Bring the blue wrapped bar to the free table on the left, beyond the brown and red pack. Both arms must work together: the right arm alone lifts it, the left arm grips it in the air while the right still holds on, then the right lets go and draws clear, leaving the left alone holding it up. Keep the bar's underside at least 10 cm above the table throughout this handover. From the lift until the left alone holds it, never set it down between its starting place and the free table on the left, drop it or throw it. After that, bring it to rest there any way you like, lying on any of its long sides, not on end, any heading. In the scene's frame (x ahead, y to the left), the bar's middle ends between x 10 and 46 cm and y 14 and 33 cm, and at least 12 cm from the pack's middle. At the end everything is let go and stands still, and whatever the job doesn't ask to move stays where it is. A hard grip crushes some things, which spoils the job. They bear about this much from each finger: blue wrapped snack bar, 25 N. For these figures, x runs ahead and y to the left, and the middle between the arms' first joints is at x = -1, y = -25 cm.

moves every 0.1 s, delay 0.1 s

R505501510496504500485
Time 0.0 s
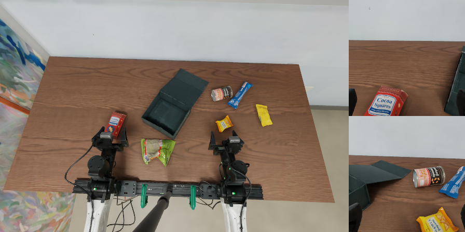C570 R558681298494513599600500506091 L438682301502514599600499498091

R510501520492508499485
R518504530486513499492
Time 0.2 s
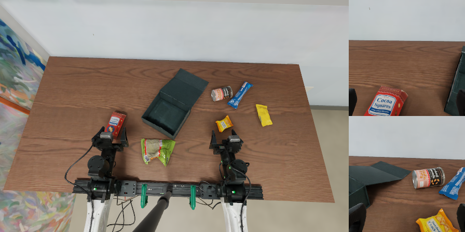C570 R559683301496518598600500504077 L438682301502514599600499498091

R521496535487515500500
R517487528494513500500
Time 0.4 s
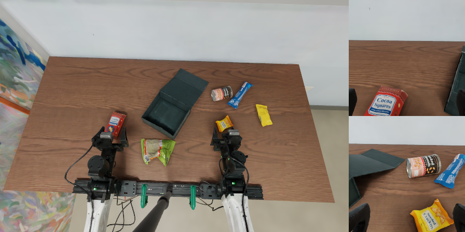C570 R562686307504531595600499496076 L438682301502514599600499498091

R519488529494514501500
R522489533493516501500
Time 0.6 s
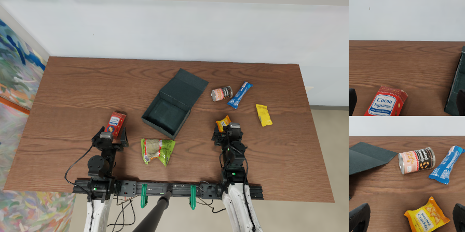C570 R564687309508535593600499492076 L438682301502514599600499498091

R518487530496513501500
R519489531495514502500
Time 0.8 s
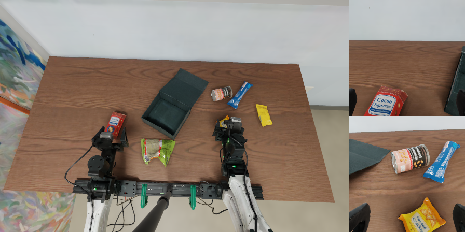C570 R566688315513543589599498486076 L438682301502514599600499498091

R521490535494516503500
R519489530496514502500
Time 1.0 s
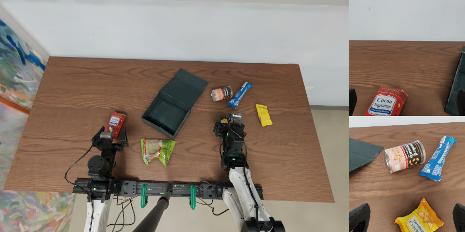C570 R569689321519549585598498479076 L438682301502514599600499498091

R521493530495515503500
R523496533492517503500
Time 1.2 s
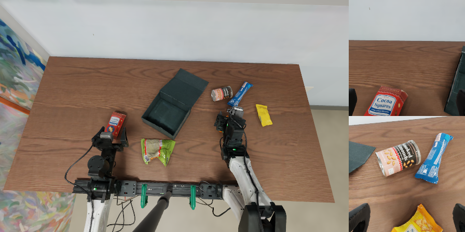C570 R571689323522552582597498476076 L438682301502514599600499498091

R520494529495515503500
R521494531496516504500
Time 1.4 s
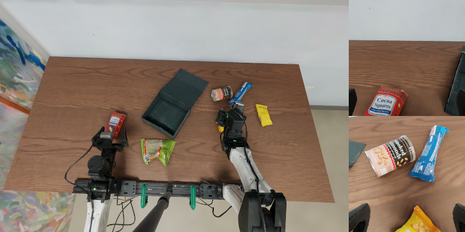C570 R573691329526559577595498469076 L438682301502514599600499498091

R523497533493517504500
R520496530495514503500
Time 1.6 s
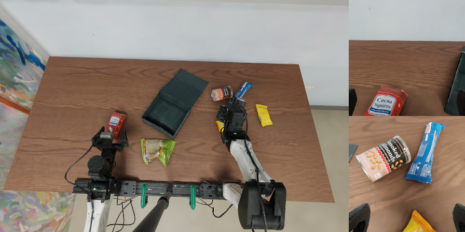C570 R576692332530564570593497463076 L438682301502514599600499498091

R519496529497514504500
R519497528496514504500
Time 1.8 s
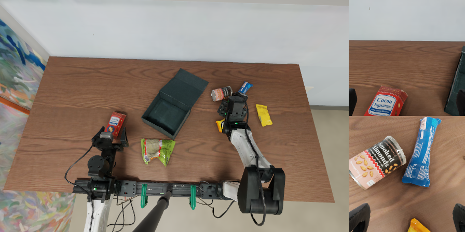C570 R579694337533569564590498457076 L438682301502514599600499498091

R519499530496514504500
R515496522499511502500
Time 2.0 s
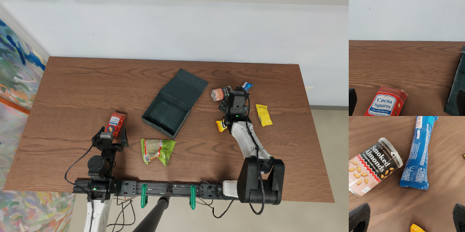C570 R581695341534573559588498452076 L438682301502514599600499498091

R513495518500510502500
R513496517499510502500
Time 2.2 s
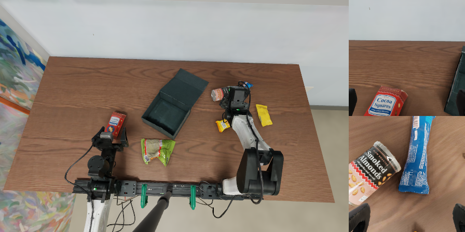C570 R581696342535574557587498450076 L438682301502514599600499498091

R513497518499509502500
R513497516500508501500
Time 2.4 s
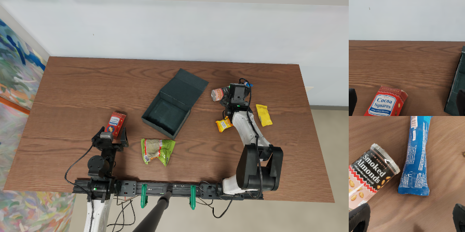C570 R583697345536576554584498446076 L438682301502514599600499498091

R512496514500507501500
R511496513500507501500
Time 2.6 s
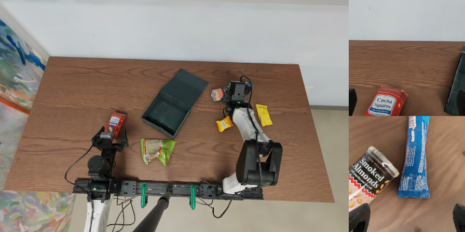C570 R583697346536577552584498445076 L438682301502514599600499498091

R511496513500507501500
R510497513500507501500
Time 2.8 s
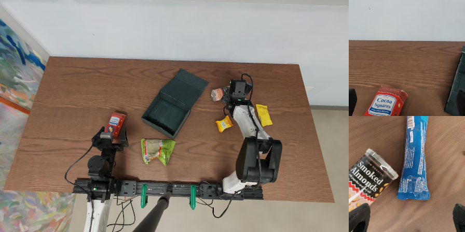C570 R584697347536579550582498443076 L438682301502514599600499498091

R510496512501506500500
R509495509502505499500
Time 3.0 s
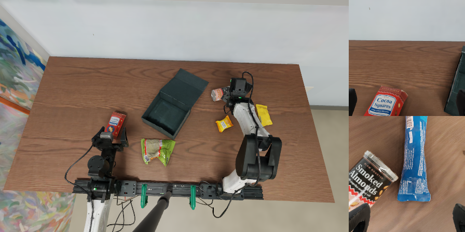C570 R584698348536579549581499442076 L438682301502514599600499498091

R508494507502504499500
R508494506502504499500
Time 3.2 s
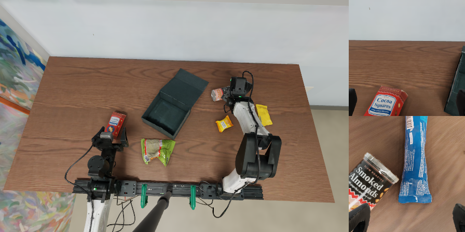C570 R585698348536579549581499441076 L438682301502514599600499498091

R508494506502503498500
R508495505502503498500
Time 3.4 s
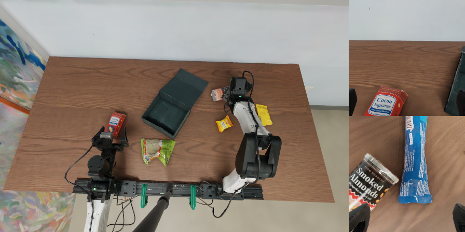C570 R585698349537579549580499441076 L438682301502514599600499498091

R506496504501502499500
R504497503
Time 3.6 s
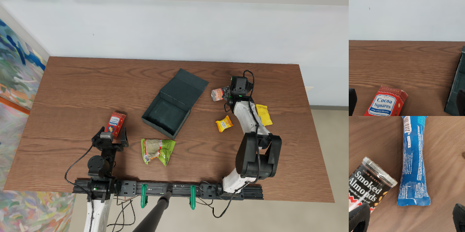C570 R586697349538579549580499440076 L438682301502514599600499498091

R502498502
hold
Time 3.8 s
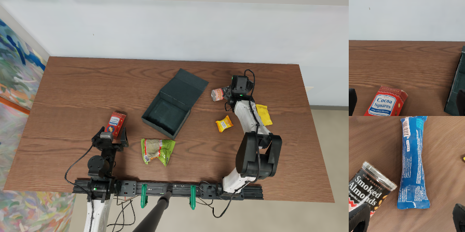C570 R587697350538578549579499439076 L438682301502514599600499498091

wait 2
R500515498499499501500
R500530497498498501500
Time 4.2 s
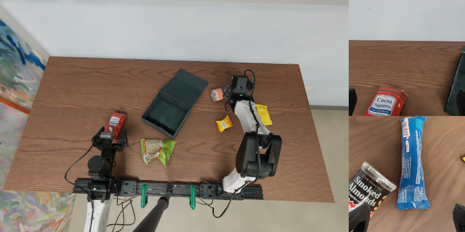C570 R587697351539577550579500439076 L438682301502514599600499498091

R500532495497497502500
R498544488493495502500
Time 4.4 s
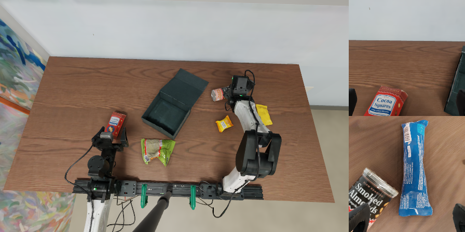C570 R588700351539577550579500439076 L438682301502514599600499498091

R496548490494492503500
R494547490493491503500
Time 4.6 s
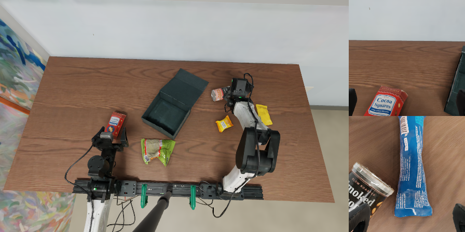C570 R589705352538577551580501439076 L438682301502514599600499498091

R493549487492490503500
R493546489493490503500
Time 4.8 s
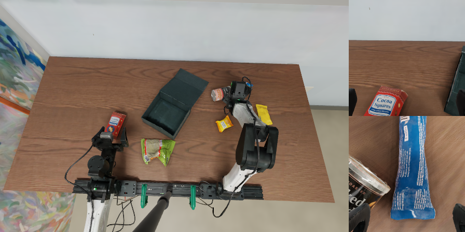C570 R589712351536579549581500442076 L438682301502514599600499498091

R494539490494492503500
R494533490495493502500
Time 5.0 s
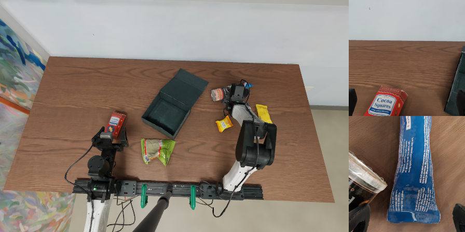C570 R589719351534580549583499444076 L438682301502514599600499498091

R497521492496492502500
R501515492496491502500
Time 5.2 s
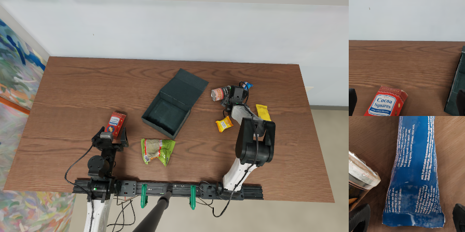C570 R589720351533581549584499445076 L438682301502514599600499498091

R508512491497488501500
R510511490497485501500
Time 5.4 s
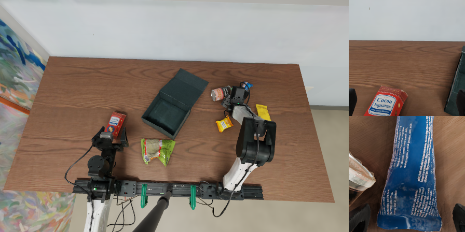C570 R592720351531580550585500448076 L438682301502514599600499498091

R510512486496482501500
R507511486496482502500
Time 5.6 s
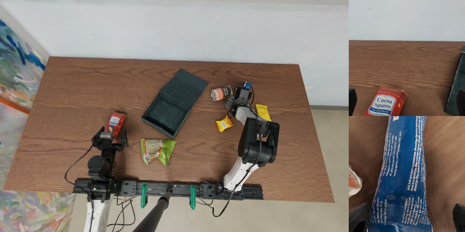C570 R595721349530581551587499451076 L438682301502514599600499498091

R503508487497482502500
R497506491498485502500
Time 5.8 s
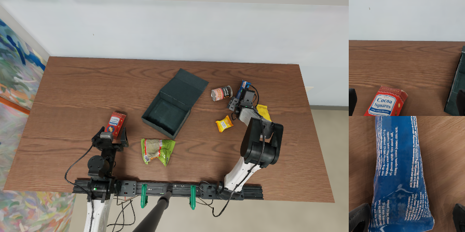C570 R599722348527582551590498456076 L438682301502514599600499498091

R495504492499486501500
R495503492500487501500
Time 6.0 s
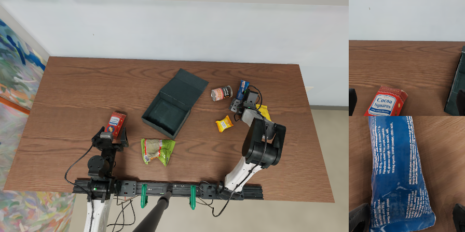C570 R599723347524582552592498460076 L438682301502514599600499498091

R497503491499488502500
R498502490499489502500
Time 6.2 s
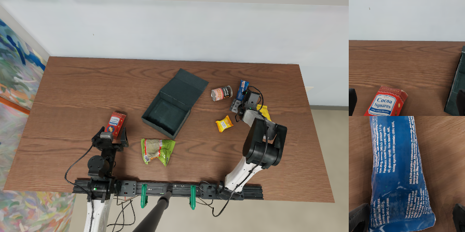C570 R600723347523582552593498463076 L438682301502514599600499498091

R497501491500489502500
R496501492500489502500
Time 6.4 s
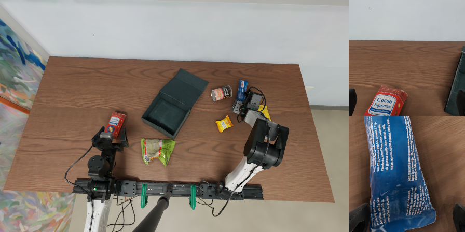C570 R602723346521582553594498466076 L438682301502514599600499498091

R493501492500491502500
R491500494500492501500
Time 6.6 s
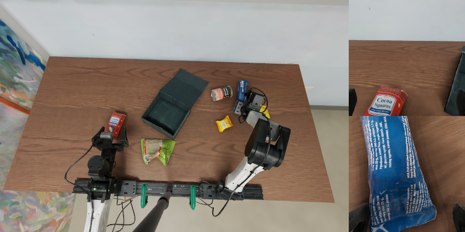C570 R603723346520582553595498468076 L438682301502514599600499498091

R489501494500494501500
R490500494500495502500
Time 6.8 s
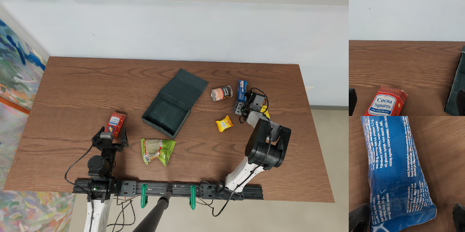C570 R603723346519582553595498469076 L438682301502514599600499498091

R490500494500495502500
R490500495500495502500
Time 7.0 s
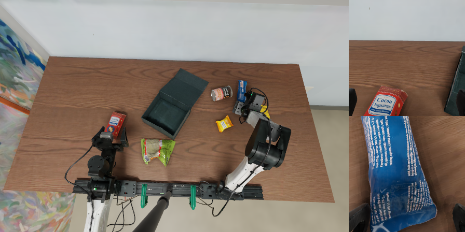C570 R602724345518583553595498470076 L438682301502514599600499498091

R492498497501496501500
R494497498501497501500
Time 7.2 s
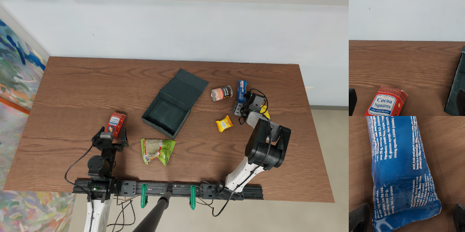C570 R601724344516583553596499472076 L438682301502514599600499498091

R497496499
R498496501
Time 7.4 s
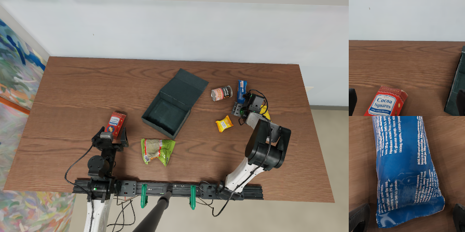C570 R600724344515583554596500473076 L438682301502514599600499498091

R500497501
R500497501
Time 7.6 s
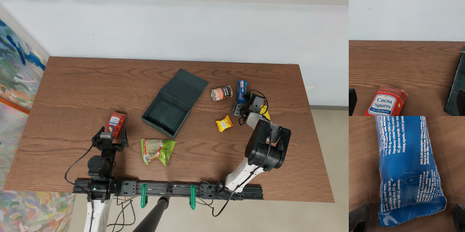C570 R600724344515583554596500474076 L438682301502514599600499498091

hold
hold
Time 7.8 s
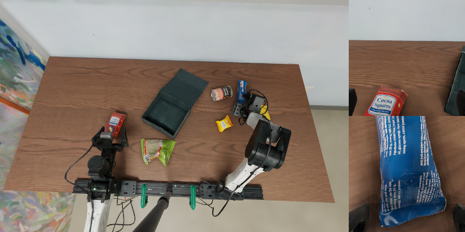C570 R600723344515583554596500474076 L438682301502514599600499498091

hold
hold
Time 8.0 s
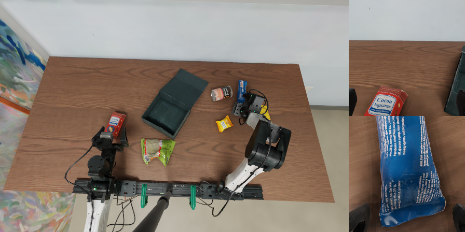C570 R600723344515583554596500474076 L438682301502514599600499498091

hold
R502501511500494500500
R504501522500488500500
R507502537501485499500
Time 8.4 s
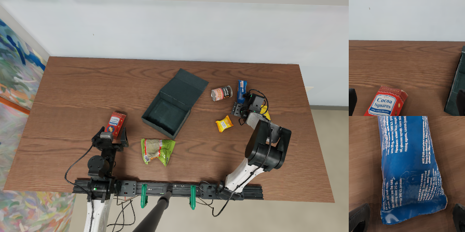C570 R600721348512582555598500479076 L438682301502514599600499498091

R509510543501485499500
R505516527499489500495
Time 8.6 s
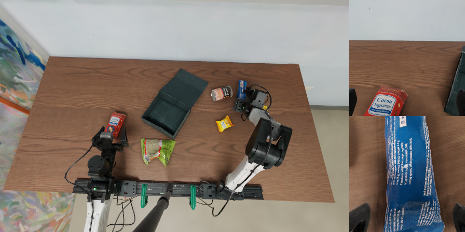C570 R602721353509582557599499485076 L438682301502514599600499498091

R502516512498494501495
R502512505499497501494
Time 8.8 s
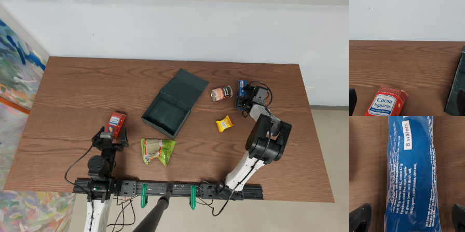C570 R601722355507582557599499489071 L438682301502514599600499498091

R504510505499498501494
R504510505499499501494
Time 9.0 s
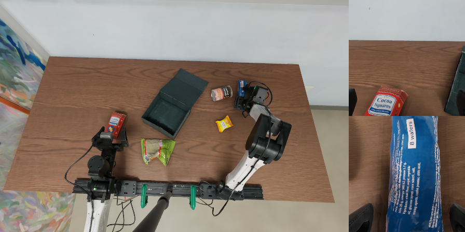C570 R601722355506582557599499490067 L438682301502514599600499498091

R504510505499499500494
R503510502499500500494
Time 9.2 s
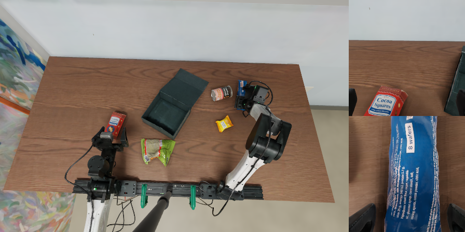C570 R602723356506582557600500490063 L438682301502514599600499498091

R501506501499500500494
R501502501500500500494
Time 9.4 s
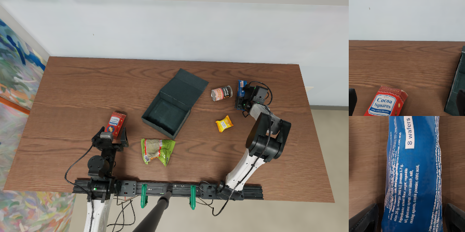C570 R602724356505583556600500491058 L438682301502514599600499498091

R502502501500500500494
R501502500500500500494
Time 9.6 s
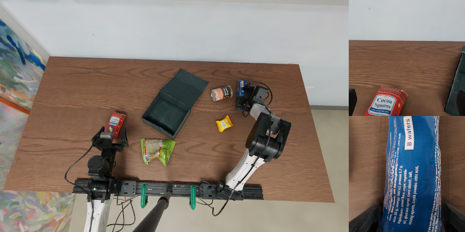C570 R602724356505582556600500491055 L438682301502514599600499498091

R501502500500500500494
R501502500500501500494
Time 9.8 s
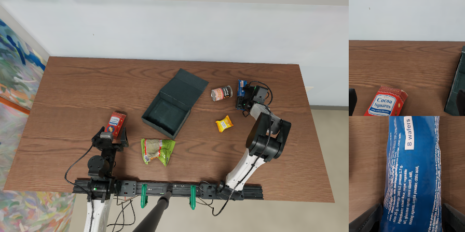C570 R602724356505582556600500491053 L438682301502514599600499498091

R501502499500501500494
R501502499500501500495
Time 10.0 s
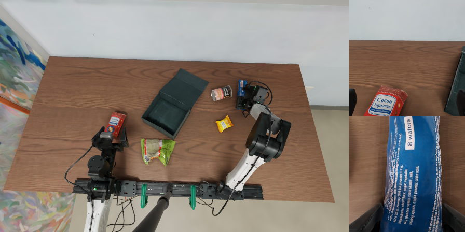C570 R602724356505582557600500491052 L438682301502514599600499498091

R501502499499501500495
R501492498499501500507
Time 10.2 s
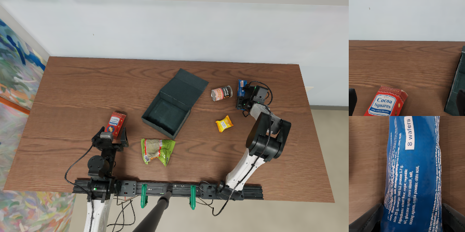C570 R602724357505582557600500491052 L438682301502514599600499498091

R501482499
R500462499
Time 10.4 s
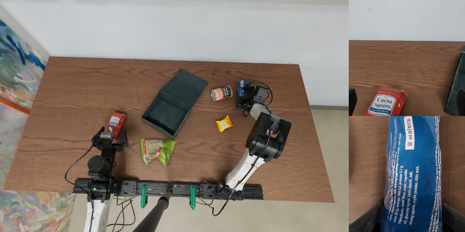C570 R602724356504583556600501491052 L438682301502514599600499498091

R500443500
R498422501504500498500
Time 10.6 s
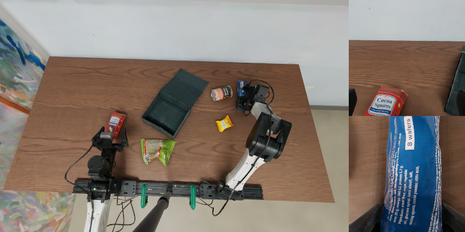C570 R601723353502587549600503491052 L438682301502514599600499498091

R501426510509500496500
R499415513511500495500
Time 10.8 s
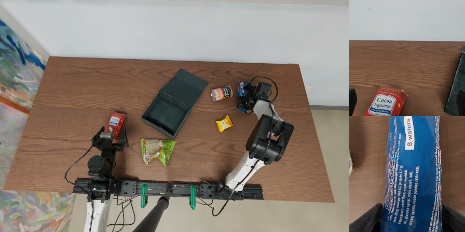C570 R601712354503586550600502491052 L438682301502514599600499498091

R497437508508500497500
R497454506507500497500
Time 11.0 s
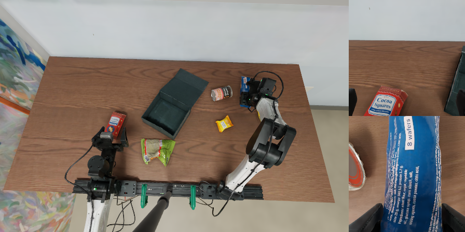C570 R601706354503586551600502491052 L438682301502514599600499498091

R498466506507501497500
R497472504506501498500
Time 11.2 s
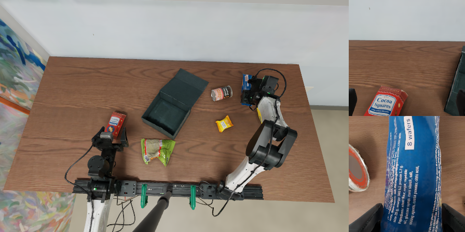C570 R601705354504585552600502491052 L438682301502514599600499498091

R497472504506500498500
R497472504506500498500
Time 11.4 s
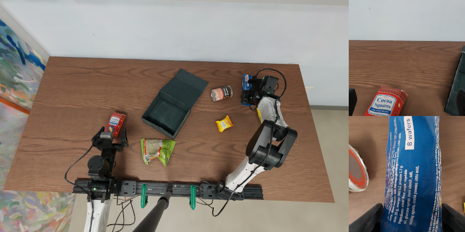C570 R602704354504585553600501490052 L438682301502514599600499498091

R496475504505500499500
R496483503504500499500
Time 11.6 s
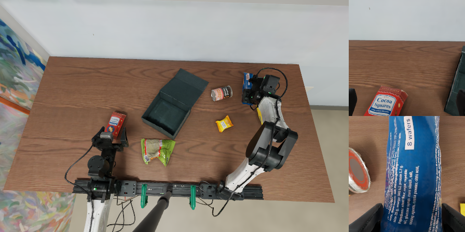C570 R602700355505583555600500490052 L438682301502514599600499498091

R497492502
R498499501
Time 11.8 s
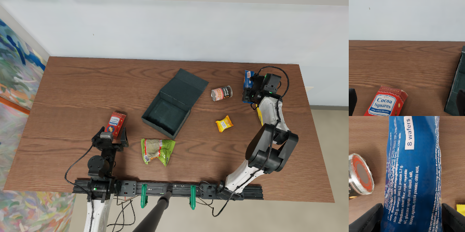C570 R601698355505583556600500490052 L438682301502514599600499498091

hold
hold
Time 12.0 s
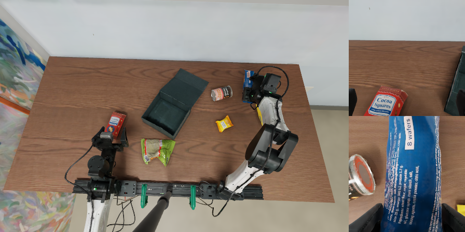C570 R601698355505583556600500490052 L438682301502514599600499498091

hold
R493494497500494500500 L502497501498505500495
R487488493500489500500 L504495501496509500495
R476481487500482500500 L509489502495516500494
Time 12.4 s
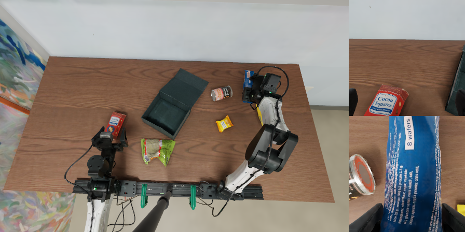C570 R600698354505583555600500492052 L436684301502519598600498498087

R467475485501476500500 L516477502497522501494
R472482489502479500500 L518476501499520501494
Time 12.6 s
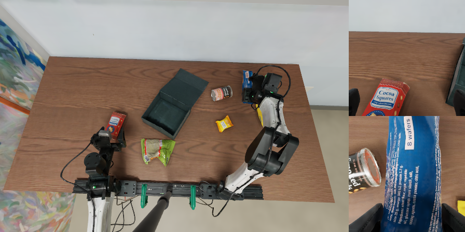C570 R596693352500583555600499500052 L436684302507524597600497493083

R470487487501478501500 L522475501500522502494
R466492481499477501500 L521475501500523503495
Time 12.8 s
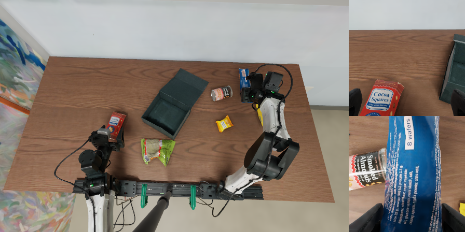C570 R593689351496582557600498509052 L438681302516525595599497484079

R468496481499479502500 L516478501500519503500
R464494480500478502500 L518478501500520503500
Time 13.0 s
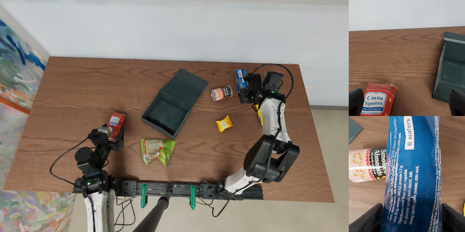C570 R587686348490582556598498521052 L440680302526529592596496474077

R461497475499477502500 L519477501499521503500
R465501477498479502500 L515478502500518503500
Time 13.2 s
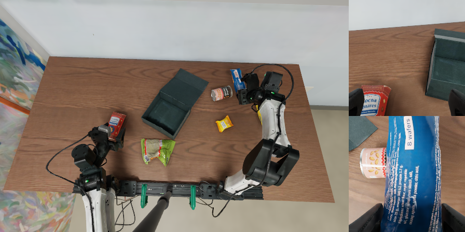C570 R582684345485582555595498530052 L442678302534532588594495466077

R464501477499478502500 L515477502501519504500
R462502475499477502500 L515478502501520505500
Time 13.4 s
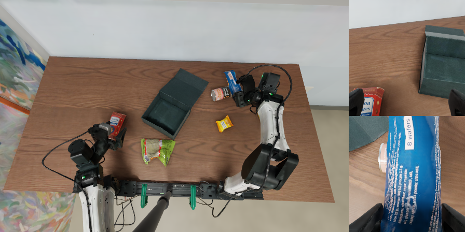C570 R579682343481582554593497536052 L444677302539534586592494461077

R465504476498479503500 L513478502502518505500
R463503476499478503500 L513478502503518505500
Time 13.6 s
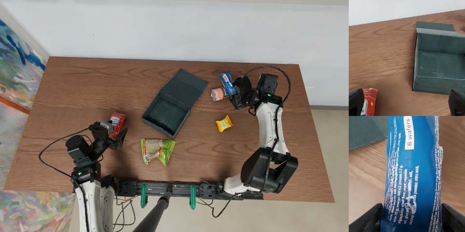C570 R572681340475582551588497547052 L446676303547538579587494451077

R461503474498477503500 L514478503502519505500
R465505476498480503500 L511478504503517505500
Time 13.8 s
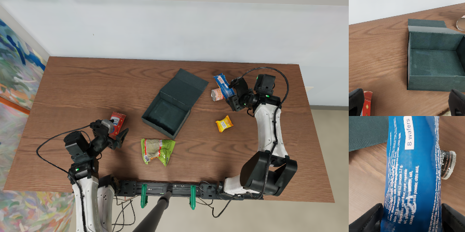C570 R567680336470583548583498556052 L447675303553541574583493445077

R464504477499479503500 L513478504504518505500
R462505474498477503500 L515479503504519506500
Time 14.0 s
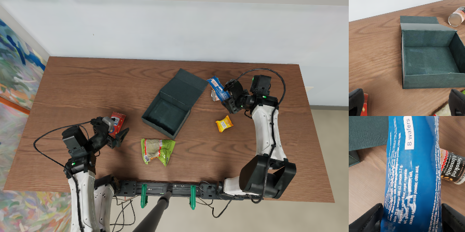C570 R562679334467583545578497563052 L449674303557544569579493439077

R465507476498480503500 L513480504505517505500
R463506476499479503500 L515480505505519506500
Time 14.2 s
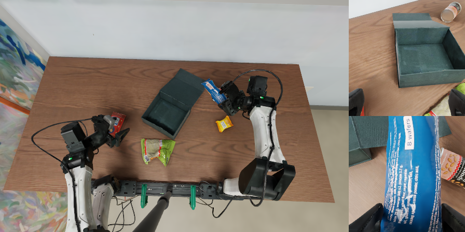C570 R557679331463583542571497570052 L450673303561547564575492434077

R461506474498478503500 L516481504504520505500
R466507476497480503500 L514480505506518505500
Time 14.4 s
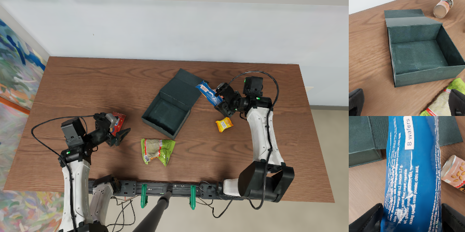C570 R552679329460583539566497575052 L452673303565549558570491429077

R464507477498479504500 L515481505506518505500
R462507475497478503500 L517482505505520505500
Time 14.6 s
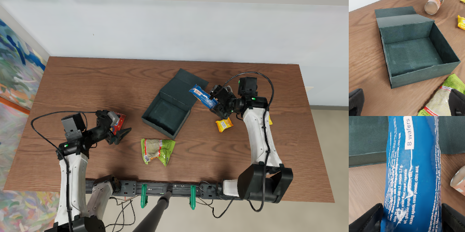C570 R546678326456583533557497582052 L454671304569552551563492423077

R466507476497481504500 L514483506505517504500
R464506477498480504500 L514484507506518505500
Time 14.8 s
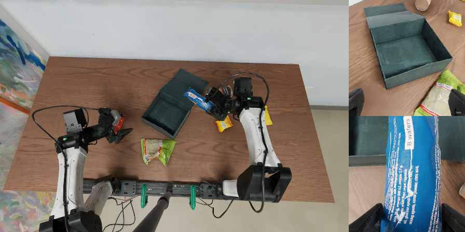C570 R541679324453583529550497587052 L455671304571554546558492419077

R462507477498479504500 L516484506505519505500
R466508477497481503500 L513486506506517504500
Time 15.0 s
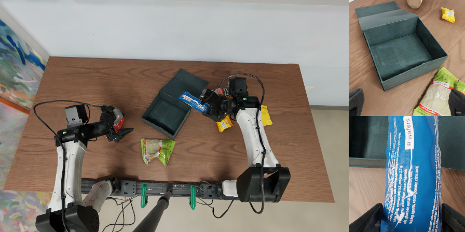C570 R536678322451583526542497591052 L457669304574556538551491414077

R465507478496480503500 L513488507506517505500
R462507479496479503500 L514488506505518505500
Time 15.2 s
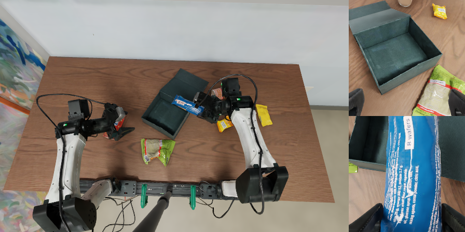C570 R531679319449584521534497594052 L459669305575557532544492411077

R466506483497482503500 L513489507506516505500
R465505488497481504500 L512491508506516505500
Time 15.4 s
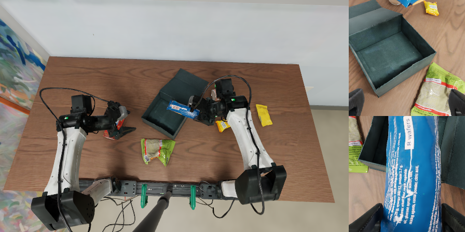C570 R524678315447584515522497597052 L461668305577559524535493407077

R466507489496482503500 L512491506505515505500
R465508490496482503500 L512492507505515504500
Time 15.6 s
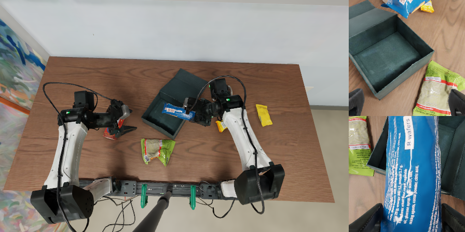C570 R519678314446584510513497599052 L463668306577562518528494404077

R475508493496487503500 L508493506505511503500
R480508495496489503500 L507493506505510502500
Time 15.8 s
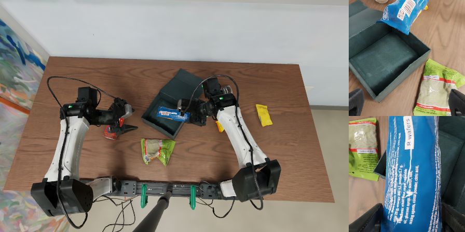C570 R515678313446584507508496600052 L464668306576563515523495403077

R481508495495490503500 L507493505504509502500
R480509494495489503500 L508493505504509502500
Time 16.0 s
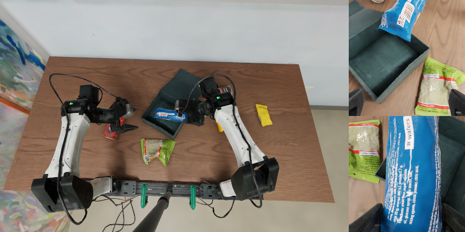C570 R513678313445584505504496600052 L465667307576564512519496402077

R481509495495490503500 L507494504504507501500
R484508496495492503500 L506494504503506501500
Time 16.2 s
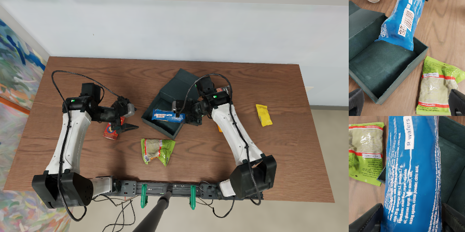C570 R511678312445584503500496600052 L465668307576565511517496402077

R485508496495492503500 L506494504502506500500
R486508495495493503500 L506493504502506500500
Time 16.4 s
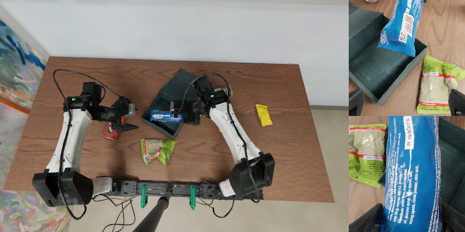C570 R510678312445584502498496600052 L466668307575565509515496401077

R486509495495492503500 L506494504503506500500
R487509495495493502500 L506493504503505500500
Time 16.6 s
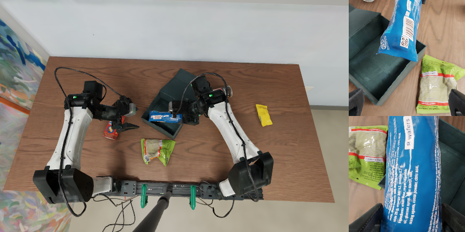C570 R508678312445584501496496600052 L466668307575566507513496401077

R490509496494494502500 L506493503503504500500
R492509497494496502500 L505494503503503499500
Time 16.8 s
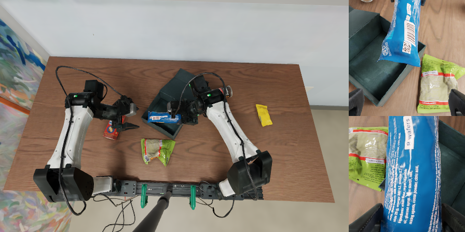C570 R507678312445584499493496600052 L466667307574566506511497401077

R494509498495497503500 L504494503502502499500
R494509498495497503500 L504494503502502499500
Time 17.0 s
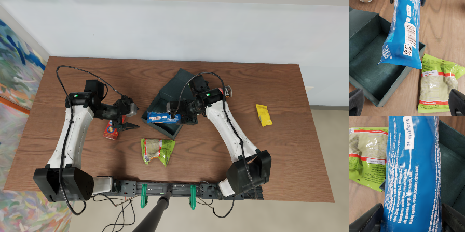C570 R507678312445584499493496600052 L466667307574567506511497401077

R494509497495497503500 L504494503502502499500
R494509497495497503500 L503495502
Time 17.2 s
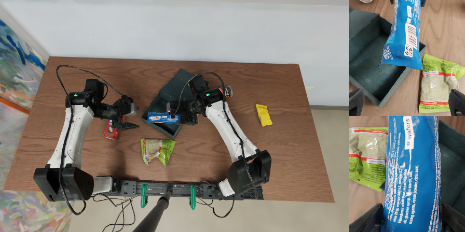C570 R506679312445583498492498600052 L467667308574567506510498401077

R496508498496497502500 L502497501
R497504498497498501500 L502498500
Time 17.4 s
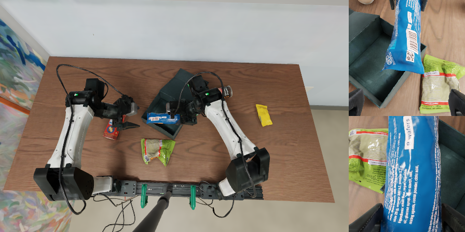C570 R506680311444583495491500600052 L467667308574567506509499400077

R499501499 L502498500
L501498500
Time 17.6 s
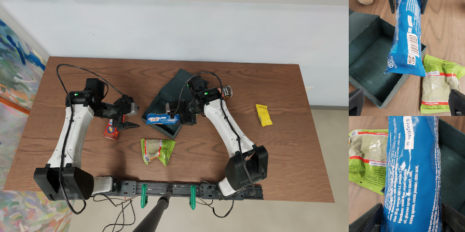C570 R505680312443582495490500600052 L467666308574567506509499400077

L501498500
hold
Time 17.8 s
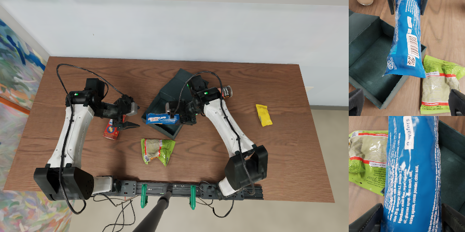C570 R505680312443582495490500600052 L467666308575566506509499400077

hold
hold
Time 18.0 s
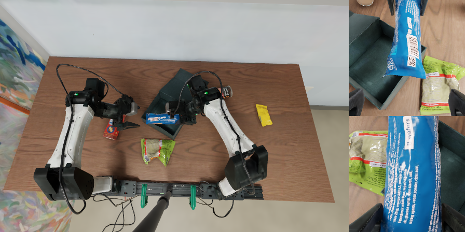C570 R505680311443582494490500600052 L467666308575566506509499400077

L512508502
L525516504500501499500
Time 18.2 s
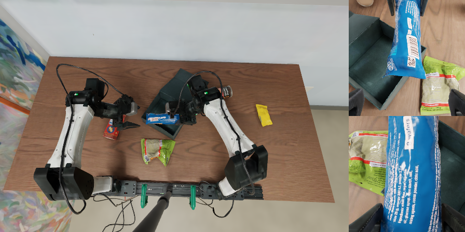C570 R505680312443582494490500600052 L468666309575566506508500400077

L531522502
L528527496493498499500
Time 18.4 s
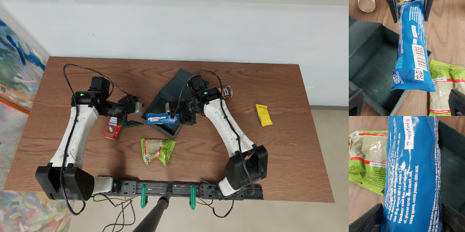C570 R505680312443582494490500600052 L476669311576565506504504400077

L523526495492496500500
L518524494492496501500
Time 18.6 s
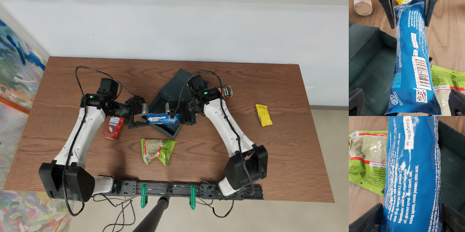C570 R505680311443582494490500600052 L479672311577564505504504400077

L513521494493496501500
L509519496495496502500
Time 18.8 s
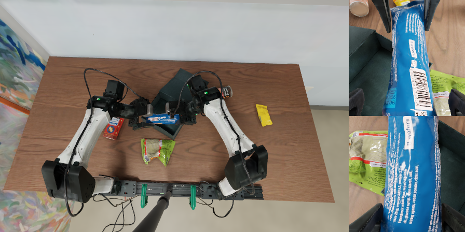C570 R505680311443582494490500600052 L483674310577563505504502400077

L505517496495496502500
L504516496495496503500
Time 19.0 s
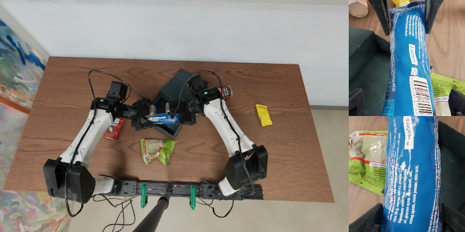C570 R505680311443582494490500600052 L485675310577563504505501400077

L503516496496497503500
L503517496496497503500
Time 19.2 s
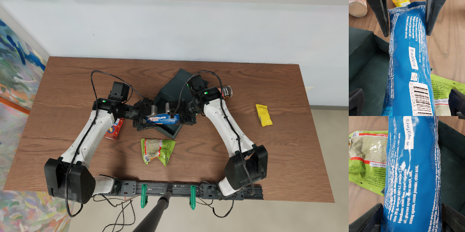C570 R505680311443582494490500600052 L486676310577563504505501400077

L502517497497497503500
L502517497497497503500
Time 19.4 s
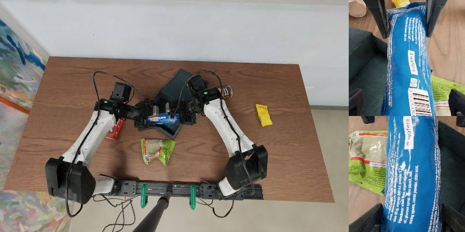C570 R505680311443582494490500600052 L487677310577563505505501400077

L501517497496497503500
L499515496496497503495
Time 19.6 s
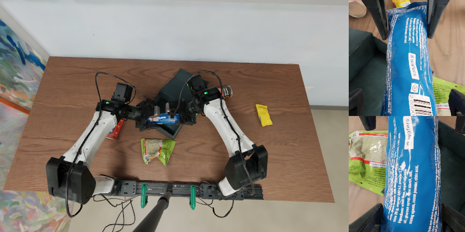C570 R505680311443582494490500600052 L488678310577563505506501400076

L497514497496497503495
L497513497497498503494
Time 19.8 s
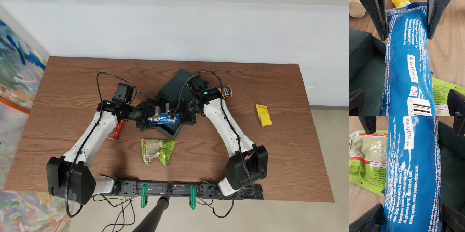C570 R505680312443582494490500600052 L488678310577564505506500400072

L497513497497498503494
L497513497497498503494
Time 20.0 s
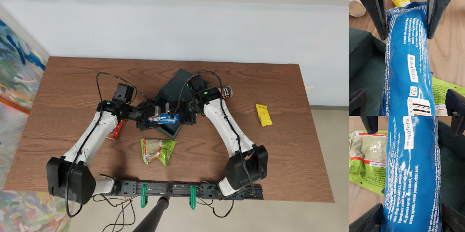C570 R505680312443582494490500600052 L488678310577564505506500400068

L496513497497498502494
L497510498498498502494
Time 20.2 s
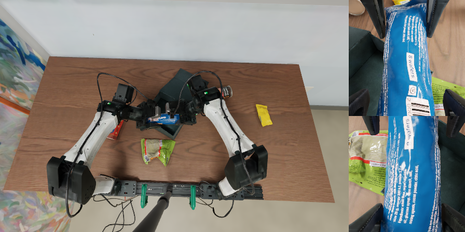C570 R505680312443582494490500600052 L488680310576565504507499400064

L498506499499499501494
L498503500499499501494
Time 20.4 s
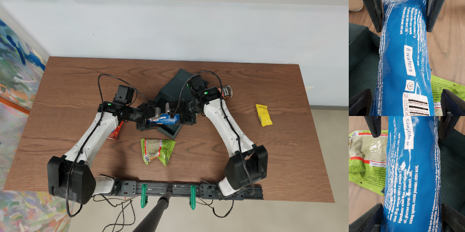C570 R505680311443582494490500600052 L487681310576565504507498400060

L499501500500499500494
L499501500500500500494
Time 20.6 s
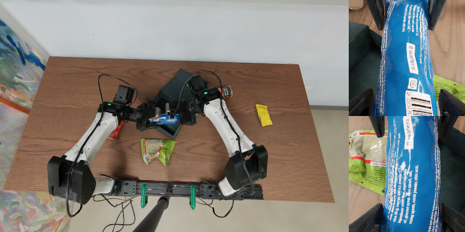C570 R506680311444582494490501600052 L487681310575565505508498400056

L499500499500500500494
L500500499500500500494
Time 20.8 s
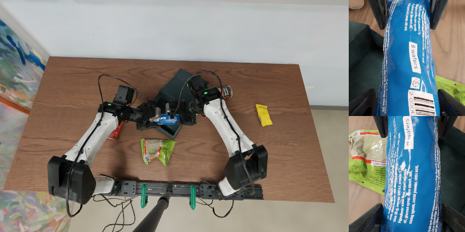C570 R506680311444582493490501600052 L487681310575566505508498400053

L500500499500500500494
L500500499500500500494
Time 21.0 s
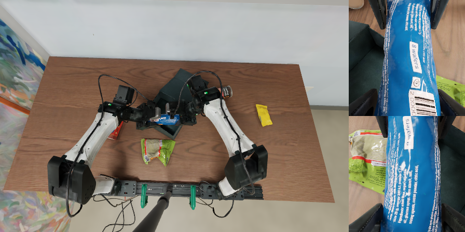C570 R506680311444582493490501600052 L487681310575566505508498400050

L500500499500500500494
L500500499500500500495
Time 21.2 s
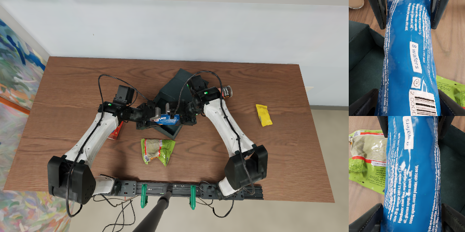C570 R506680311444582493490501600052 L487681310575566505508498400048

hold
hold
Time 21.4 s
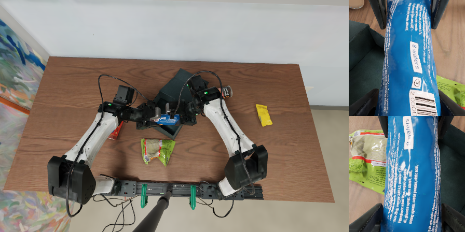C570 R506680311444582493490501600052 L487681310575566505508498400048

L500499499500500500507
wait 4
R500500500500500500539
R500500500500500500539
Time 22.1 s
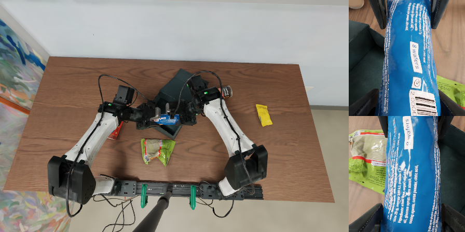C570 R506680311443582494490501600079 L487682309575566504508497400048

R501498499500500500520 L500497501
R502497499 L501495502
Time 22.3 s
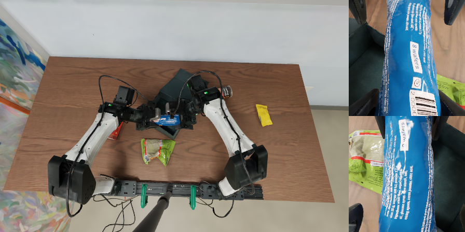C570 R506680311443582494490501600090 L487682309575566504508497400048

R507490500 L501495502
R512484500 L501495502
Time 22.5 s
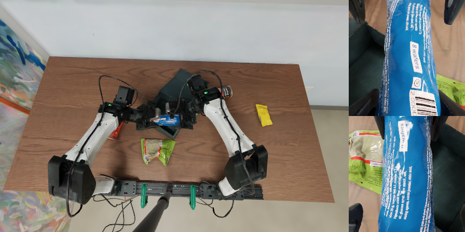C570 R506678312443582494490500600090 L487682309575566504508497400048

R519475501500502500500 L501495502
R524469503501505501500 L501496502
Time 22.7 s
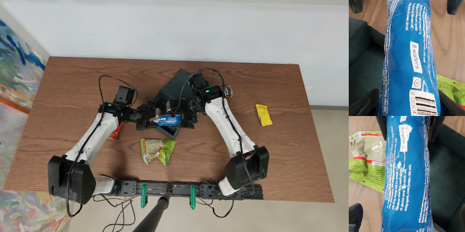C570 R509674312444583494493502600090 L487682309575566504508497400048

R519474502502504501500 L501495502
R519469501502506501500 L492495502501496499500
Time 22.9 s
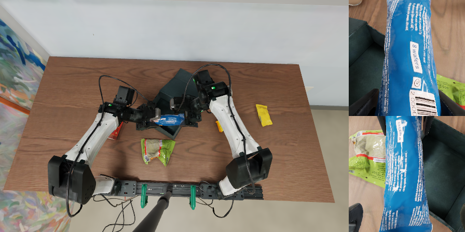C570 R512671313444583496496502600090 L487682309575566504508497400048

R521463499502508501500 L484495502501491499500
R521464500503509502500 L481497501501490499500
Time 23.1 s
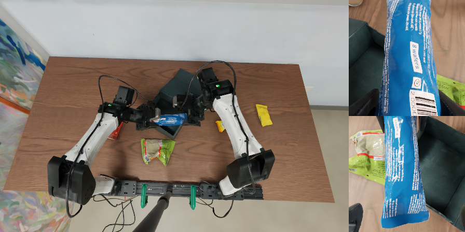C570 R515668313444583497499503600090 L486680309575566507510499401048

R521464500503511501500 L470502500499485499500
R520466498501513501500 L461507500498482500500
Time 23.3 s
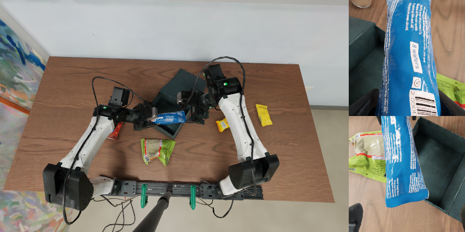C570 R518663314443582501504501600090 L482679309575565512516500401048

R517472498501512501500 L464507500497483500500
R512482497501508500500 L463506500498484500500
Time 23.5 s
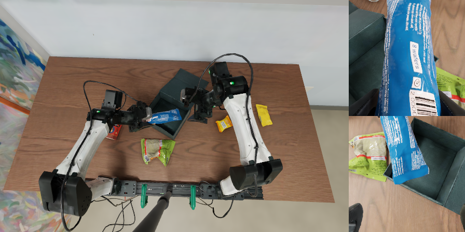C570 R520658315443582506510500599090 L476679309574565520526500403048

R507490495500505500500 L460508500498483500500
R505494495499503499500 L460509500498483500500
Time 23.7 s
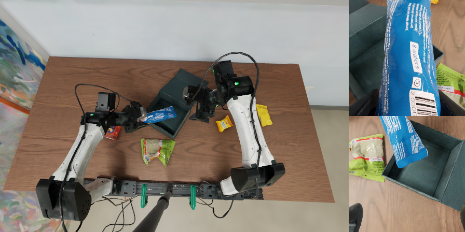C570 R521657315443582507512500599090 L470679310572564526534499406048

R505495494 L459509499498483500500
R505495495 L458510499498482500500
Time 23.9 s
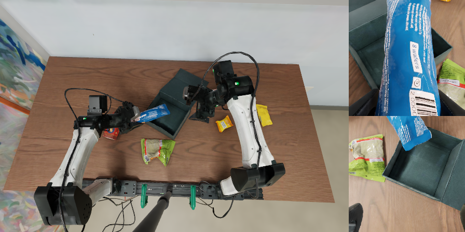C570 R521656315443582507513500599090 L464679310569564533543500410048

R505496495 L460510498498484500500
R504496496 L460510497498484500500
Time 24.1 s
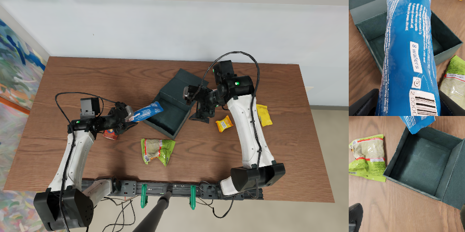C570 R521656314443582507513501599090 L455679311565564541553500415048

R503496497 L458511497498483500500
R502498498 L462511496498484499500
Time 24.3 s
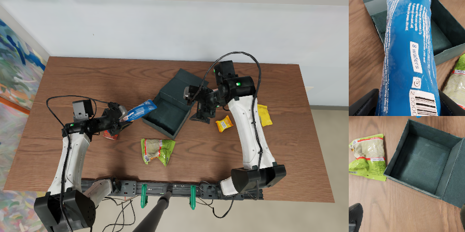C570 R522655314443582508514500599090 L450679311562564546560500420048

L461512496498484499500
L459513496498483499500
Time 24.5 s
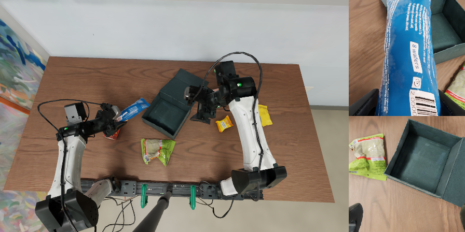C570 R522655314444582508514500599090 L442680311556564552568499427048

L462512497498485499500
L462512497499485499500
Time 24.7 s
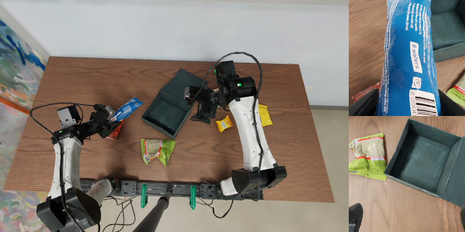C570 R522655314444582508514500599090 L435681311551564557575499433048

L460513498499484499500
L462515497499484499500
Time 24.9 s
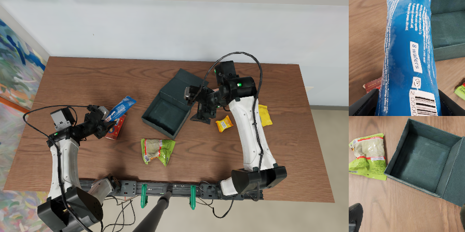C570 R522655314444582508514500599090 L430681311547564561579501439048

L462517497498484498500
L460520496497482497500
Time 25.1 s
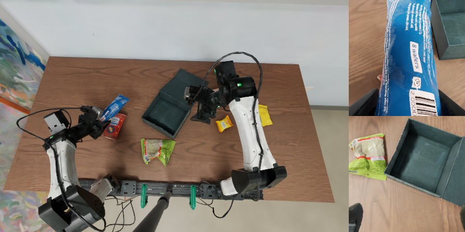C570 R522655314444582508514500599090 L424682312542563566584502445048

L462521496496483497500
L462525495495482496500
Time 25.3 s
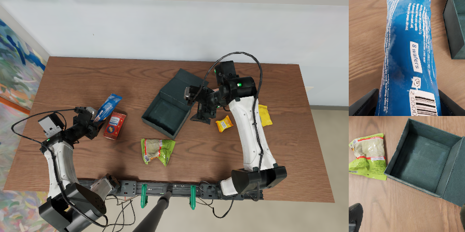C570 R522655314444582508514500599090 L418683312535562570588503453048

L460527495496482496500
L462527494495482496500
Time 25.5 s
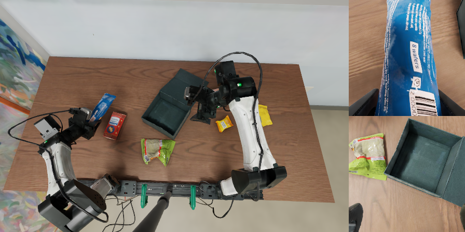C570 R522655314444582508514500599090 L411684313529561573592503461048

L463529494495482496500
L461531494496481496500
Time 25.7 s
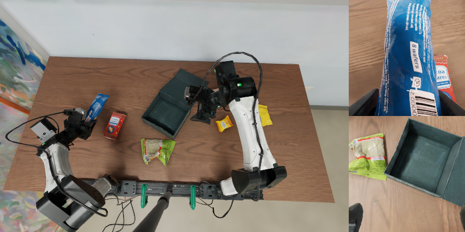C570 R522655314444582508514500599090 L406687313523561576595503469048

L464531493495481495500
L466536491495480494500
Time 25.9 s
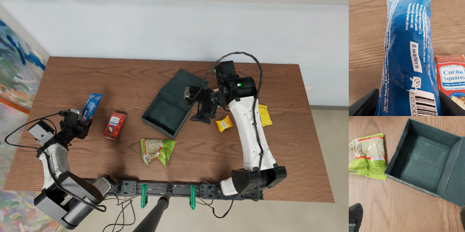C570 R522655314444582508514500599090 L398690313514561578598503479048

L465538492495479495500
L468538491495480494500
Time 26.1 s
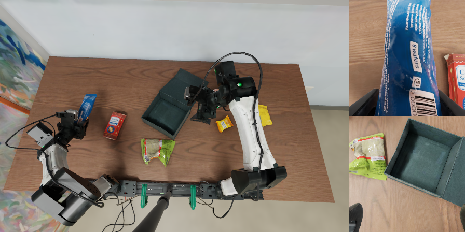C570 R522655314444582508514500599090 L392693314507560580599504488048

L470543490494480493500
L470546490495479494500
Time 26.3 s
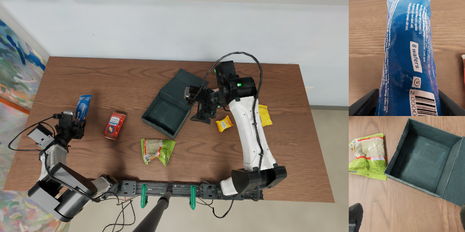C570 R522655314444582508514500599090 L389696314503560580600503494048

L474546489495480494500
L479550487495479493500
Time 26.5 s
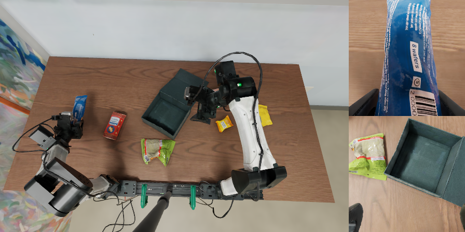C570 R522655314444582508514500599090 L384702314496560580600503503048

L483549488495479494500
L486548487495480494500
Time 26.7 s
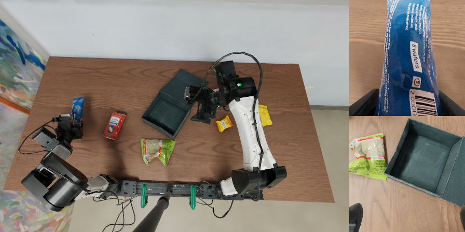C570 R522655314444582508514500599090 L380708314487559580599503514048

L491542487494483493500
L494536488494488494500
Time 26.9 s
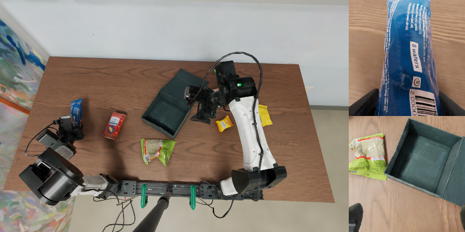C570 R522655314444582508514500599090 L379712314484560579598501519048

L497532490495492496500
L499529492496495497500
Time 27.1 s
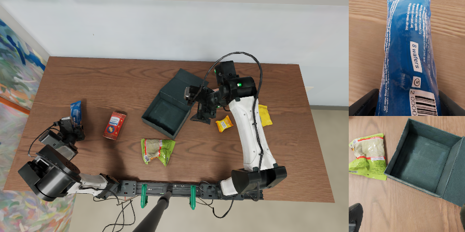C570 R522655314444582508514500599090 L377715313482560578597500523048

L501528491496496497500
L501525491496496497500
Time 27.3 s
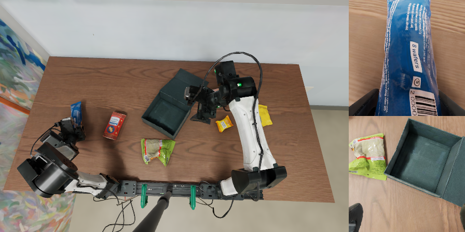C570 R522655314444582508514500599090 L377718313482561577597500523048

L501524491496496498500
L501523491496497498500
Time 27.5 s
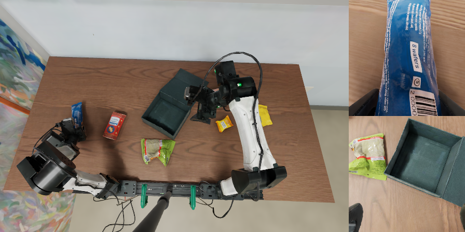C570 R522655314444582508514500599090 L377719313481561577597500524048

L502522491496497498500
L503521491496497498500
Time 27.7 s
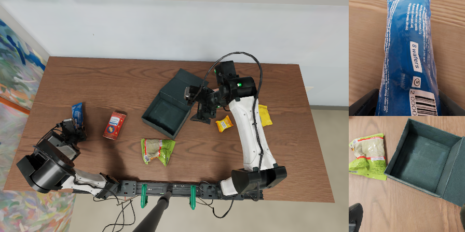C570 R522655314444582508514500599090 L377720313482561577597499524048

L502518492497497498540
L502516491496497498540
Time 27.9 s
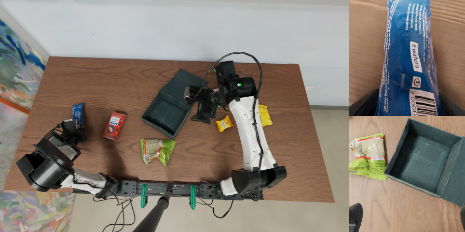C570 R522655314444582508514500599090 L377721314481561577597500524076

L503516491496497498524
L503515491496497498500
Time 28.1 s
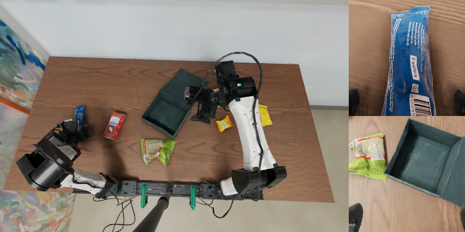C570 R522655314444582508514500599090 L377721314481560577597500524089

L503516491496497497500
L503516491496497497500
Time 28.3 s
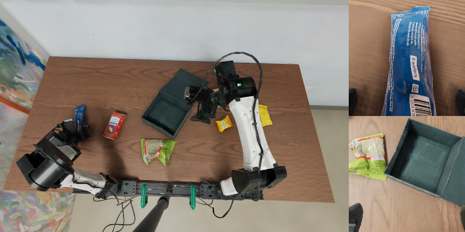C570 R522655314444582508514500599090 L377722313481561577597499524089

L502513492497497498500
L501508495498498499500
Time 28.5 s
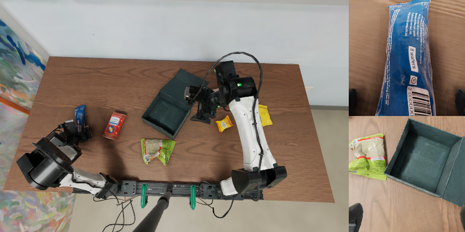C570 R522655314444582508514500599090 L378724312481563576597499525089

L500503497
L500502498
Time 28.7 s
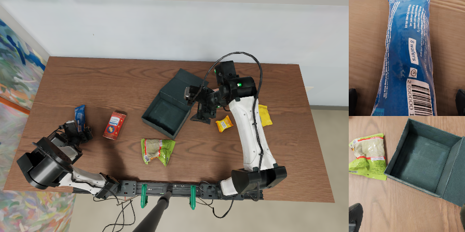C570 R522655314444582508514500599090 L378724312481563575597499526089

L500502499
L500502499
L500502499
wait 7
L501495497
L502489495
L503476491
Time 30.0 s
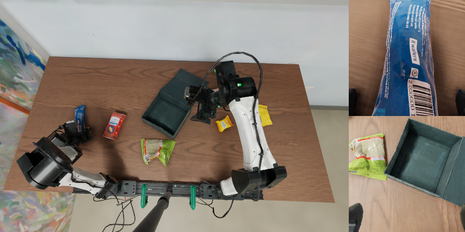C570 R522655314444582508514500599090 L379724311482565574597497526089

L502464489
L500448488503500504500
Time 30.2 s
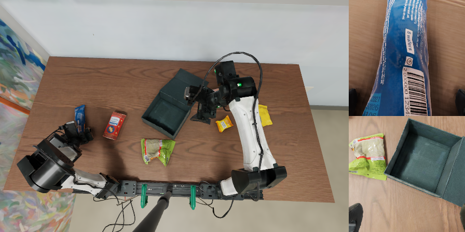C570 R522655314444582508514500599090 L380723308484568572596494527089

L497434490505501507500
L497428491506503508500
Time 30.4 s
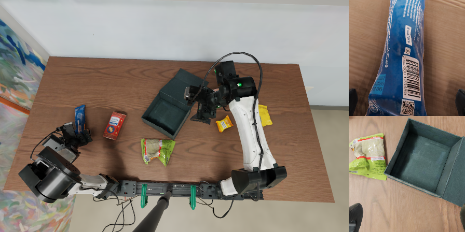C570 R522655314444582508514500599090 L381716304483569570595493530089

L496424493507504509500
L491438502508505510500
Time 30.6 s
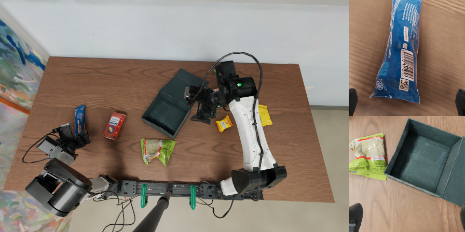C570 R522655314444582508514500599090 L383709300484571569595492530089

L489453508509505511500
L492471509507505508500
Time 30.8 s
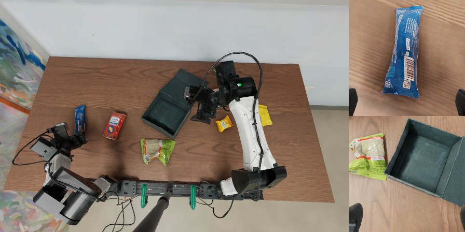C570 R522655314444582508514500599090 L381703301482568571596495529089

L495476507505504506500
L495476507505504506500
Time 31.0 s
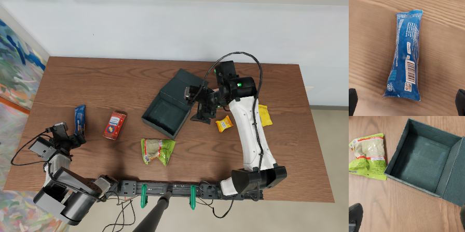C570 R522655314444582508514500599090 L382703300482568571596495529089

L494476508506503506500
L494478507505503506500
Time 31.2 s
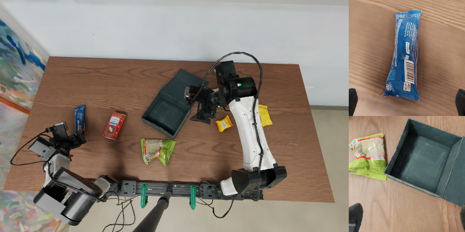C570 R522655314444582508514500599090 L381701301482567572596496528089

L496485505504502504500
L498492502502501503500
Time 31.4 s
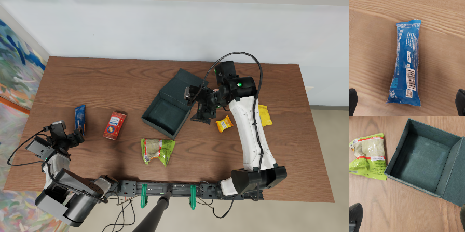C570 R522655314444582508514500599090 L380698302481564574597498526089

L499497501
hold
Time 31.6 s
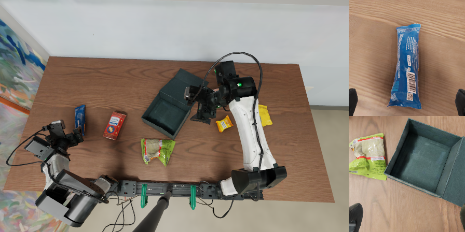C570 R522655314444582508514500599090 L380697302481564575597498526089

hold
hold
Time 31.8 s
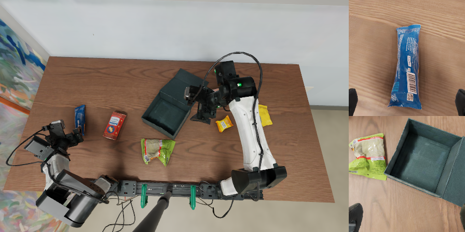C570 R522655314444582508514500599090 L380697302481563575597498526089

hold
hold
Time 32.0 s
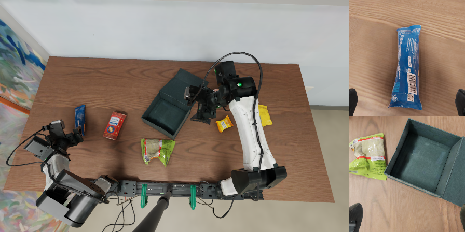C570 R522655314444582508514500599090 L380697302481563575597499526089

hold
hold
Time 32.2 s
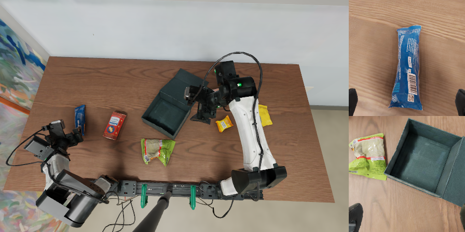C570 R522655314444582508514500599090 L380697302481563575597499526089

hold
hold
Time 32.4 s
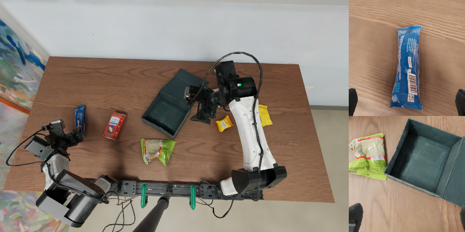C570 R522655314444582508514500599090 L380697303481563575597499526089

hold
hold
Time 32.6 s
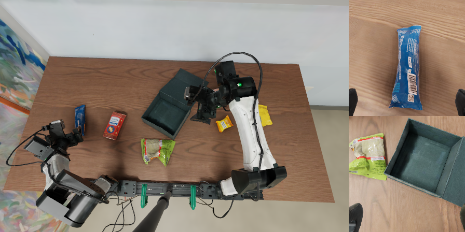C570 R522655314444582508514500599090 L380697303481563575597499526089

hold
hold
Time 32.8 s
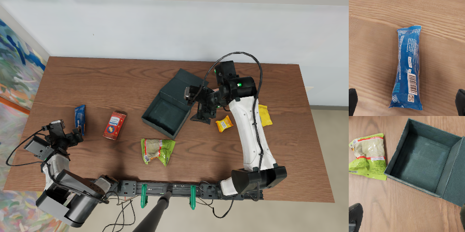C570 R522655314444582508514500599090 L380697303481563575597499526089

hold
hold
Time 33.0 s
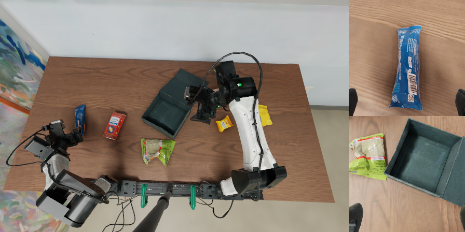C570 R522655314444582508514500599090 L380697302481563575597499526089

done
